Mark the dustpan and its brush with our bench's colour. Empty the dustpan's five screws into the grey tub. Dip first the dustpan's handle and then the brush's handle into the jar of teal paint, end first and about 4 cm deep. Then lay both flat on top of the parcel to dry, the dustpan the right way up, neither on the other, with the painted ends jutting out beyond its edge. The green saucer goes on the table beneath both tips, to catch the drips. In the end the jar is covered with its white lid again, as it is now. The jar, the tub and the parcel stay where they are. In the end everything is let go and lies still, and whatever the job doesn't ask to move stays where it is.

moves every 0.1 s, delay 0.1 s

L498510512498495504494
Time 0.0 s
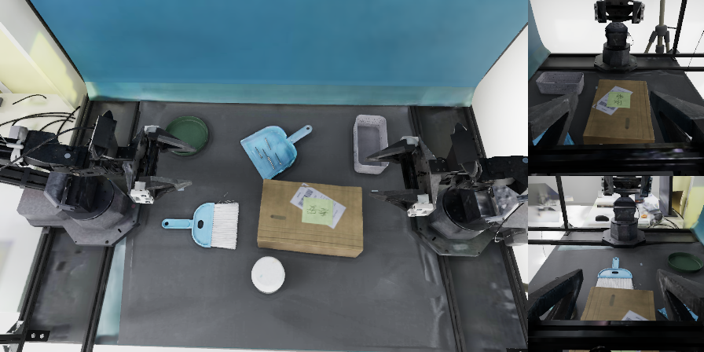C565 R549651324400505500500499600068 L464650329600505498498498400068

L497520523495491509494
L494534540491483516485
L491543550488478521488
L488554556485474526482
L486558557483473528487
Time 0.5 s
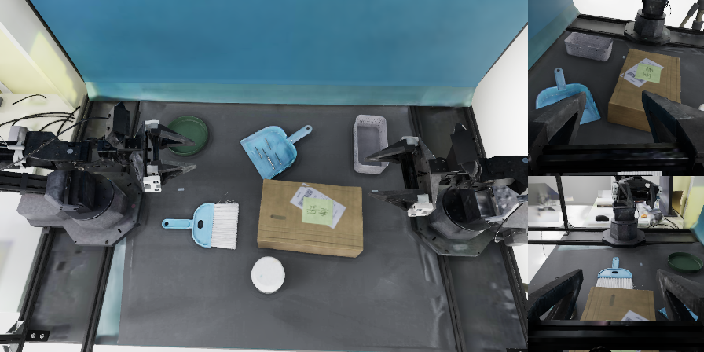C565 R549651324400506500500499600068 L461665346593531520524488404047

L487556555482473529486
L488553553482473530492
L489552549483474530494
L489551548485476530500
L490548544486478528500
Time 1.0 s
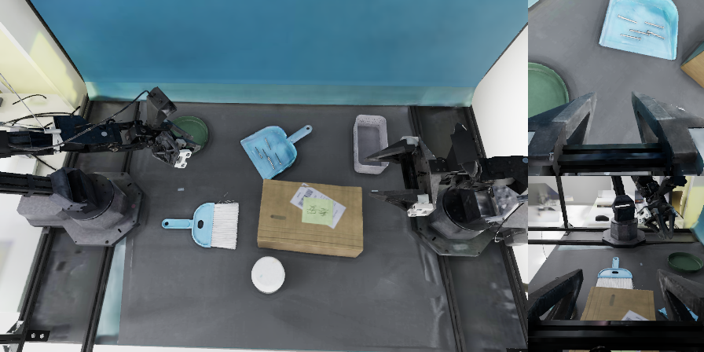C565 R549651324400506500500499600068 L454692369554576536568486428031

L491546541487480526500
L494537533490483519500
L496529527493487515500
L499514517497493508500
L502502509499497502500
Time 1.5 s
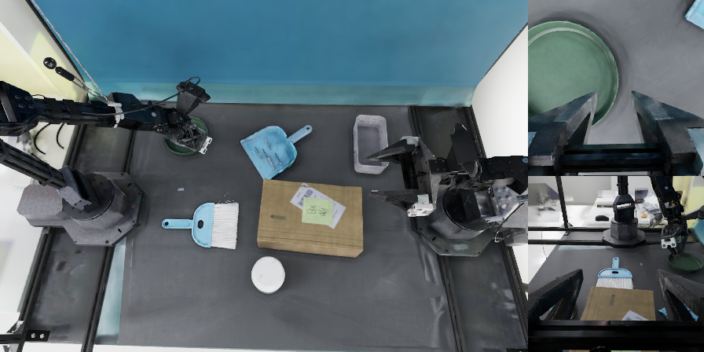C565 R549651324400506500500499600068 L450710381519593531585501447031

L504496505
L504494504
L504494503
L504494503
L504495503
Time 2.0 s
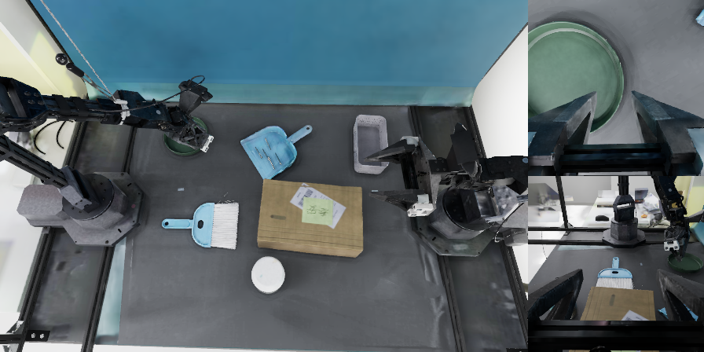C565 R549651324400506500500499600068 L450710382518593531585501448031

L502496501
L501497501
L501498500
hold
hold
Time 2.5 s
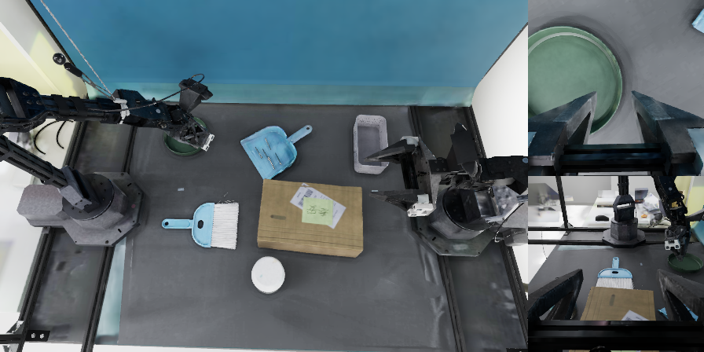C565 R549651324400506500500499600068 L451709382519593532585500448031

hold
L502505500
L504511500
L505520500
L505527500
L504527499
L502525498
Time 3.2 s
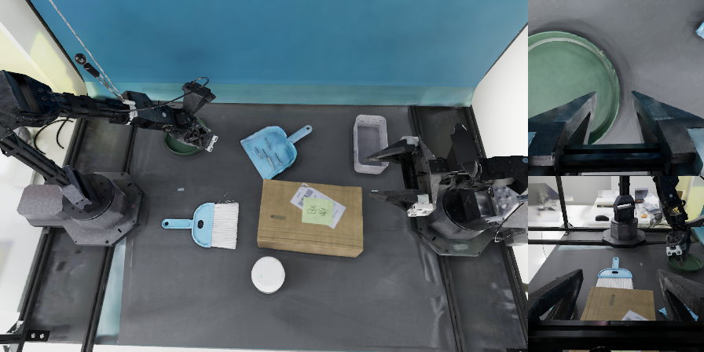C565 R549651324400506500500499600068 L453715384520592533586499450031

L500520497
L499515496
L497510495
L497508495
L497506494
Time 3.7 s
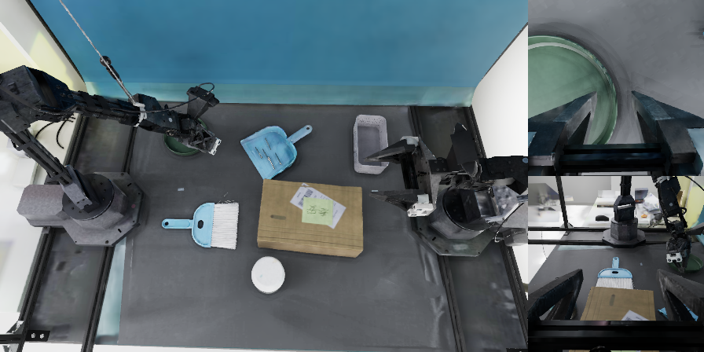C565 R549651324400506500500499600068 L454719385520592533586499449031

L496506494
L497506494
L497506494
L497505495
L498503496
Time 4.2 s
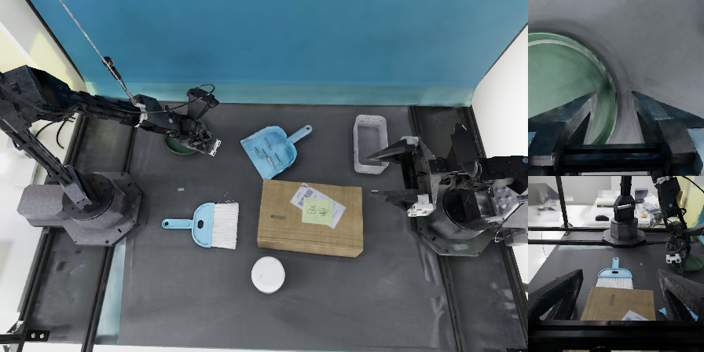C565 R549651324400506500500499600068 L454720384520593532586500449031

L499502498
L499501498
hold
hold
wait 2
L500500501500500500469
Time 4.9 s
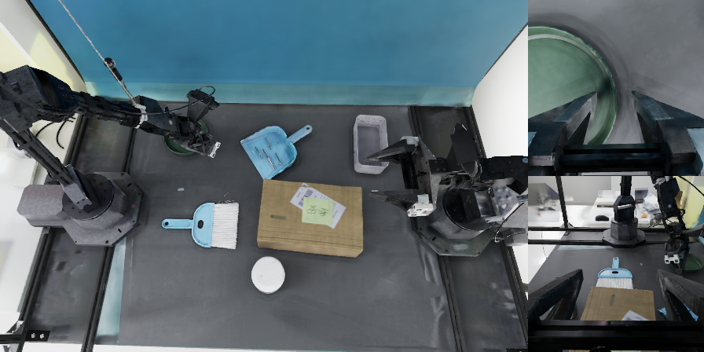C565 R549651324400506500500499600068 L453721383519593532586500448031

L500500501500500500469
L500500501500500500483
L500500501500500500495
L500500500500500500495
L500499501500499500495
L502491498500500500495
L504483495501501500495
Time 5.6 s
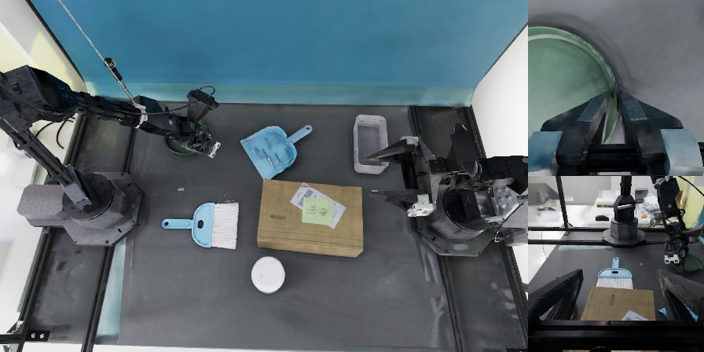C565 R549651324400506500500499600068 L453721383519593532585500448006

L515472483501504499495
L525466472501508499496
L536464458501512499496
L541465449501514498496
L544467443501515498496
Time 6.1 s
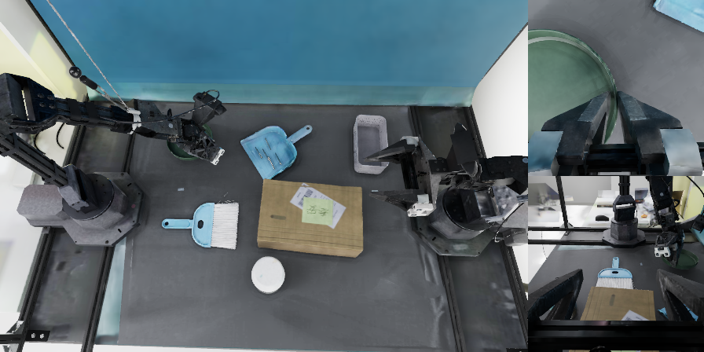C565 R549651324400506500500499600068 L462709369521593529579502438005

L545468441500515498496
L545470440500515497496
L545471440500515497496
L546474439500515498496
L546477438501515498496
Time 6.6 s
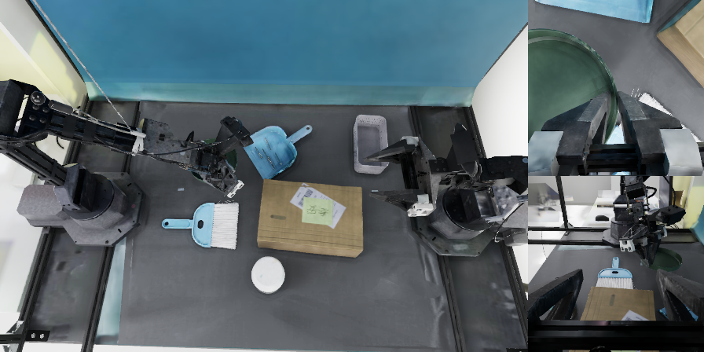C565 R549651324400506500500499600068 L479698342529593523562500421005

L546479436500515498496
L546480436500515498496
L546482435500516498496
L546483435500516498496
L546484434500516498496
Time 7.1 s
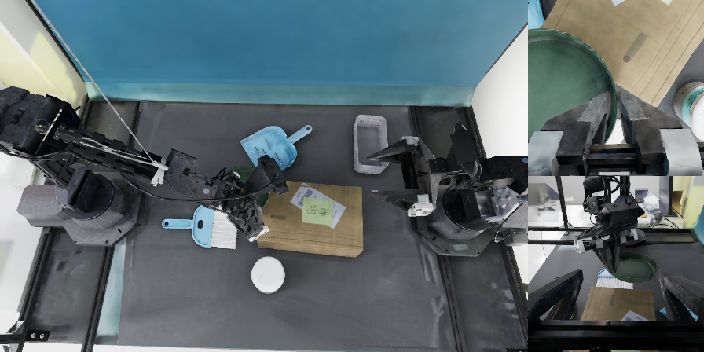C565 R549651324400506500500499600068 L497693315533593515542500409005

L546484434500516497496
L546487433499516497496
L546488433499516497496
L546489434499516497496
L544490434499515496496
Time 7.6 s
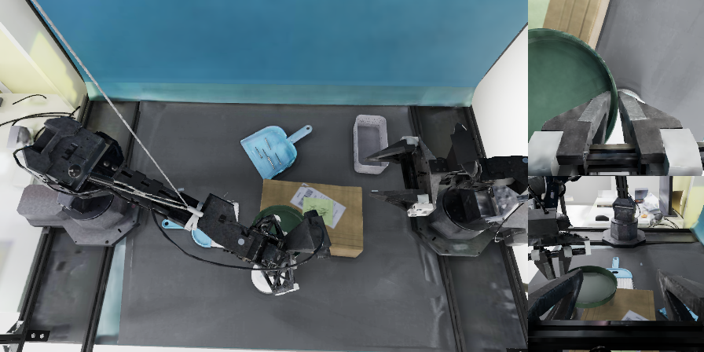C565 R549651324400506500500499600068 L516691286536593507518500402005

L541491438499514496496
L538492443499513496496
L530499457498510497496
L523507469498508496496
L516517485498504496496
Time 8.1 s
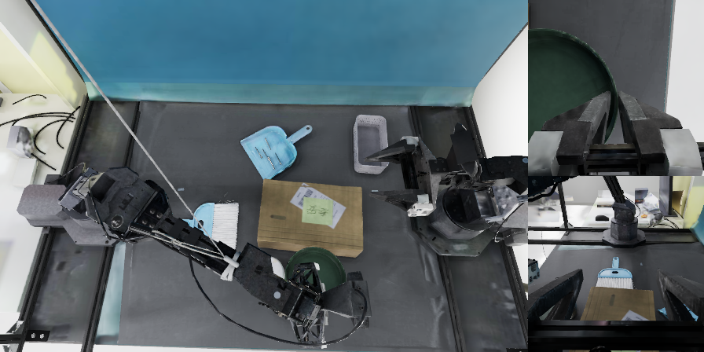C565 R549651324400506500500499600068 L529697265537593500500500400005

L512524495499502496496
L508525502499501496496
L505527508499500497496
L505521510
L506514512
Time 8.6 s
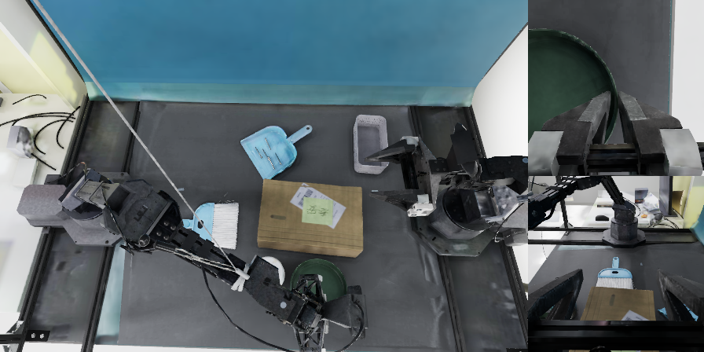C565 R549651324400506500500499600068 L530713263538593498496499400005

L505509512500499498496
L504507511500499499496
L503504508500499500496
L502503506
L504497505
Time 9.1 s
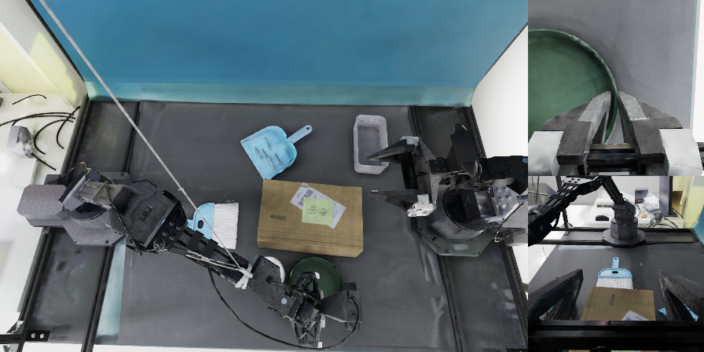C565 R549651324400506500500499600068 L530719266537593499497500400005

L504495505
L504494505
L504494504
L504494505
L504494505
L504494504
L504494504
L503494505
L503494502
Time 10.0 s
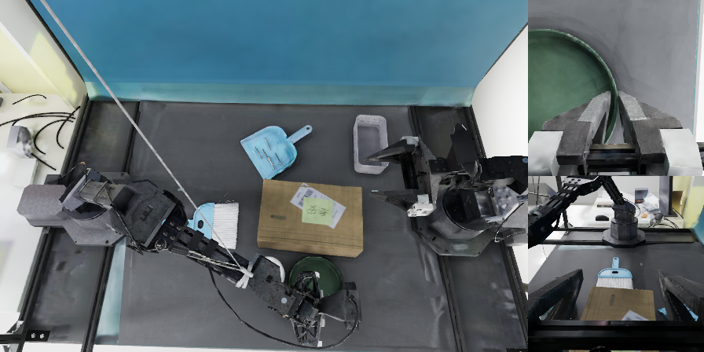C565 R549651324400506500500499600068 L530720267537593499497500400005

L502494500
L501494498
L501495498
L501495498
L501495498
L501495499
L500496498
L500497498
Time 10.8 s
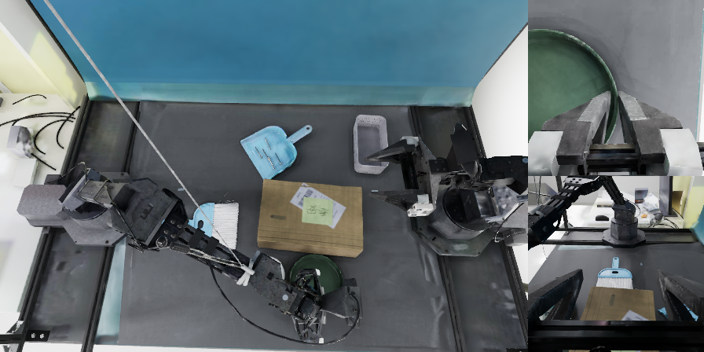C565 R549651324400506500500499600068 L531719268537593499498499400005

L500499498
hold
L499500498
L499500498
hold
L502502498
L505504498
L505504498
L502507499
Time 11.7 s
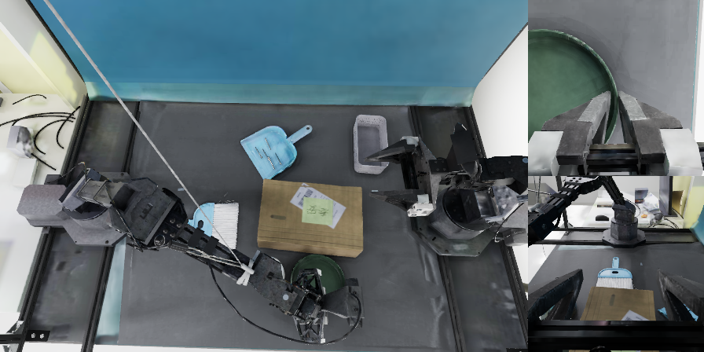C565 R549651324400506500500499600068 L532717267539592498498499400005

L499511500501500502526
L499512500502500502526
L499511500502501502519
L499512501
L499509500
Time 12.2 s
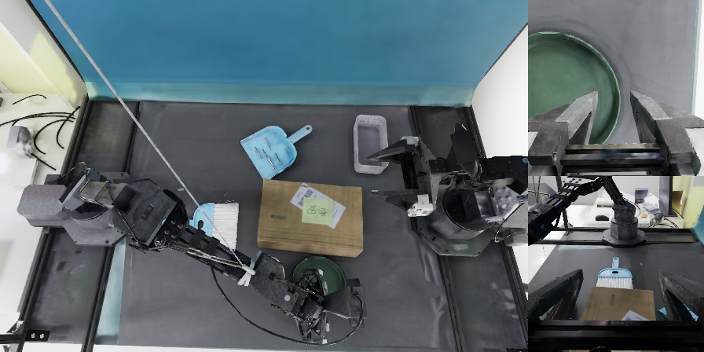C565 R549651324400506500500499600068 L532718267538593499498499400030

L500505500
L500502500
R493507495501498493493 L498492500
R485513489503496485493 L496481499502501499500
R475521480505493475483 L485467501510502498500
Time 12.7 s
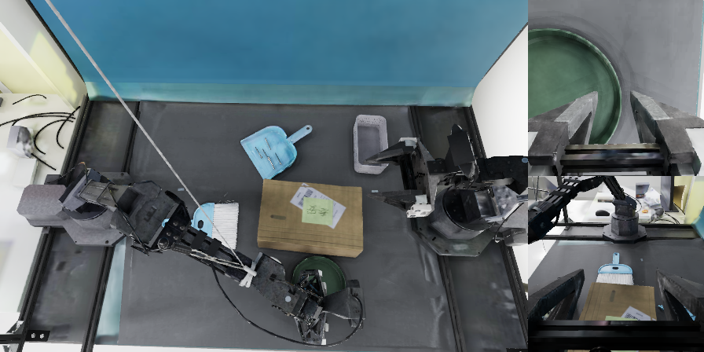C565 R547655323401514499498498600062 L532719268536593501498501400030

R470526475507491469487 L474452501516504497500
R468532471509490464480 L457449501526507495500
R467535471510489462486 L446454503533509494500
R468536471510489462482 L442463506538511491500
R469536472509489463488 L442470509541512489500
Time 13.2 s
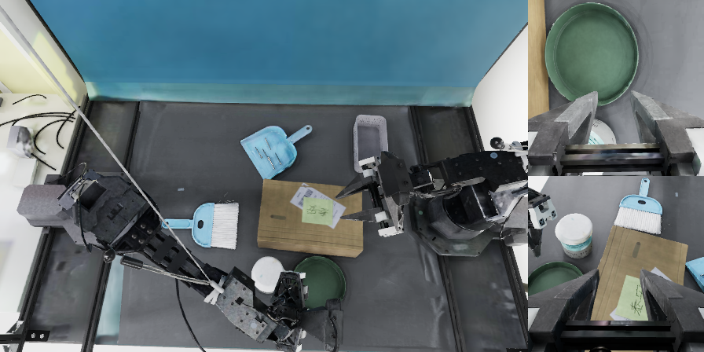C565 R534671311425566490479491597032 L515703271544584532490540409030

R470535472508490465489 L446480511541514488505
R471535473508490467494 L449485511541515488505
R472536474508490468500 L453492511539517487500
R472535475508490470500 L456496511539519487500
R474535477506492475500 L459500509536522488500
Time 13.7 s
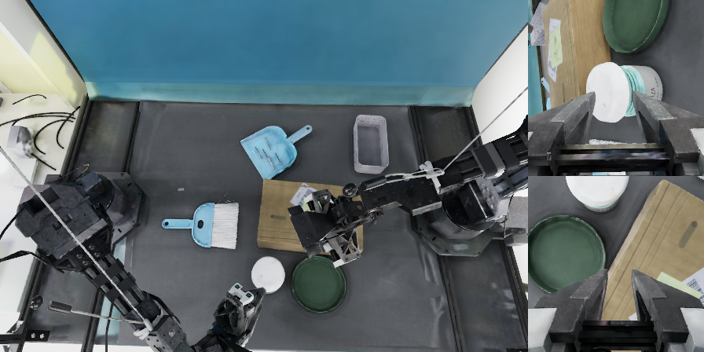C565 R522691300473596493459495591021 L494699274568545558485586451034

R477536480505493479500 L461503507534523489500
R482529486503495486500 L468504506528520492500
R486522490501497492500 L474506505523517494500
R490507495 L485506505514509496500
R494496498 L491506505507504498500
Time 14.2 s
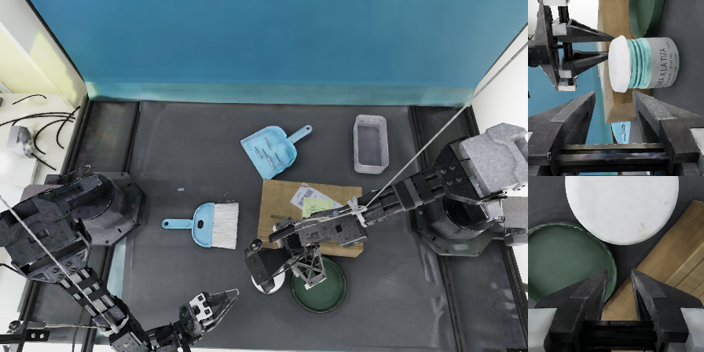C565 R516707295497600497453501588021 L483699275586517549487598488034

R495489498499500503500 L495505506503501499500
R496488498499500503500 L495504506
R496488498499500503500 L496504506
R495488499499500503500 L496504505
R496489499 L497503504
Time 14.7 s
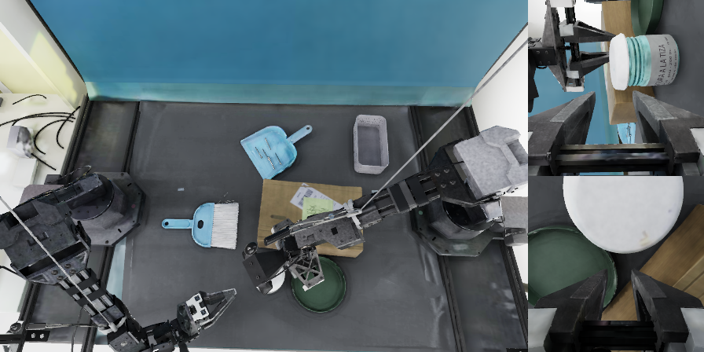C565 R516708294497600497452501588021 L482700276587514547488599492034

R497490499 L497502502
R498491500
R499494500
R499496500
hold
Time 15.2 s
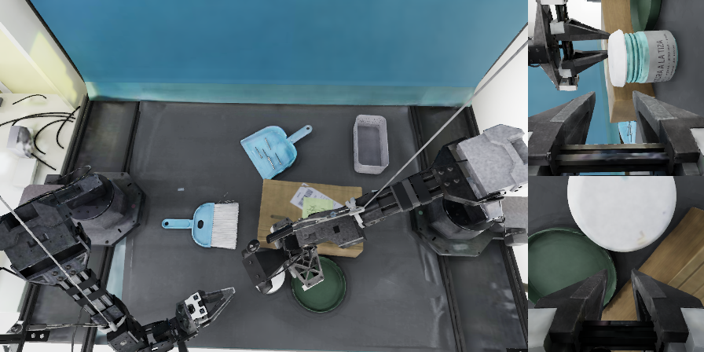C565 R515706294495600497452501588021 L481700276587514547488599493034

hold
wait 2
R497499498 L505502502
R493498497 L509504504
R491498496500500501500 L516506508501500500500
R491502495 L521508513
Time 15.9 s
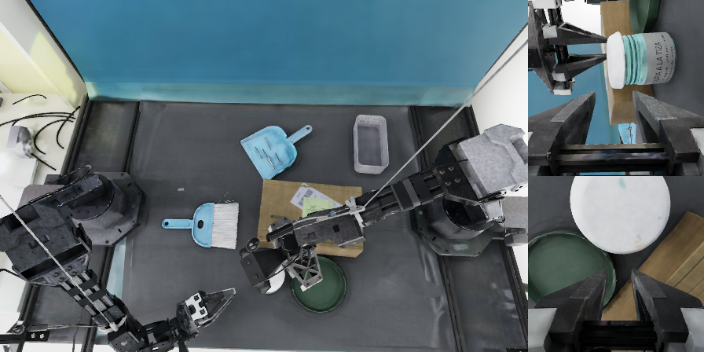C565 R513703293493600496452500588021 L482702276588513546488599494034

R495506496 L524506515
R499508497 L524504514
R501509500 L520502510
R502509500 L517500507
R502509500 L512499504
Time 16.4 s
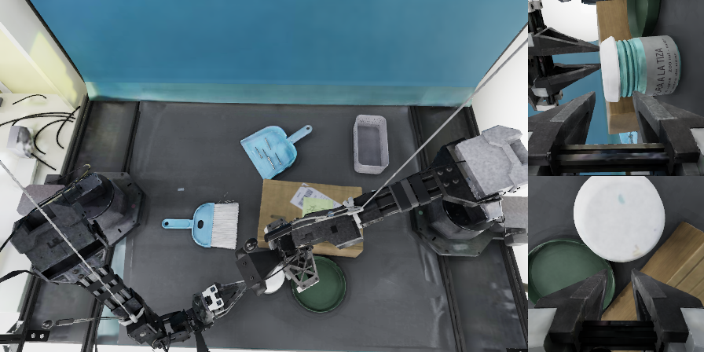C565 R511703293493600496452500588021 L490704281588513547488599495034

R501507500 L508499502
R498504498 L506498502
R496502497 L505498500
R492500495 L505498501
R490500494 L505498501
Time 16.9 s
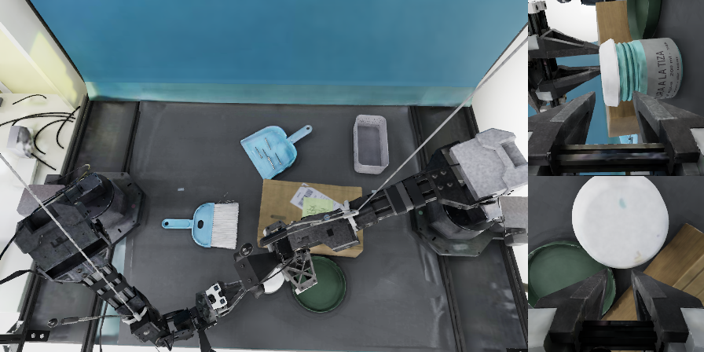C565 R510704292494600496452500588021 L491704281588513546488599495034

R489500494 L504498502
R489499494 L503499501
R490499494
R492499495
R495499498
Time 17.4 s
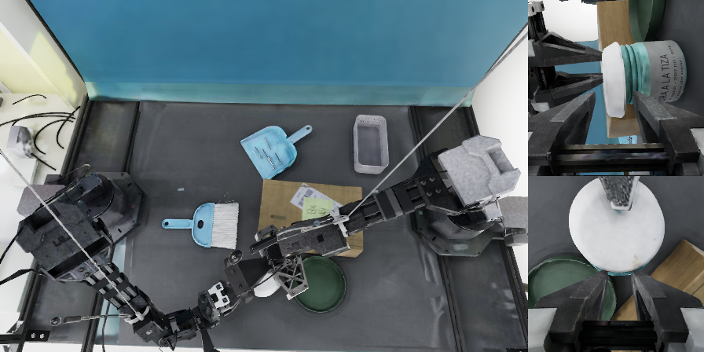C565 R506704289494600496452500588021 L492704282587513547488599494034

R498500499
hold
hold
hold
L499500500500500500466
L500500500500500500466
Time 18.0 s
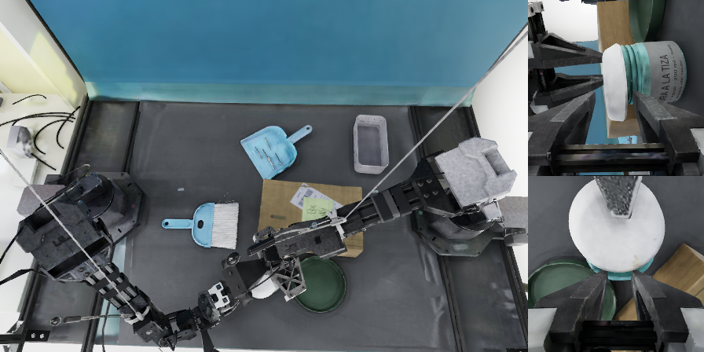C565 R505704289494600496452500588021 L492704282587513547488599494021

L500500500500500500479
L500500500500500500486
L500500500500500500486
L500499500500500500486
R502491505 L495491497500501500490
R504483510 L490483494500502500490
R507474527502500501500 L476472487500506500490
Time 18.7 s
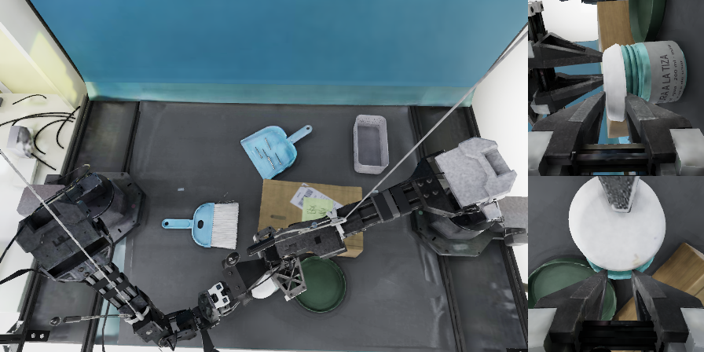C565 R506704289495600497452501588021 L492702282587513547488599494015

R508465542503500502500 L463464479501510500490
R509468564504500500507 L448463471501516500490
R510473575505500499507 L440464468500520500490
R511480582506501498510 L434469467500523500490
R512485583507502497506 L432474468500524500490
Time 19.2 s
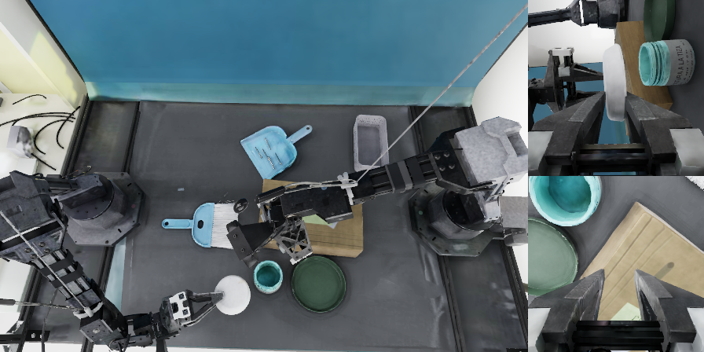C565 R509693314496600503451495587030 L471688270596513526487599496015

R513492583506502495508 L433480470501524500490
R513496582506501494505 L436484471501523500490
R513502582505502493506 L446490478502519500490
R512507581504502492500 L456493483502516500490
R511515580503502490500 L475497493502509500490
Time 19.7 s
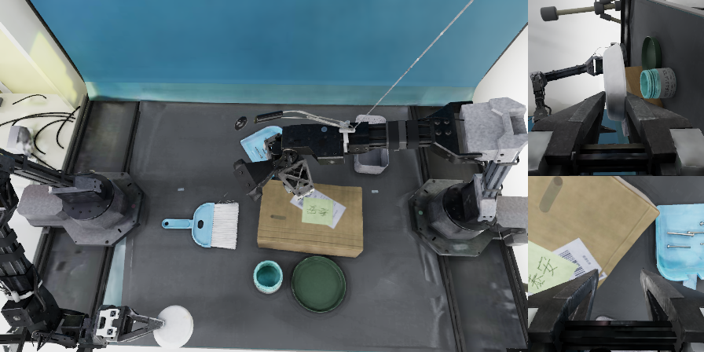C565 R513692349504599511451492587040 L446681257599513495487599499015

R511520580502501489500 L488500499502504500490
R511523576501501490500 L496501503
R511525572501501491500 L498501504
R510523559501501492500 L498501503
R508520547500501494500 L498501503
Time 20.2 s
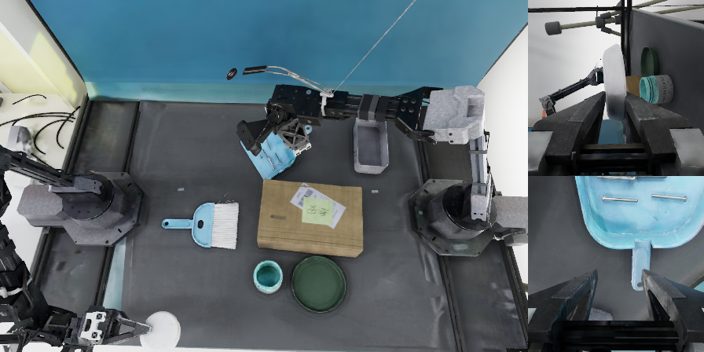C565 R517701380518597513452497588040 L444681256599514492486599500015

R505511526500500497500 L498501502
R503505511 L498500501
R501501503
hold
hold
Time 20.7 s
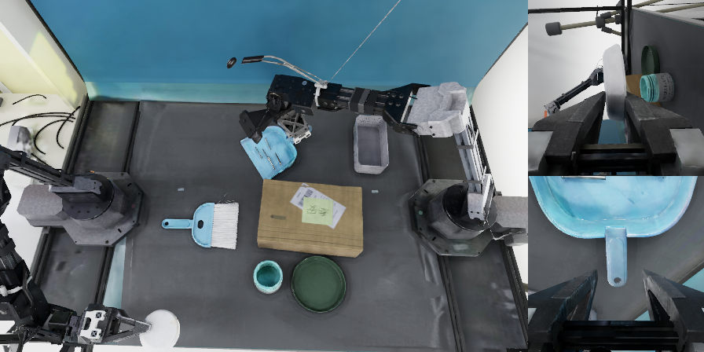C565 R519704387521597513452499588040 L443681257599513491487599502015

hold
hold
R502507500
R502513500499500499500
R505524500
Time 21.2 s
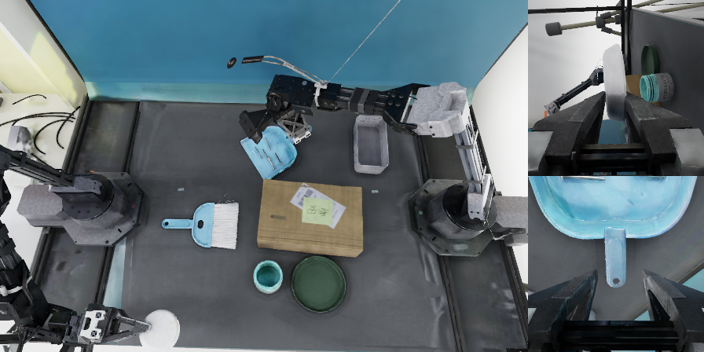C565 R518705387520597513452498588040 L443681257599513491487599502015

R508531501499499497500
R508531501499499497500
R508529501499500497500
R507521502
R507515501
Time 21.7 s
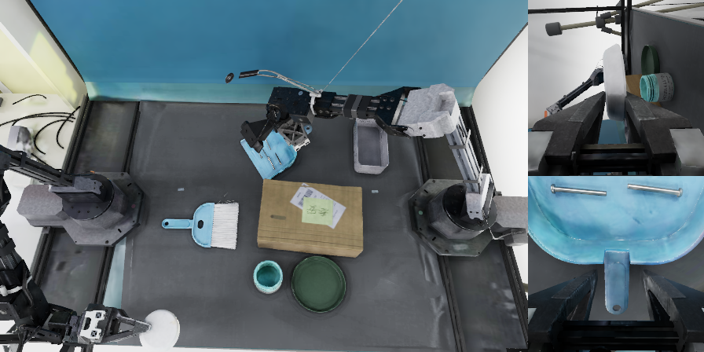C565 R519716387522597513450500587040 L443681257599513491487599502015

R506509501
R506506501
R505504501
R505504500
R505504500
R505504500
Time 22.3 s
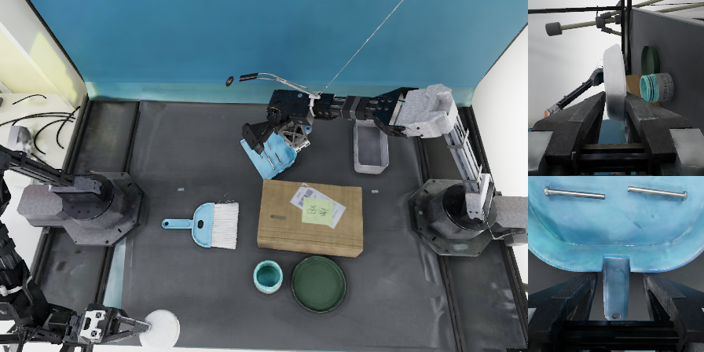C565 R520718387522597513450500587040 L443681257599513491487599502015

R504503500
R502501500
hold
hold
R501500500500500500460
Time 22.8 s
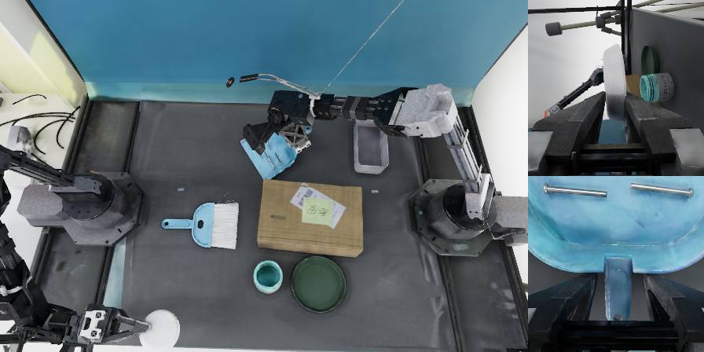C565 R521718387523596512450501587040 L443681257599513491487599502015

R501500500500500500460
R500499500500500500474
R500499500500500500477
R499499500500500500477
R499499500500500501477
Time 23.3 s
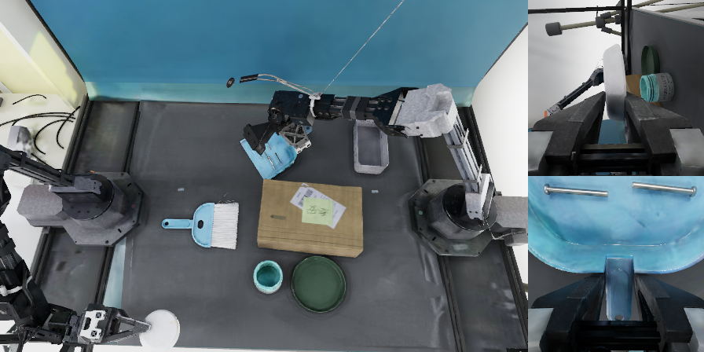C565 R521719387523596512451501587024 L443681257599513491487599502015

R501491501
R503483503
R515472503501503500490
R526463504501505499490
R540461500502507499490
R552465497503510498490
R560469495503511498490
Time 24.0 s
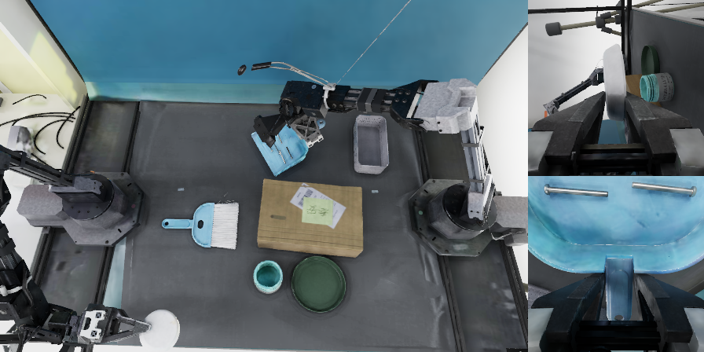C565 R534708387528595510459503591024 L443681257599513491487599502015

R563473494502511497490
R565477494502511497490
R566479493502512497490
R567482492502512496490
R567484492502512496490
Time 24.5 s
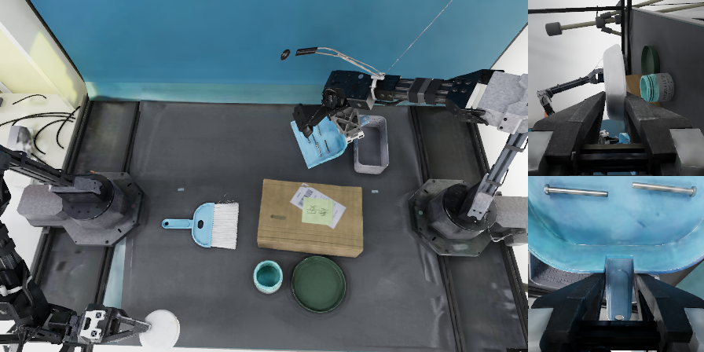C565 R563699383534594506477502597024 L443681257599513491487599502015

R567487492502512496490
R567489492501512495490
R568492492501512495490
R569494491500512495490
R566496491500511495490
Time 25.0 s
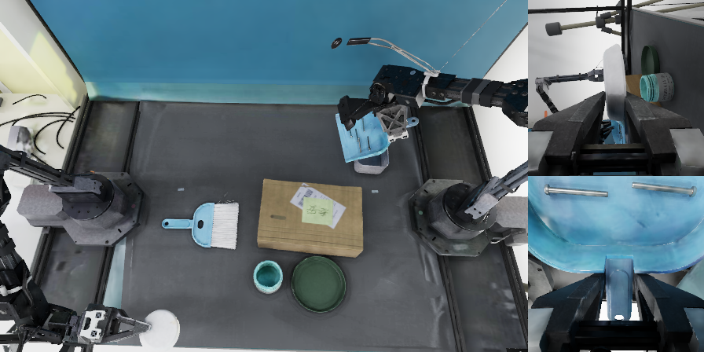C565 R592694380540591501496501600024 L443681257599513491487599502015

R564498491500511495490
R552500492499508495490
R542501493499507496490
R524502495499503497490
R511502498
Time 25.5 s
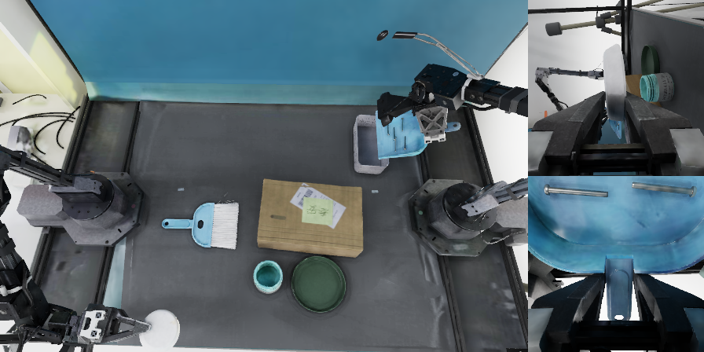C565 R613692376544590495511500599024 L443681257599513491487599502015

R503503499
R501502500498498498490
R501502500498498498490
hold
R500502500
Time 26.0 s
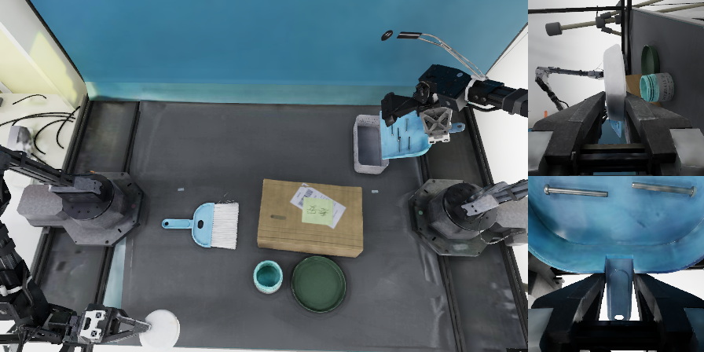C565 R614692376545589495510500599024 L443681257599513491487599502015

hold
hold
hold
hold
hold
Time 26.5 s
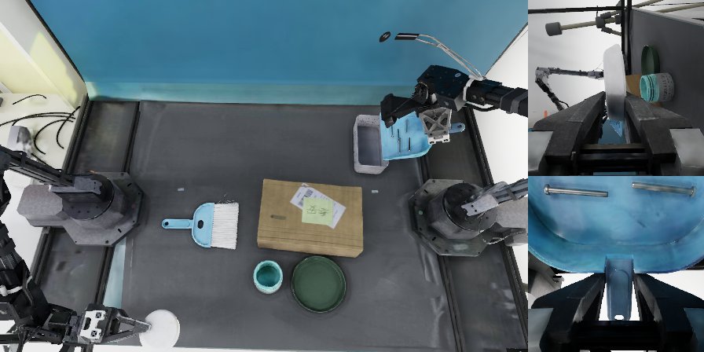C565 R614693376546589494510502600024 L443681257599513491487599502015

hold
R497496500500500496490
R496493501499500492490
R492488502499500486490
R490485503500500483490
R488483503500500482490
R488482503500500482490
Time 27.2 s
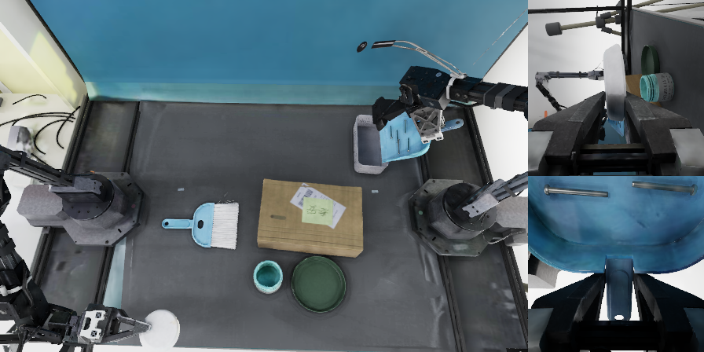C565 R611689376563577492509502600024 L443681257599513491487599502015

R488482502500501482490
R487482503500501483490
R486482503500500483490
R486481503500500484490
R486482502500501484490
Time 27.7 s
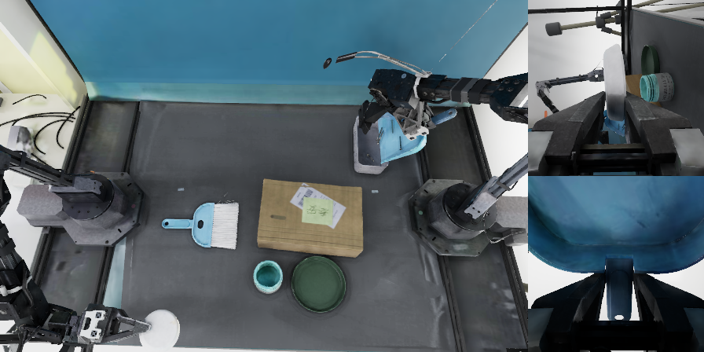C565 R605682377581558491509503600024 L443681257599513491487599502015

R486483502500501484490
R488486502500501487490
R490488501501500490490
R494492501501500495490
R498495501
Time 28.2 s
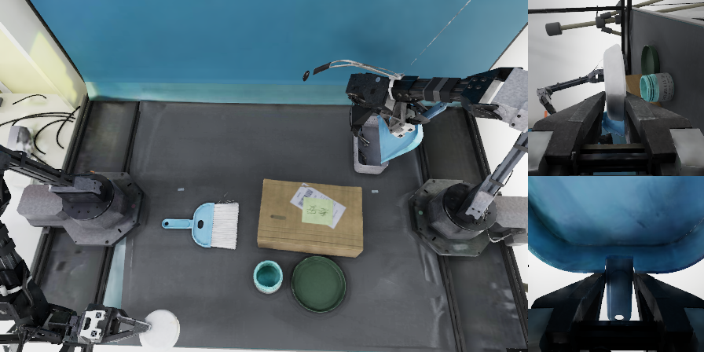C565 R600677377590542490510503600024 L443681257599513491487599502015

R500497501
R501497501
R501497501
R501497501
R500498500
R500498500
R501498501
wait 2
R496493497504498500490
R493488494507495500490
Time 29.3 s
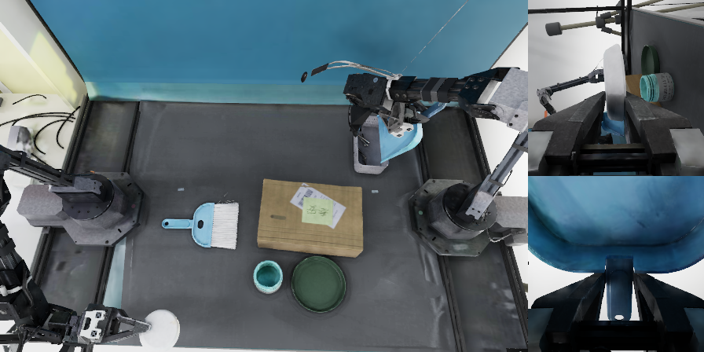C565 R600676378591541491510501600024 L443681257599513491487599502015

R483484487514488501490
R476484480519483501490
R469487473525477504490
R467490470528474507490
R464493468529473512490
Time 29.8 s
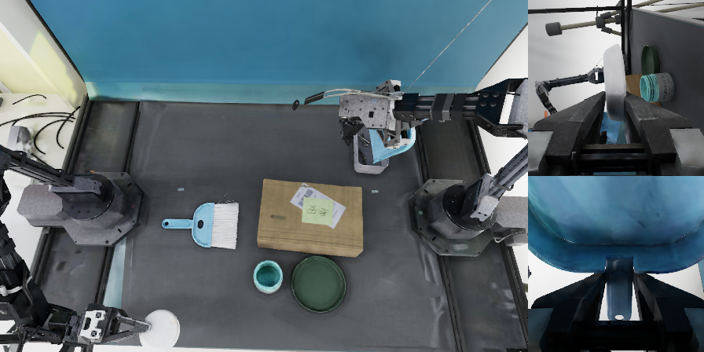C565 R589669369586543527486468594024 L443681257599513491487599502015

R463494468528474515490
R461496467527475519490
R460496466525476522490
R457498464523478526490
R455498462522480529490
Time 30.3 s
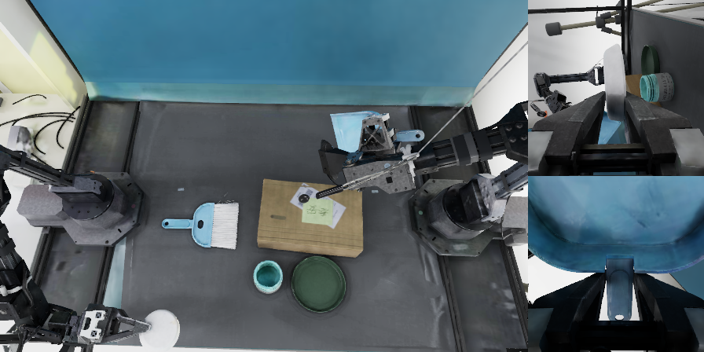C565 R571667354554544572475426563024 L443681257599513491487599502015

R453500460519483532490
R450501458517484534490
R447504455514486536490
R445505454512488538490
R444508453508490539490
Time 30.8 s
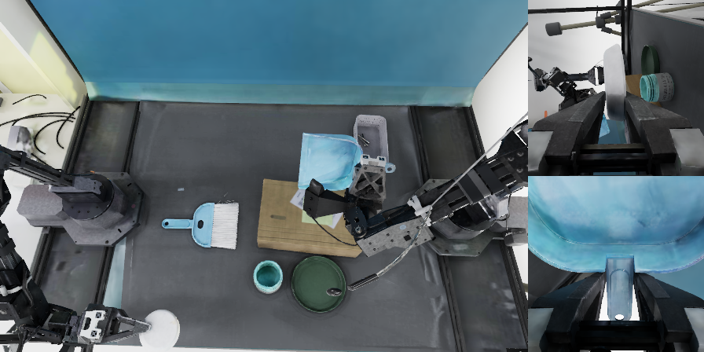C565 R550667335513540591512408539024 L443681257599513491487599502015

R444509452505492540490
R443510451502493542490
R443511451500494542490
R444513450497494542490
R445515450495495541490
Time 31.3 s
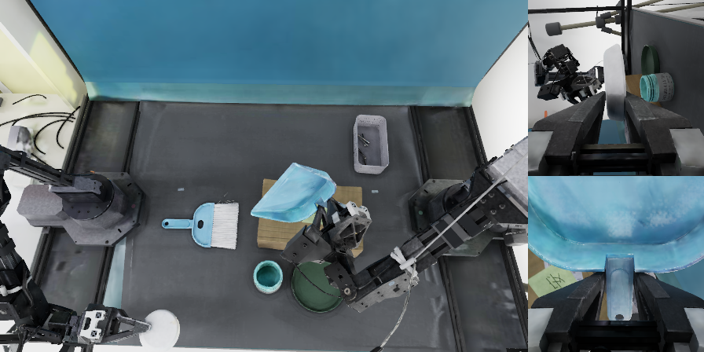C565 R526672315481535592563432538024 L443681257599513491487599502015

R445516451493495541490
R446517450491496541490
R451520454490496537490
R456522459490497534490
R467521469493497525490
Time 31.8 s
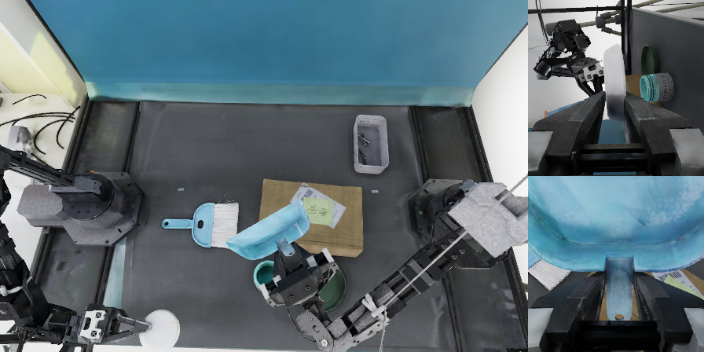C565 R505681295459528587588486546024 L443681257599513491487599502015

R476518477495497517490
R486510487497498509490
R493503493499498504490
R496499497
R498499497
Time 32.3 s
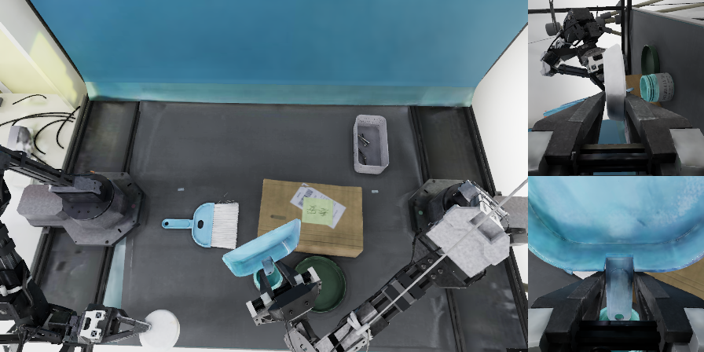C565 R499686290455526585588501547024 L443681257599513491487599502015

R498498498
R498499498
R498499498
R499499498
hold
hold
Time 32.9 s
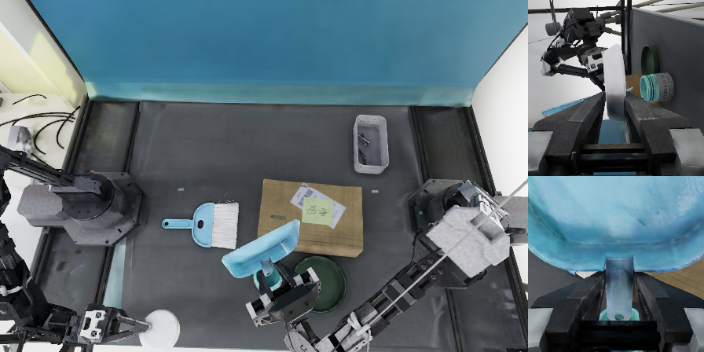C565 R498686290453526585588501548024 L443681257599513491487599502015

hold
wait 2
R500506500
R500511500
R501519500
R501524501500500501490
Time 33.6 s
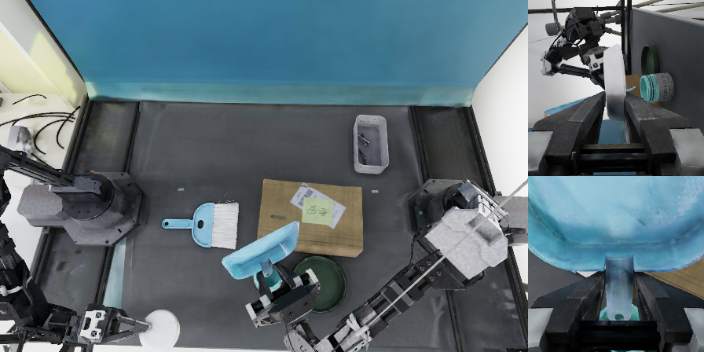C565 R498689290453526584588502548024 L443681257599513491487599502015

R502528501
R502529502
R502525502
R503522502
R502516503
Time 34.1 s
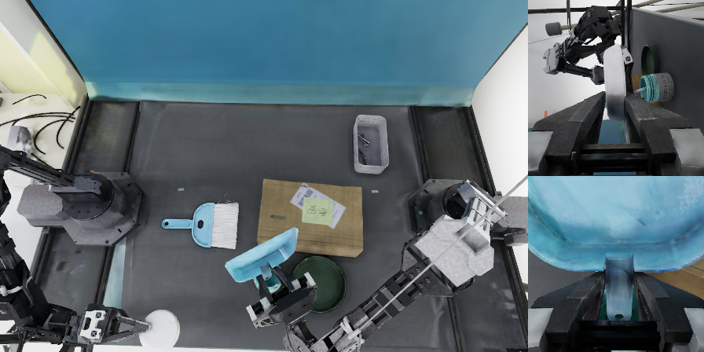C565 R498699289453525584588503548024 L443681257599513491487599502015

R503511502
R502506502
R502504502
R503503502
R503503503
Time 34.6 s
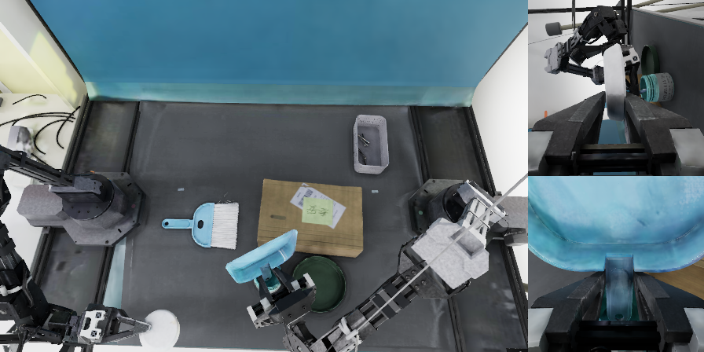C565 R498701289452525584587503548024 L443681257599513491487599502015

R502502502
R502502502
hold
hold
hold
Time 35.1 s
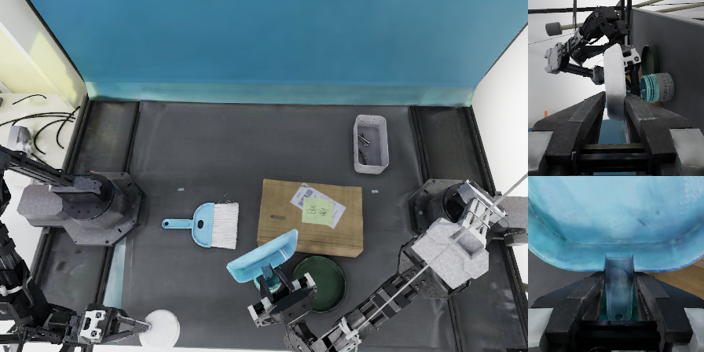C565 R499702290453525585588502548024 L443681257599513491487599502015

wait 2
R500491500
R500482500
R501469500
R502457500497500500490
R509457504490501497490
R515463507483502494490
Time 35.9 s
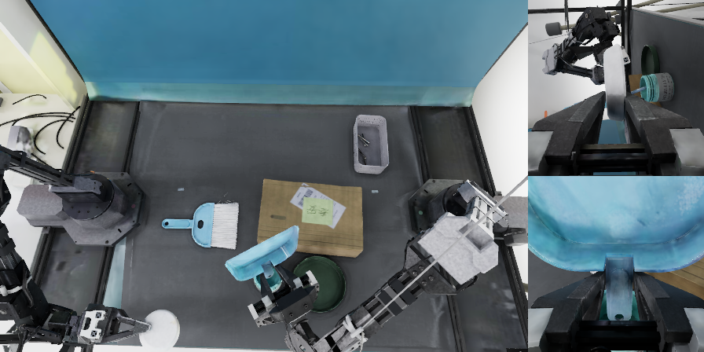C565 R500692290454529584588501548024 L443681257599513491487599502015

R524476510473505491490
R530487512465507489490
R534495515460509488490
R536500514458511489490
R538502512457513491490
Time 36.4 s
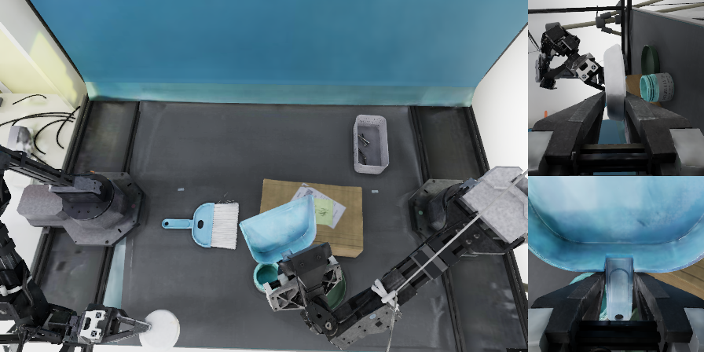C565 R514688294470572562593508536024 L443681257599513491487599502015

R538504510457515492490
R538505509458517493490
R537506508459520495490
R536507507461523496490
R535509505462525497490
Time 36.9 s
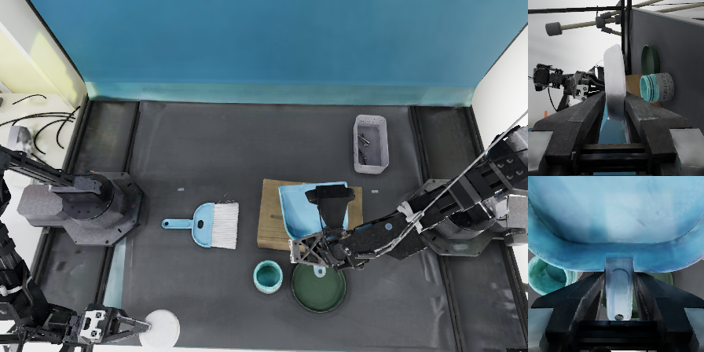C565 R531690298489599513599511502024 L443681257599513491487599502015

R529511505467524498490
R524512504472524499490
R516515502481518499490
R510516500487512500490
R503514499492506500490
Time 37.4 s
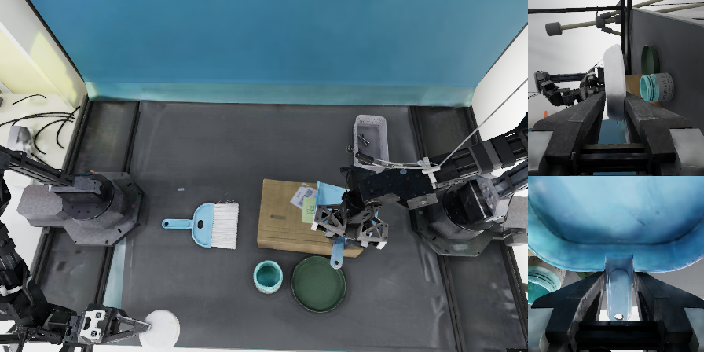C565 R542695300490598480595503470024 L443681257599513491487599502015

R500513499496503500490
R498510500
R498510500
R498508500
R498507500
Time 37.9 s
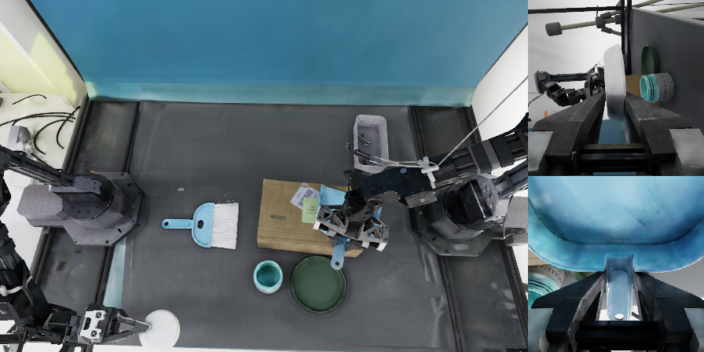C565 R542698300489597478595504468024 L443681257599513491487599502015

R498505500
R498505500
R498504500
R499502500
hold
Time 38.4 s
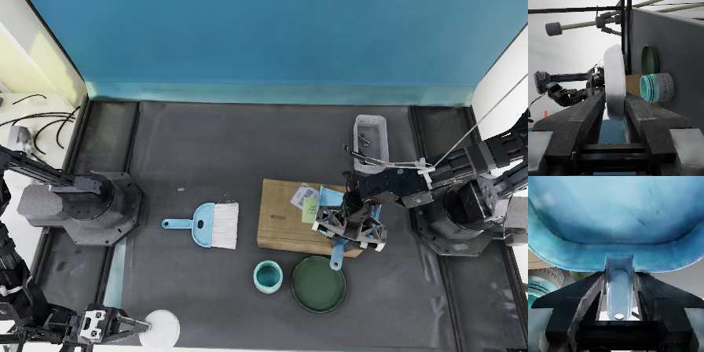C565 R542699300490597477595503468024 L443681257599513491487599502015

hold
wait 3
R499500500500500501518
R499500500500500501518
R499500500500501501515
hold
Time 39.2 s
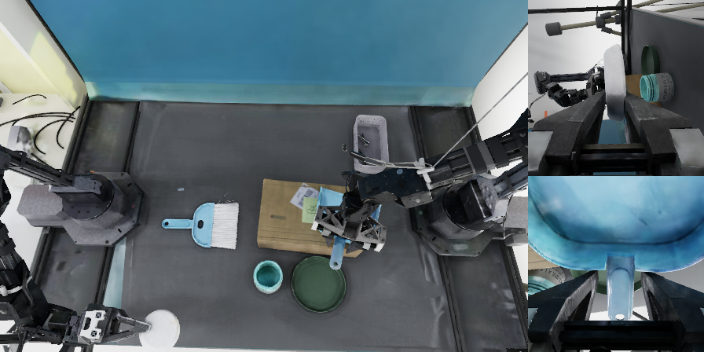C565 R541699300489597477594503467041 L443681257599513491487599502015

hold
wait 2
R500490501
R498481502500499501500
R486471505502493505500
R473465508503489510500
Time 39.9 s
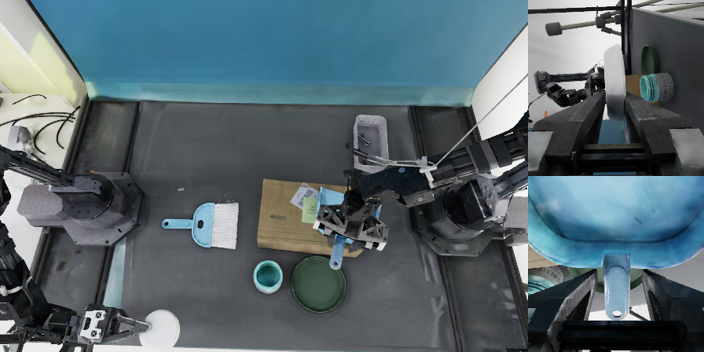C565 R541696300489597477595503469041 L443681257599513491487599502015

R455469511506480516500
R441474513509474520500
R430484514513470522500
R425490515515468522500
R422494515517467522500
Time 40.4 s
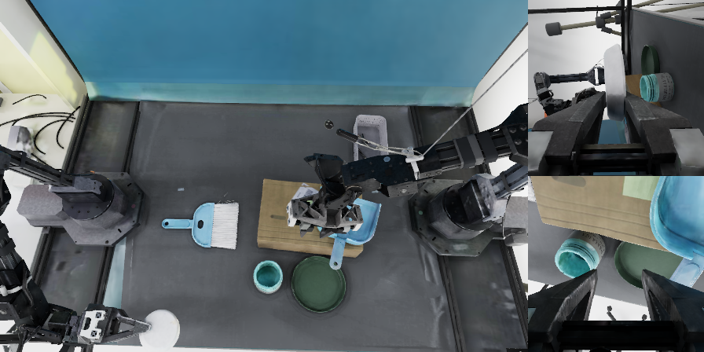C565 R519688305472595483595530512041 L443681257599513491487599502015

R421496516519467521500
R422501516520468520500
R422503516521468519500
R421506516523468519500
R421508516524469518500
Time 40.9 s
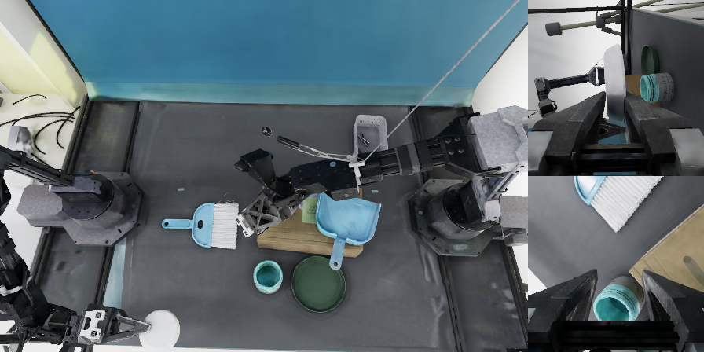C565 R487693312454589491563539567041 L443681257599513491487599502015

R422512515525469518500
R422513515526470518500
R426519515526472517500
R430523515525474516500
R444522512521479513500
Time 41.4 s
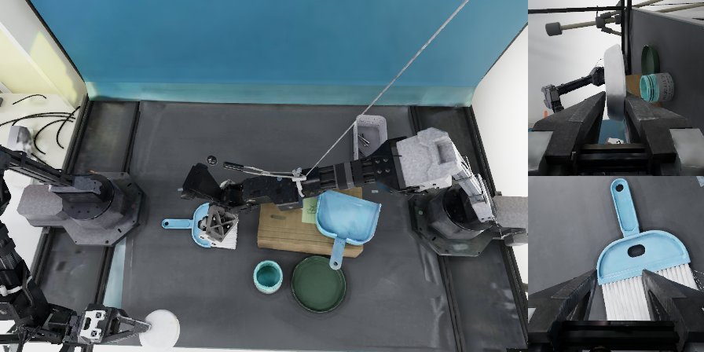C565 R457708319440580498517515597041 L443681257599513491487599502015

R455518510517484511500
R472502507510491508500
R484490504504496506500
R489481503501499505500
R491479502500500505500
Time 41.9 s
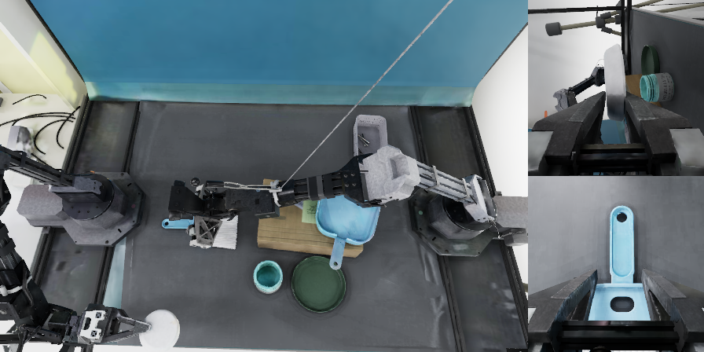C565 R447718321436577500502501600041 L443681257599513491487599502015

R492479501500500505500
R492481501500500505500
R493482502500500504500
R495484501500500503500
R497489500
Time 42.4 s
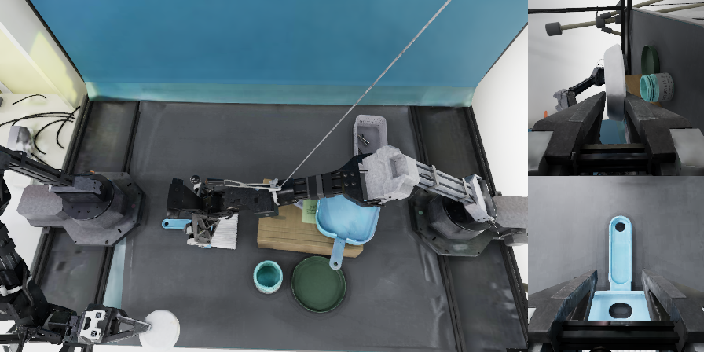C565 R446715322434575501502501600041 L443681257599513491487599502015

R498491500
R499491499
R499492499
R499494499
R500498499
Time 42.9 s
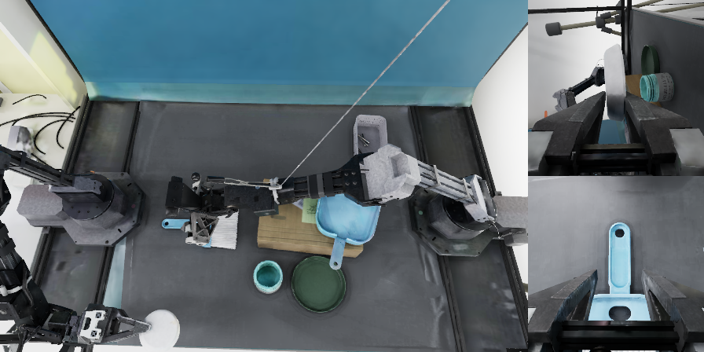C565 R445713322433574501502501600041 L443681257599513491487599502015

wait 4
R499502500
R498505499
R497507500
R496511500
R498515501
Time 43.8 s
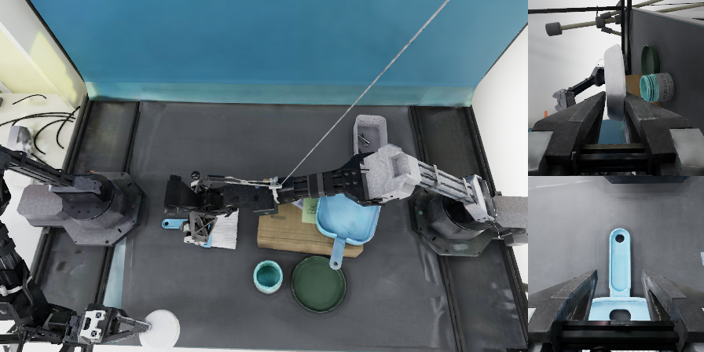C565 R444711322431573500502501600041 L443681257599513491487599502015

R499522500
R499525500
R499524500
R499524500500501498500
R500526501
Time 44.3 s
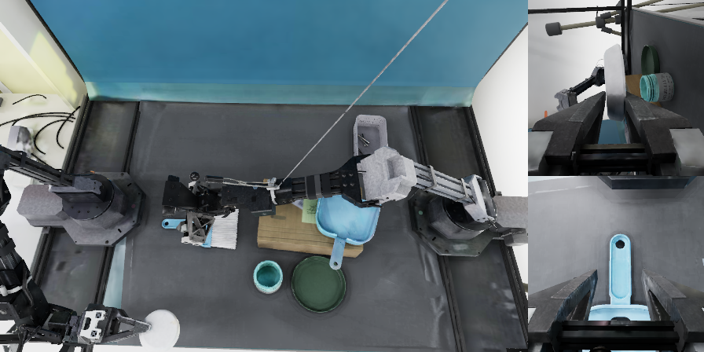C565 R443713322431572501502501600041 L443681257599513491487599502015

R501523501
R502523499
R501523499
R501524499
R502524500
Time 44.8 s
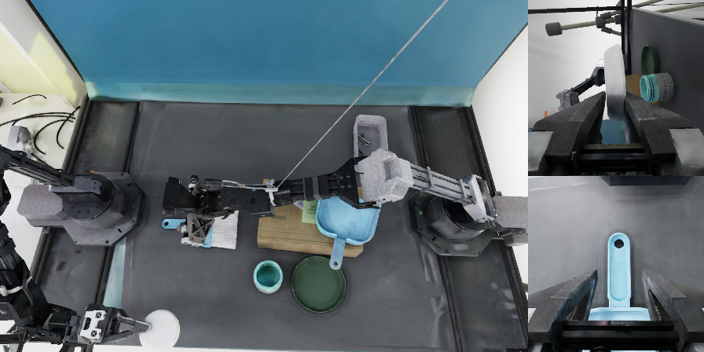C565 R442715322431572501502501600041 L443681257599513491487599502015

R503523499
R503523499
R504523499500500497500
R504523500500500497500
R504522500500500497500
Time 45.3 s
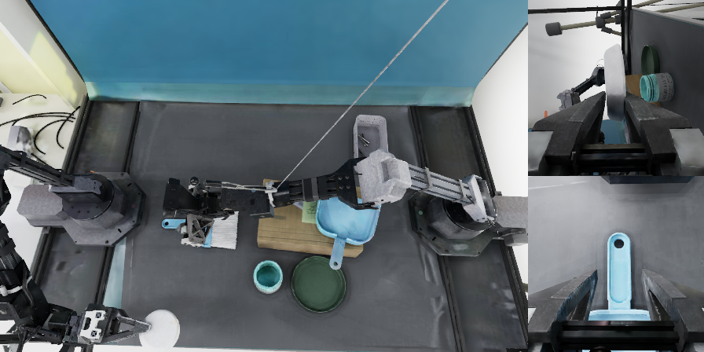C565 R442716322430572501502501600041 L443681257599513491487599502015

R504522500501500496500
R505522500500500496500
R504520500500500497500
R503515500
R502510500
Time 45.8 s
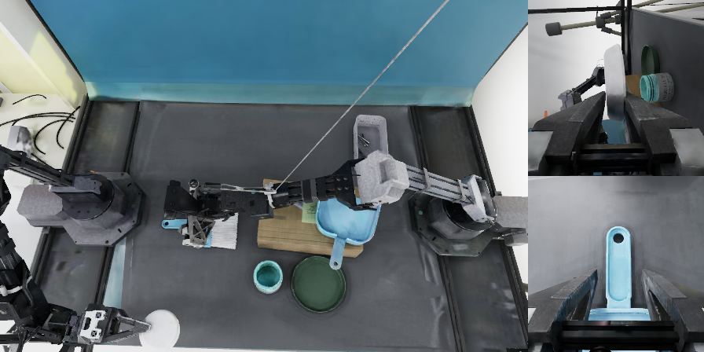C565 R442720322432573501502501600041 L443681257599513491487599502015

R502507499
R501503500
R501502500
hold
R501502500
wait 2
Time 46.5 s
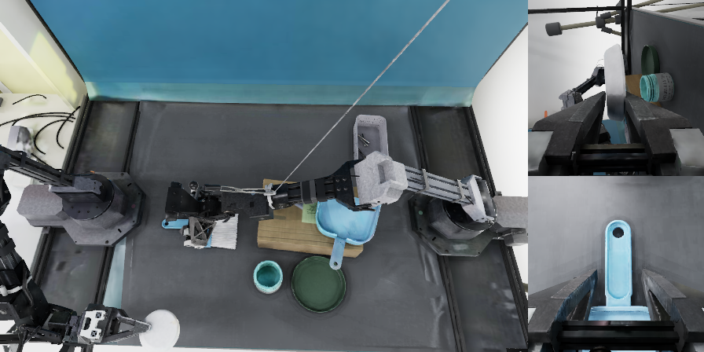C565 R443722322432574501502501600041 L443681257599513491487599502015

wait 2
R500502500
R500502500
R500504500
R500505500
R501506500
R501505500
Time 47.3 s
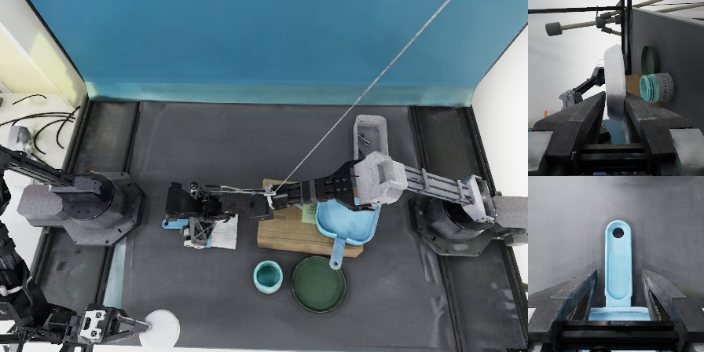C565 R442722322432573501502501600041 L443681257599513491487599502015

R501504500
R501505500
R501505500
R501504500
R500500500
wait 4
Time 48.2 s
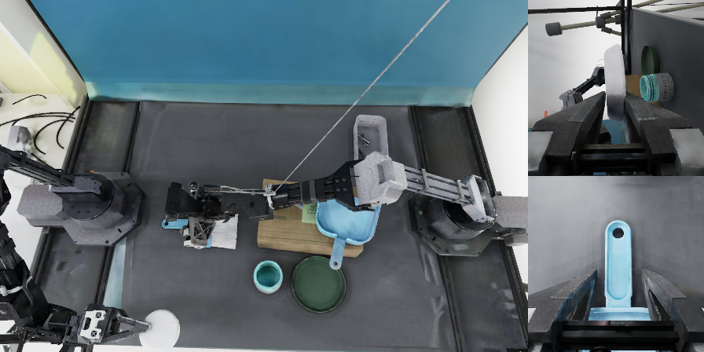C565 R442722322432573501502501600041 L443681257599513491487599502015

R501500500
R502499500
R502499500
R501498500
R502499500501501500460
R502499500500501500460
R502499500500500500474
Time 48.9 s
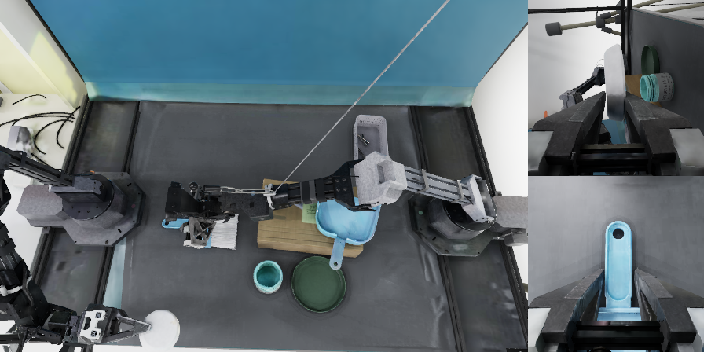C565 R442722322432573502503500600025 L443681257599513491487599502015

R502499499500500500476
R502499499500500500476
R502499499500500500476
R502488499
R502479500
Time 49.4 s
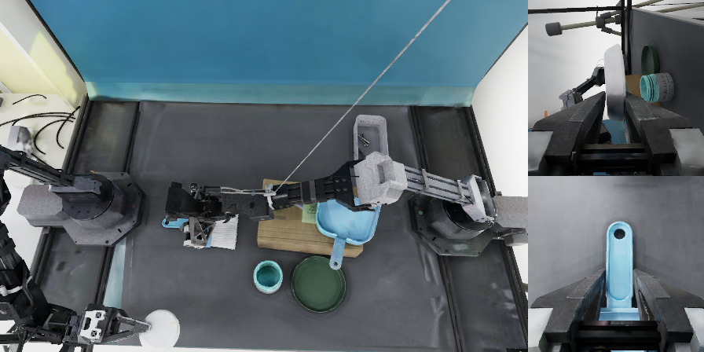C565 R442722322432573502503501600025 L443681257599513491487599502015

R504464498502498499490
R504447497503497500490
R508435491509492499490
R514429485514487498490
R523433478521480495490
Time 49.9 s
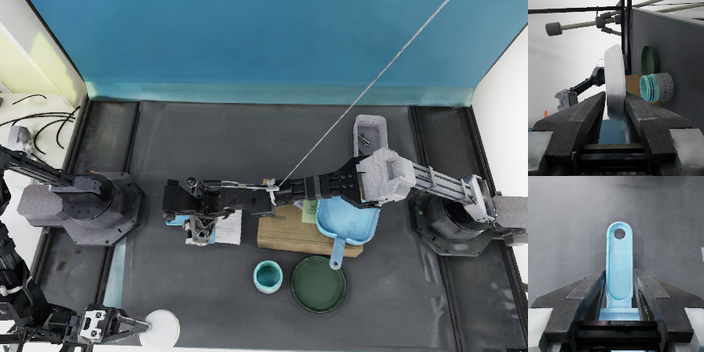C565 R447711321438578504495491599025 L443681257599513491487599502015

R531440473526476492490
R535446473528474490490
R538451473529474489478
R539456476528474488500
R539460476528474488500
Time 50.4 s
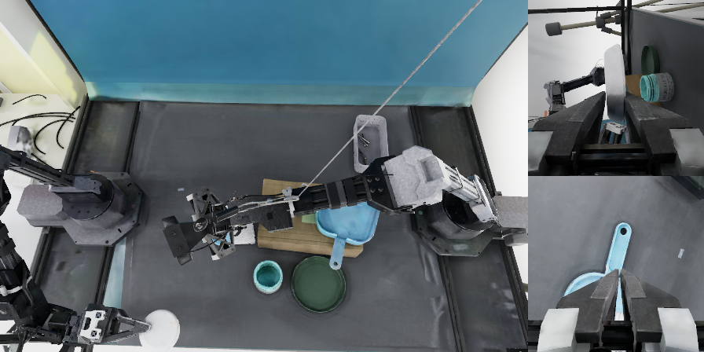C565 R462695310451586516452459577000 L443681257599513491487599502015

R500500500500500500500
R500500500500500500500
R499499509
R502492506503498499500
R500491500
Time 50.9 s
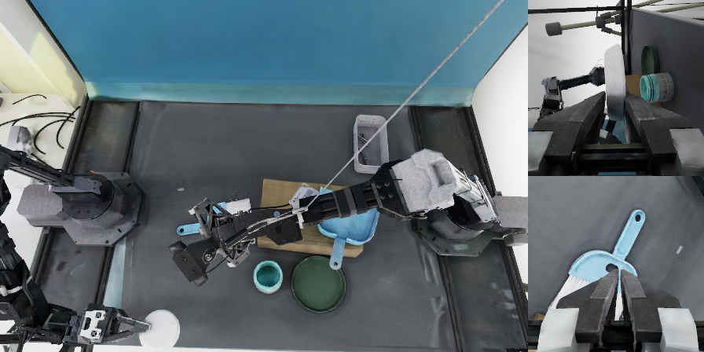C565 R465695308456588519443456569000 L443681257599513491487599502015

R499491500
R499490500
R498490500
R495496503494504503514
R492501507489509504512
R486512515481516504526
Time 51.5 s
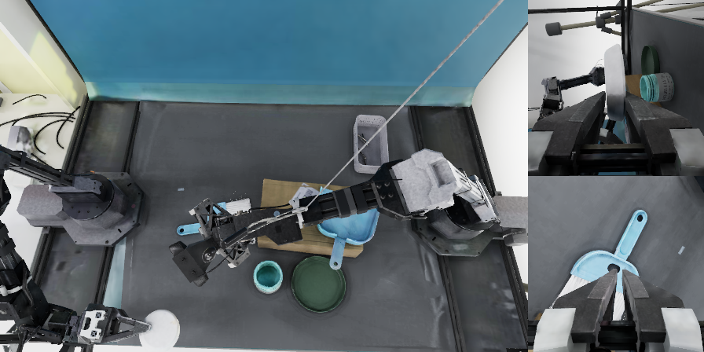C565 R465695307455588516445459573012 L443681257599513491487599502015

R482522524475522504518
R481532528472525503520
R481535528471525503511
R484532522476521502507
R486528516481517501500
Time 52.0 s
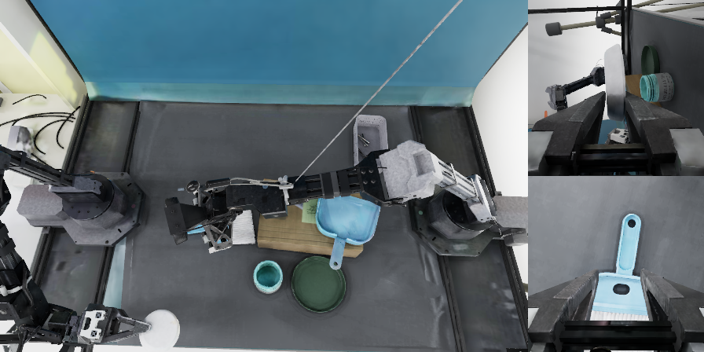C565 R458706317452588497476490596039 L443681257599513491487599502015

R492517508489511500500
R495509503494505500500
R498504500
R498502500
R499503501
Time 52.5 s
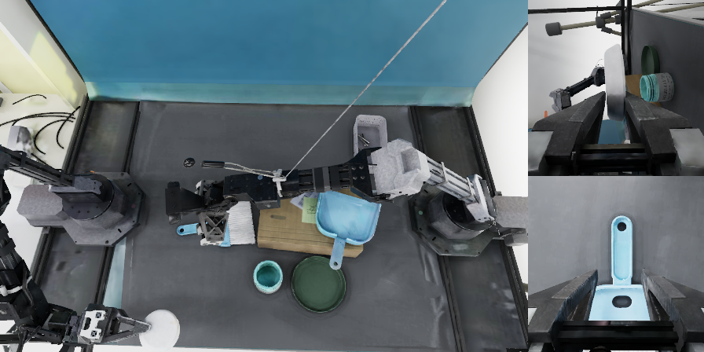C565 R456710319452587493484499599040 L443681257599513491487599502015

R499503502
R499502502
R499501502
R500501502
hold
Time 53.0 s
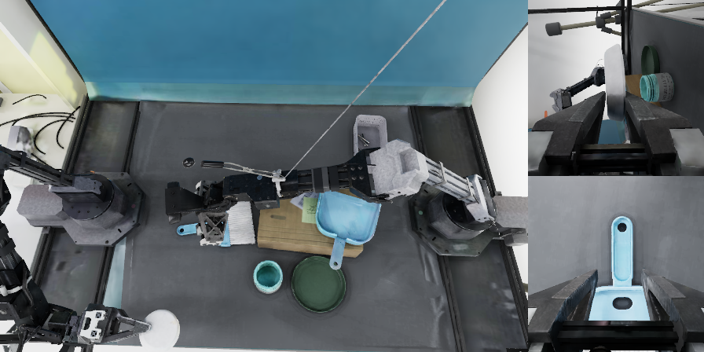C565 R456710319452587493485500599040 L443681257599513491487599502015

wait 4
R500503500
R500505500
R499508501
R499510500
R499509501
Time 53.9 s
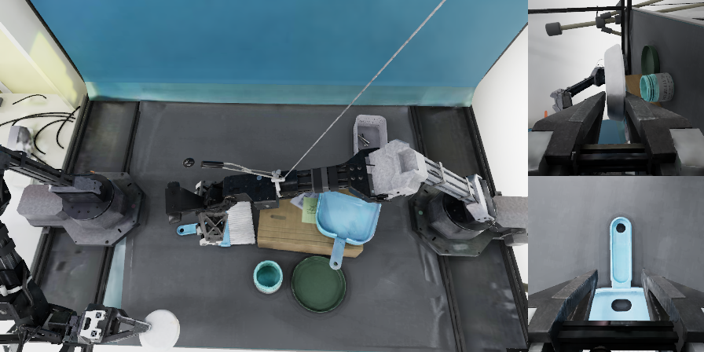C565 R456712319452587493485500599040 L443681257599513491487599502015

R499508500
R499508500
R499508500
R499508500500500499500
R498507500
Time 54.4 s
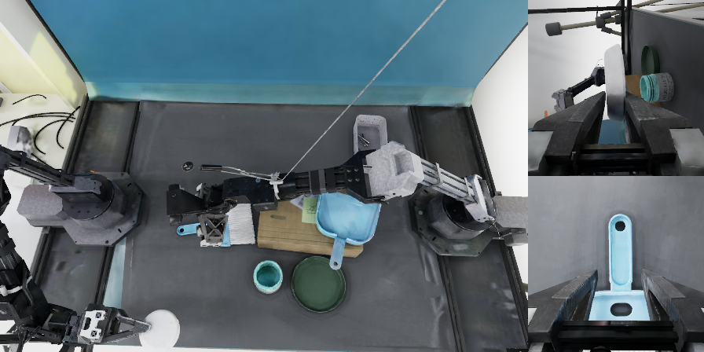C565 R455716319452587493485500599040 L443681257599513491487599502015

R498506500
R498505501
R498506501
R498505501
R497504501
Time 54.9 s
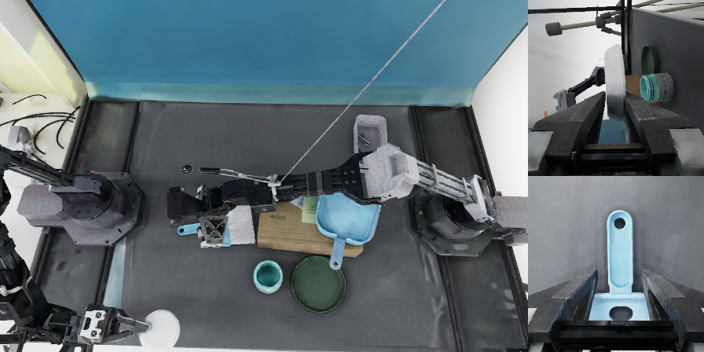C565 R455719319453588493486500599040 L443681257599513491487599502015

R498505500
R498505500
R498505500
R499506499
R499505500
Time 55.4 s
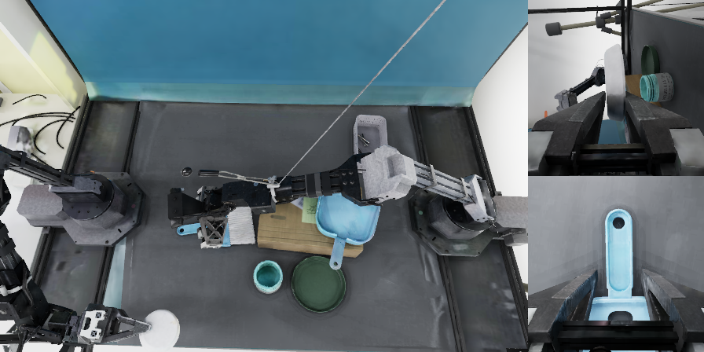C565 R455722319453588493486500599040 L443681257599513491487599502015

R499502500
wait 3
R500502499
R500505499
R500506500
R501507500
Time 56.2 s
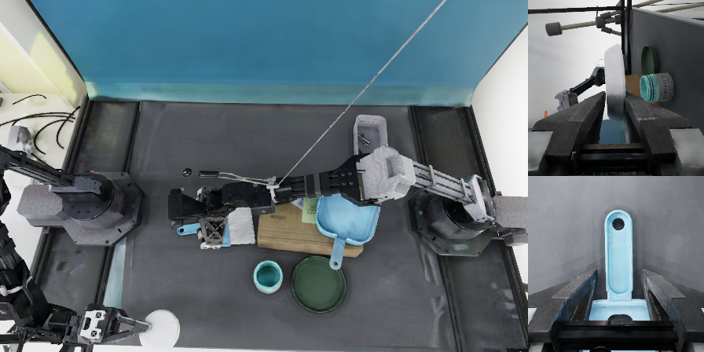C565 R454722319452587493486500599040 L443681257599513491487599502015

R501507500
R500500500500500500500
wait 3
R502501500500499498500
R503499500
R502499499
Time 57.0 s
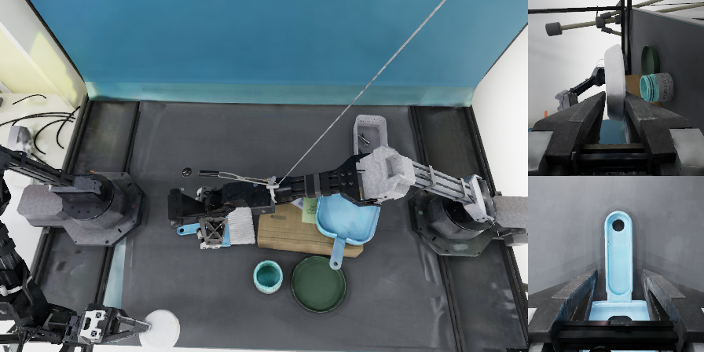C565 R454722319452587492485500599040 L443681257599513491487599502015

hold
R501499500501500499460
R501499500501500499460
R501500499500500499474
R500500499500500500476
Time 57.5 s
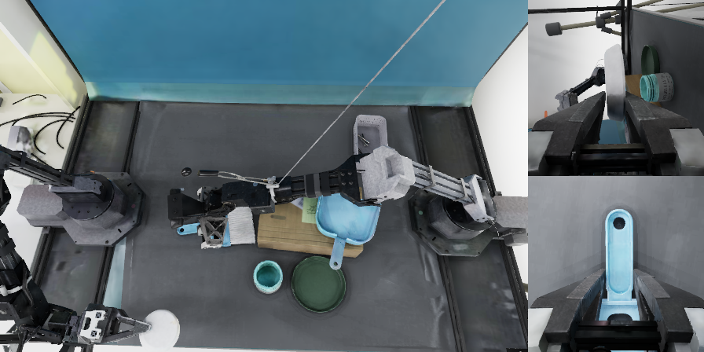C565 R455722320453588493485500599025 L443681257599513491487599502015

R500500499500500500476
R499499499500500500476
R496491498501499500490
R491481497502498501490
R489468491507493502490
R488460485512488502490
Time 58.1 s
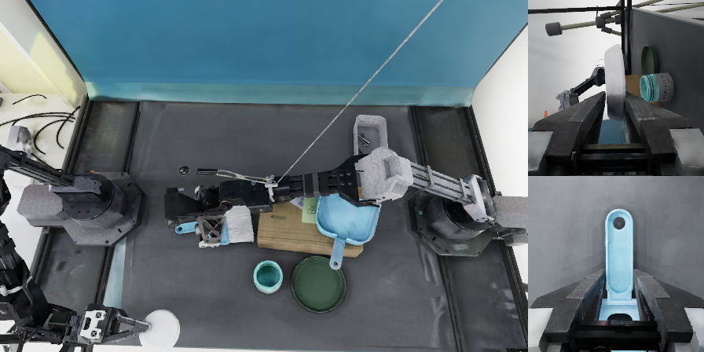C565 R453717320453588495483497598025 L443681257599513491487599502015

R492455475520480502490
R496454468526475502490
R503456465531473501490
R509459465533474499490
R517460467534475496490
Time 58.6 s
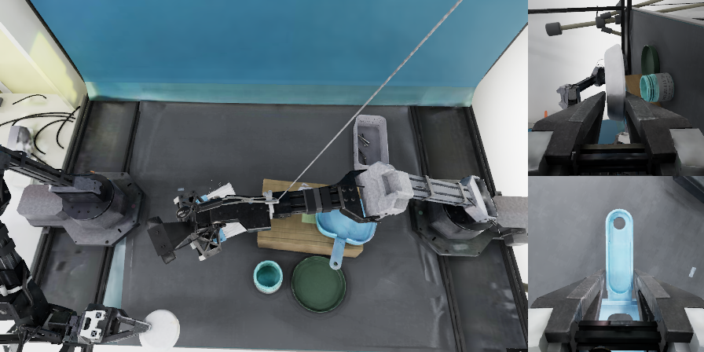C565 R452702309454588512450463578025 L443681257599513491487599502015

R521457471534477494490
R528456474533479492490
R532455476533480490490
R539461478533481487490
R544469479534483484490
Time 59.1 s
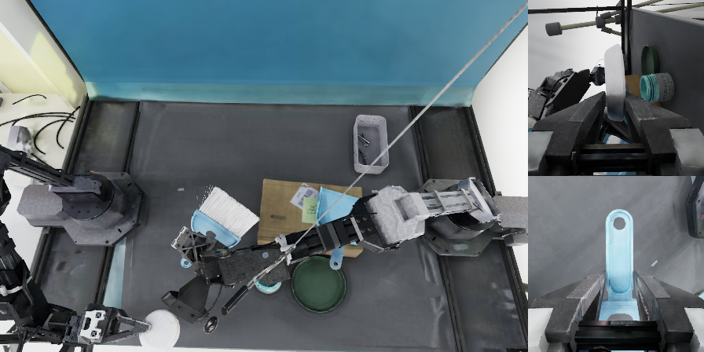C565 R464692297460582541421447530025 L443681257599513491487599502015

R549474482533484483490
R551477484533485481490
R553481486533485480490
R554483488533486480490
R551486491531487481490
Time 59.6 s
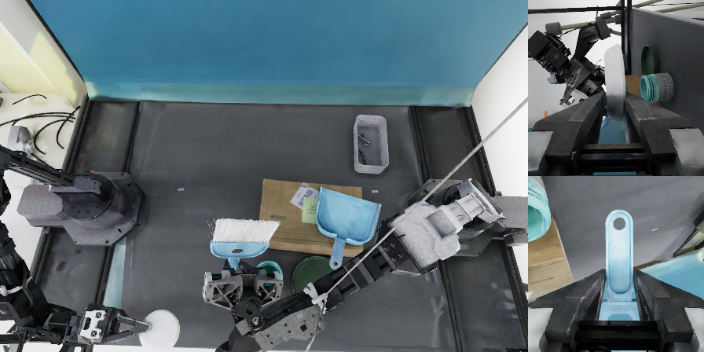C565 R485688289471566569405473486025 L443681257599513491487599502015

R548489492530488482490
R537491496523491487490
R527493498517494491490
R515490501510497496490
R507490503505499499490
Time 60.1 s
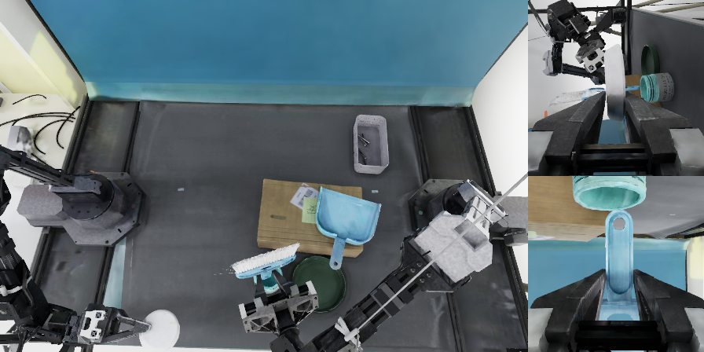C565 R500688285473549583405500469025 L443681257599513491487599502015

R503489502
R502489502
R503490502
R503490502
R502492502
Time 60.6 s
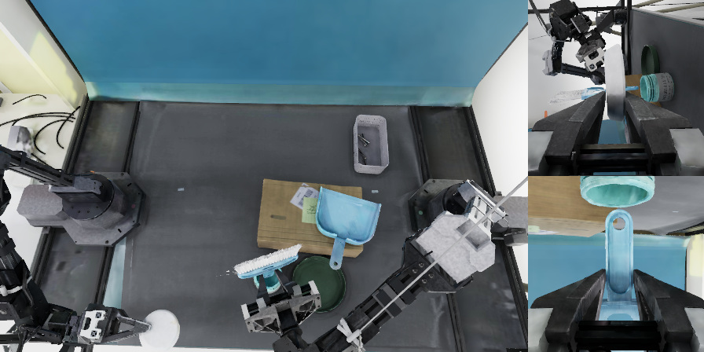C565 R500687286472547584405500469025 L443681257599513491487599502015

R501495501
R500498501
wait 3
R500505500
R500511500
R499519500
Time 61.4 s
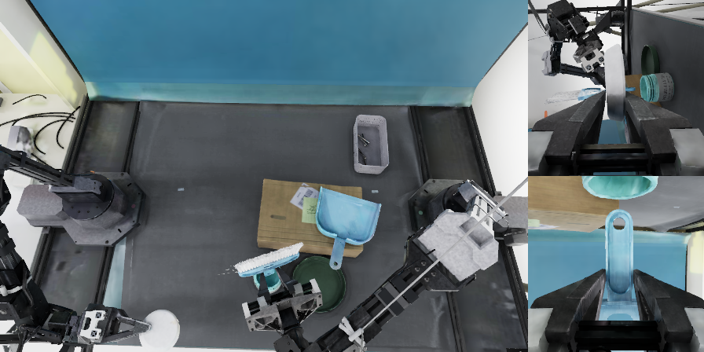C565 R500686286472547584405500469025 L443681257599513491487599502015

R499526499
R499532501
R499536501502500498490
R500534501
R500530501
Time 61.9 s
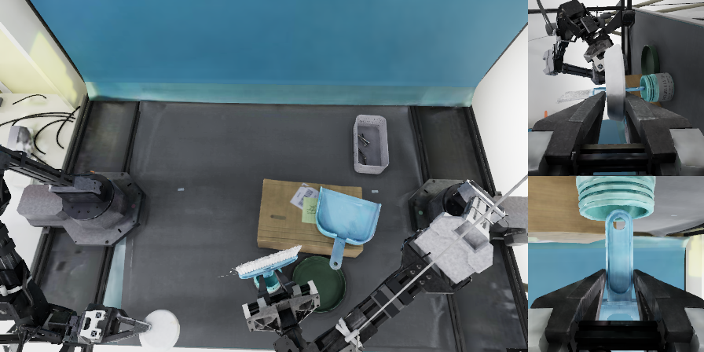C565 R500694286471547584405499468025 L443681257599513491487599502015

R501524501
R501520501
R501517501
R501514500
R501513500
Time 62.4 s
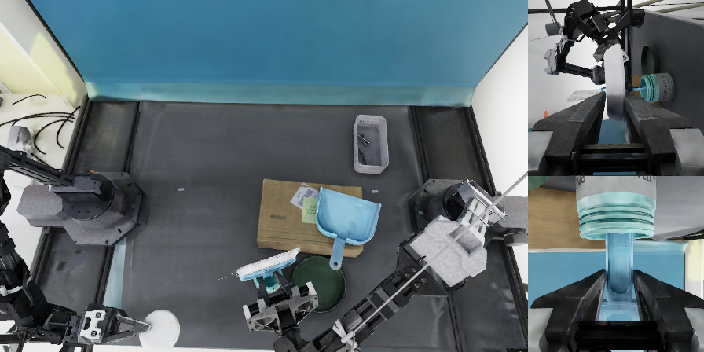C565 R500697286471546584405499468025 L443681257599513491487599502015

R501512501
R501511501
R501511500
R501509500
R500505500
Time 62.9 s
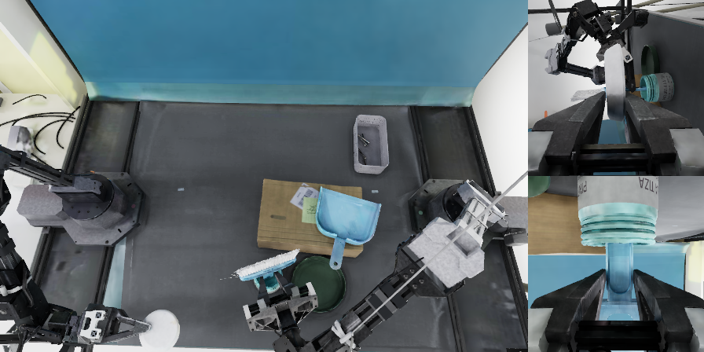C565 R500700286472546584405500468025 L443681257599513491487599502015

R500503500
hold
hold
hold
hold
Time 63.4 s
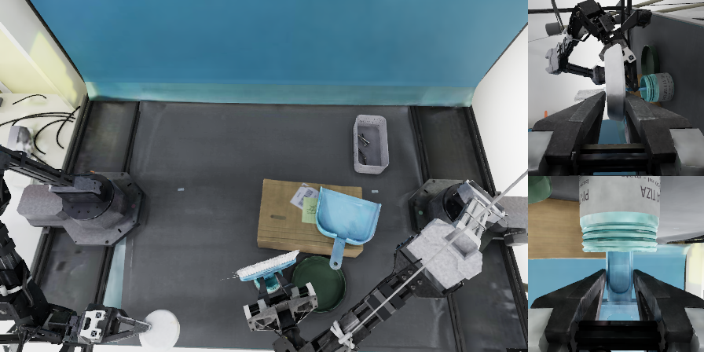C565 R500700286472546584405500468025 L443681257599513491487599502015

hold
R499491500
R499483500
R500470500
R500458500498500500490
R502456503492500496490 L512501505500495500490
R504460506487500491490 L524503511500491500490
R507474512480501484490 L543506520499483500490
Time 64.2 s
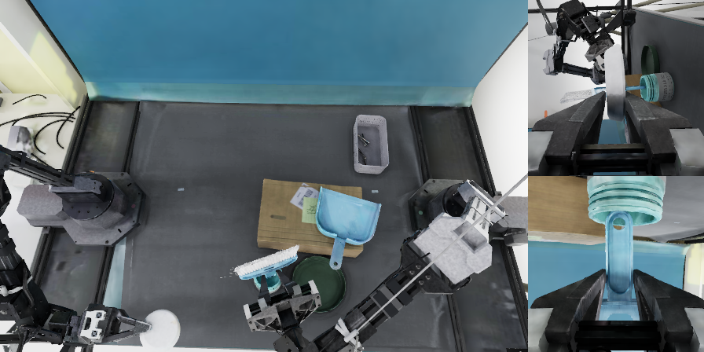C565 R501691286475552581406507467025 L446682258599514494487599502015

R510484516474501480490 L556509527499477500490
R512493517468500478490 L565513531499474500490
R514497516466499478490 L567516533499474500490
R516502516463498479490 L565520533499475500490
R517503514462498480490 L561523532499477500490
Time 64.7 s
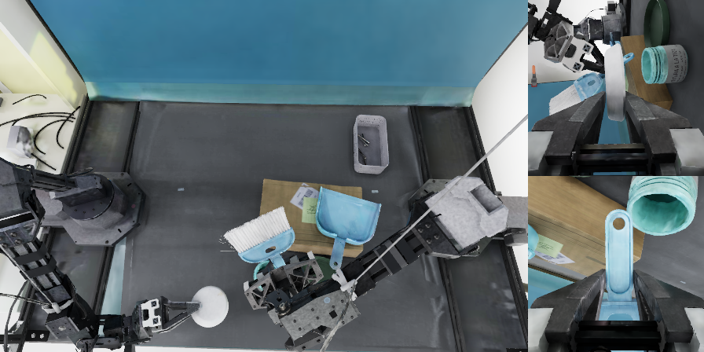C565 R507690293499587549412523459024 L472688270595514529487599497015

R517503514460499483490 L550521527499481500490
R518504513459500485490 L540518523500485500490
R518505512458503489490 L523510513500491500490
R517506510458505491490 L511503506499496499490
R514506508462506494490 L504499501
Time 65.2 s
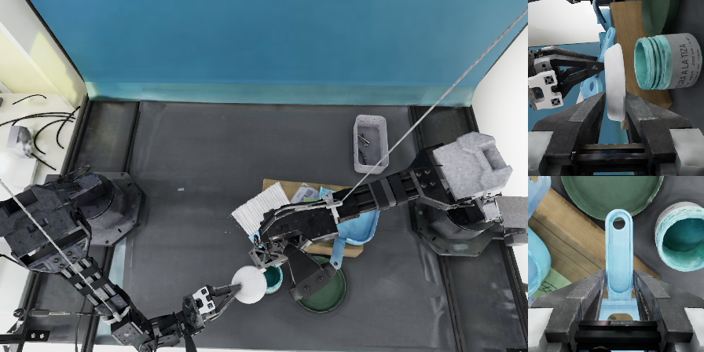C565 R514695300521597492416514447025 L486695278588514546487599495015

R511507506467507497490 L503498501
R507507501477507499490 L503497500
R504508499484505500490 L503497501
R502507496491503500490 L502497500
R502507496495501500490 L502498501
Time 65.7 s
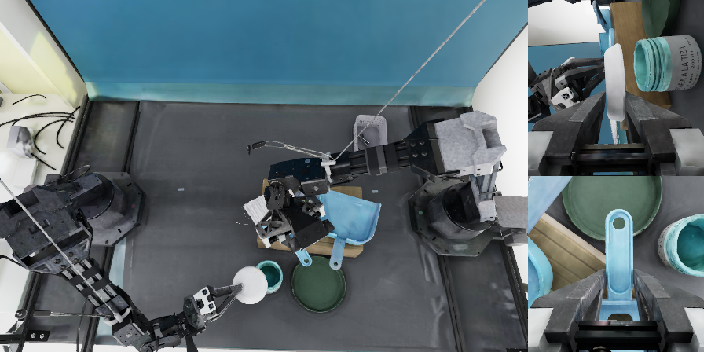C565 R516700302522590462413500451025 L486695278588514546488599494015

R502507497497501500490 L501499501
R501507497 L501499502
R501505497
R502504498
R502503498
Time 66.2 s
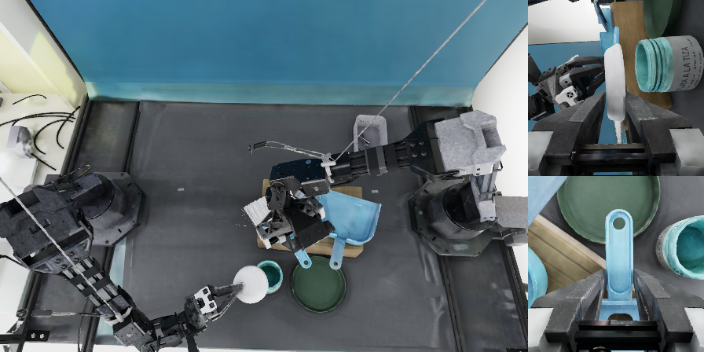C565 R516701302521590461413499451025 L487695279587514547488599494015

R502503498
R501502498
R502503498
R501502499
hold
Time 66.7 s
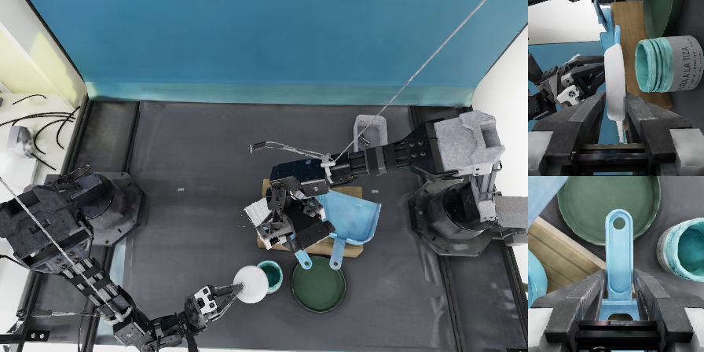C565 R517702302521589460413499451025 L487695278587513547488599494015

hold
hold
hold
R500500500500500500516
R500500500500500500516
R500500500500500500514
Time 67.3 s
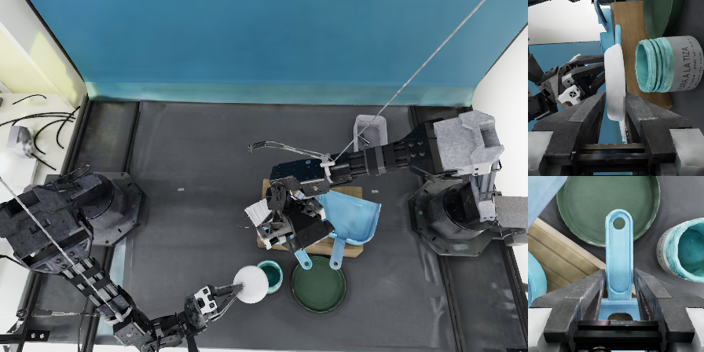C565 R517702302521589459412499452038 L487695278587513547488599494015

hold
hold
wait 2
R499491502 L503503502
R499483503 L506507505
R502468506500500501507 L511512509
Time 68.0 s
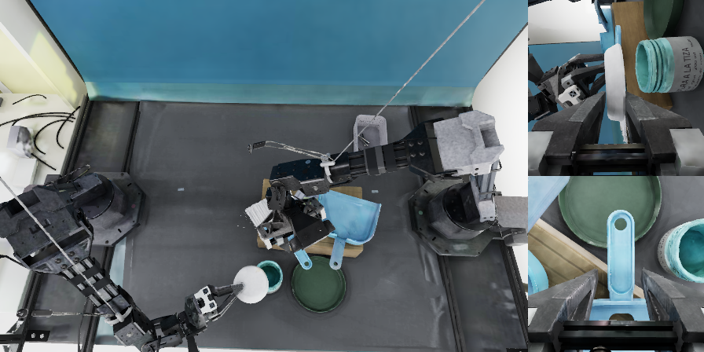C565 R518701302523588459413500451039 L488695279588513546489599493015

R506455508500500502507 L513518512
R517447510501500503514 L510521510
R527446510501500503511 L506519506
R532457508501500502510 L503516502
R531468506501501501505 L501513500
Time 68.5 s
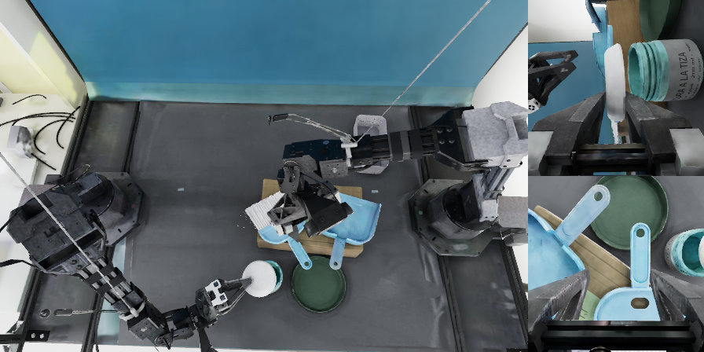C565 R526683305522588459413499451058 L492700282587513547489599492015

R519483504 L500510500
R509490502 L500508500
R503496501 L500506500
R501497501 L500506500
R500497501 L500504500
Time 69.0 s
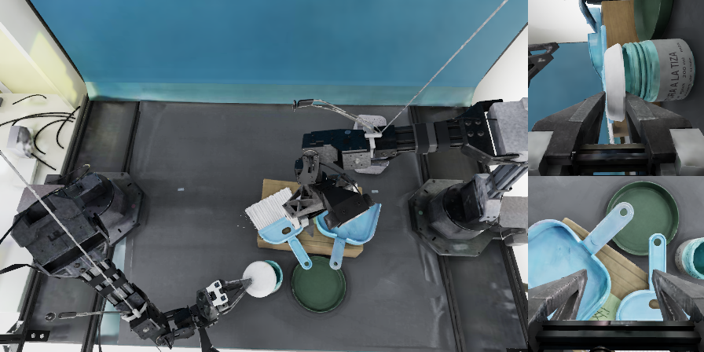C565 R530680306522589459413499451060 L491702282588513546489599493015

R501497501 L501502499
R501497501
R500498501
hold
hold
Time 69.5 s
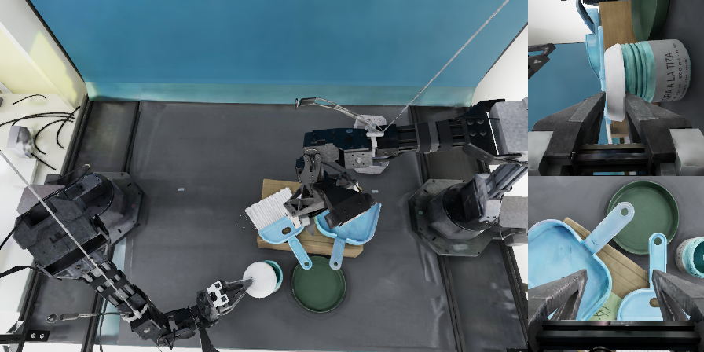C565 R531679307521589459413499452060 L492703282588513546488599493015

hold
L500500501501500500524
L500500501501500500524
L499500500501500500519
hold
hold
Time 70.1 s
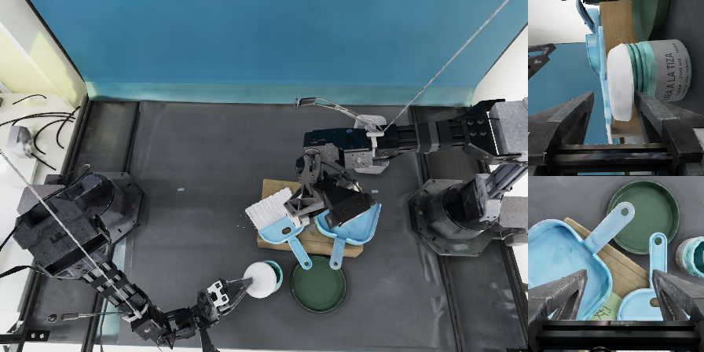C565 R531679307521589459413499452060 L492703282588513547489599494037

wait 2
L497502497
L494503494
L489504490
L484503485
L482502485
L484502488
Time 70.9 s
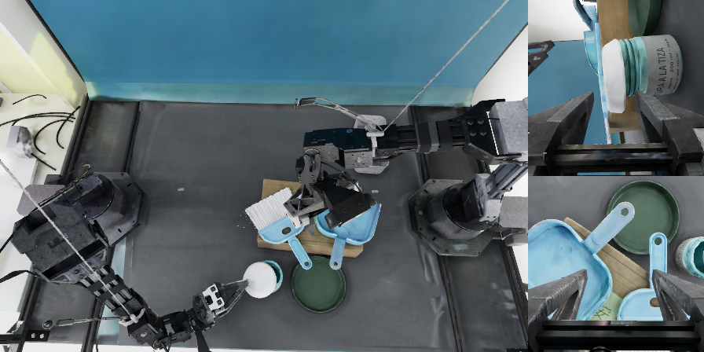C565 R531679307521589459413499452060 L488704280587513547488599495037

L490501492499501500463
L494500496499500500463
L497500498499500500477
L498500497
L498500497
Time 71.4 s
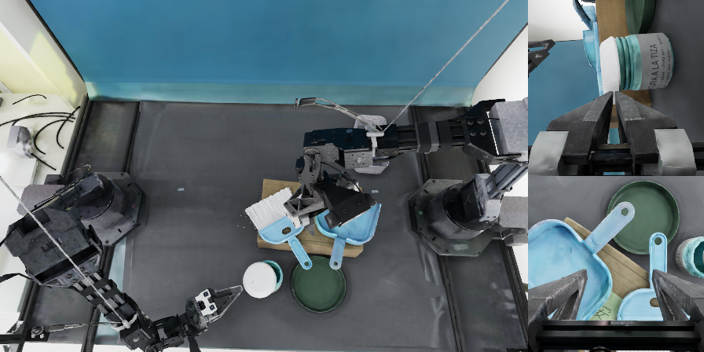C565 R531679307521589459413499452060 L485704279587513548488599495000

L498500497
L499500497
L501500499
L505500502
L509500505
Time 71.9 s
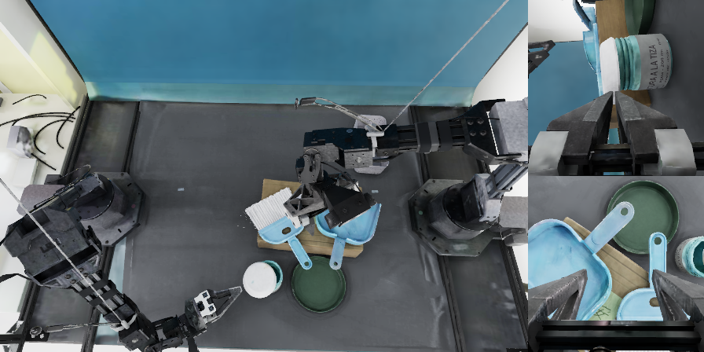C565 R531679307521589459413499452060 L485704278587513547488599495000

L513500507
L516500510
L516501511
L514501510
L512501509
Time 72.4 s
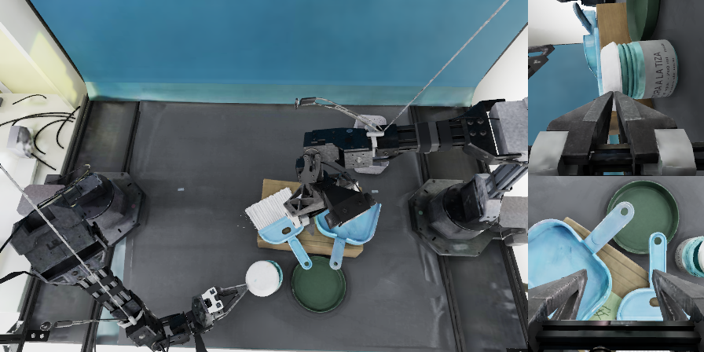C565 R531679307521589459413499452060 L490704280588513546488599494000

L508501507
L506501505
L504500503
L503500503
L503501503
L503501503
L503501503
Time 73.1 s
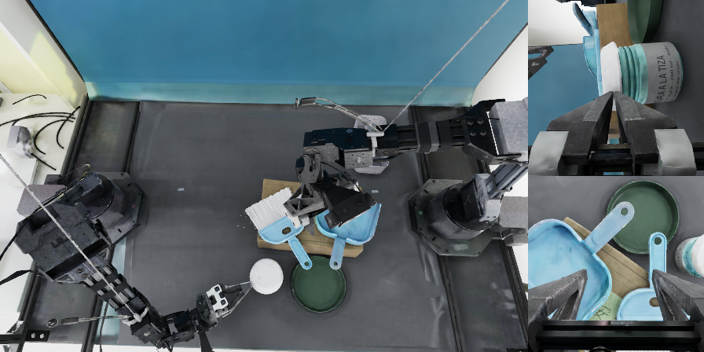C565 R531679307521589459413499452060 L491704281588513546488599494000

L502500502
hold
hold
hold
L491492498500500500514
L483485497500500500513
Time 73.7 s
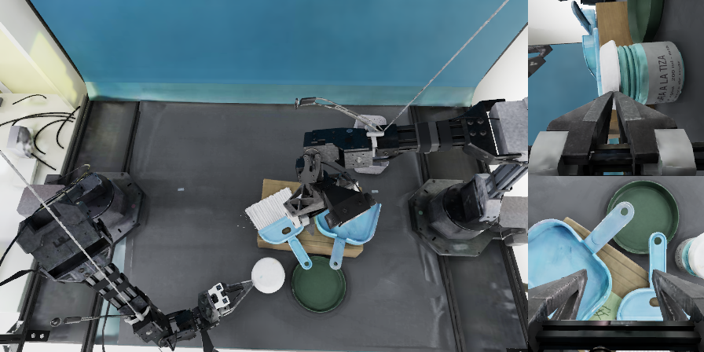C565 R531679307521589459413499452060 L492704282587514547488599494003

L468470502500500499540
L456459506500501499532
L456461510500501500535
L462467514500501500520
L476481511500501500510
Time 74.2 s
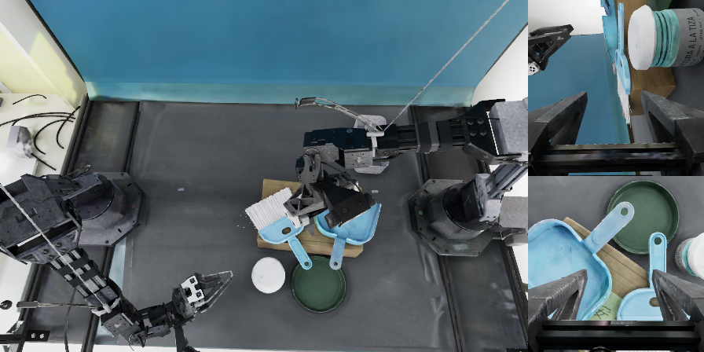C565 R531679307521589459413499452060 L478691285587513547488599494059

L487491507
L494498502
L495499501
L496499500
L496499500
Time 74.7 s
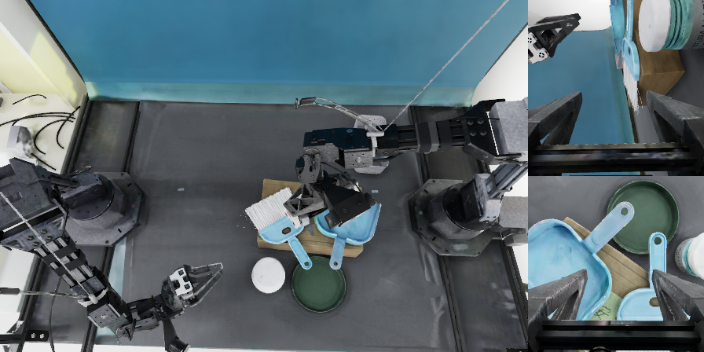C565 R531679307521589459413499452060 L475689287587513547488599494060

L497499499
L498500500
hold
hold
hold
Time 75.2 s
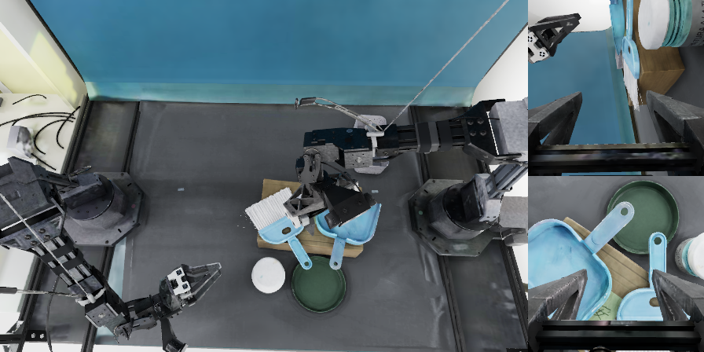C565 R531679307521589459413499452060 L475689287587513547488599494060

hold
hold
hold
hold
hold
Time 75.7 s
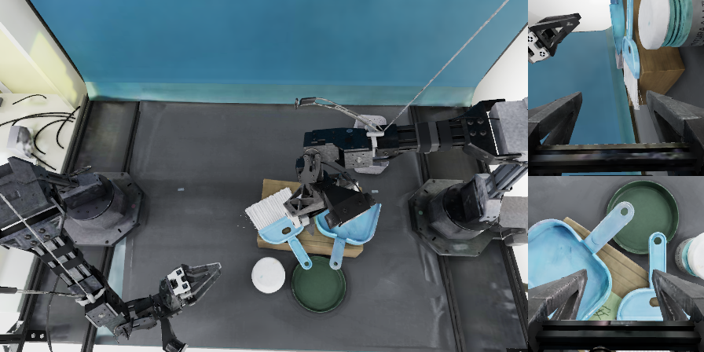C565 R531679307521589459412499452060 L475689287587513547488599494060

hold
hold
hold
hold
hold
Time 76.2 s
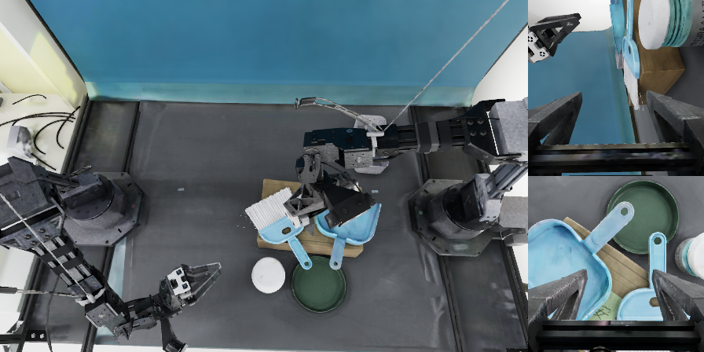C565 R531679307521589459412499452060 L475689287587513547488599494060

done
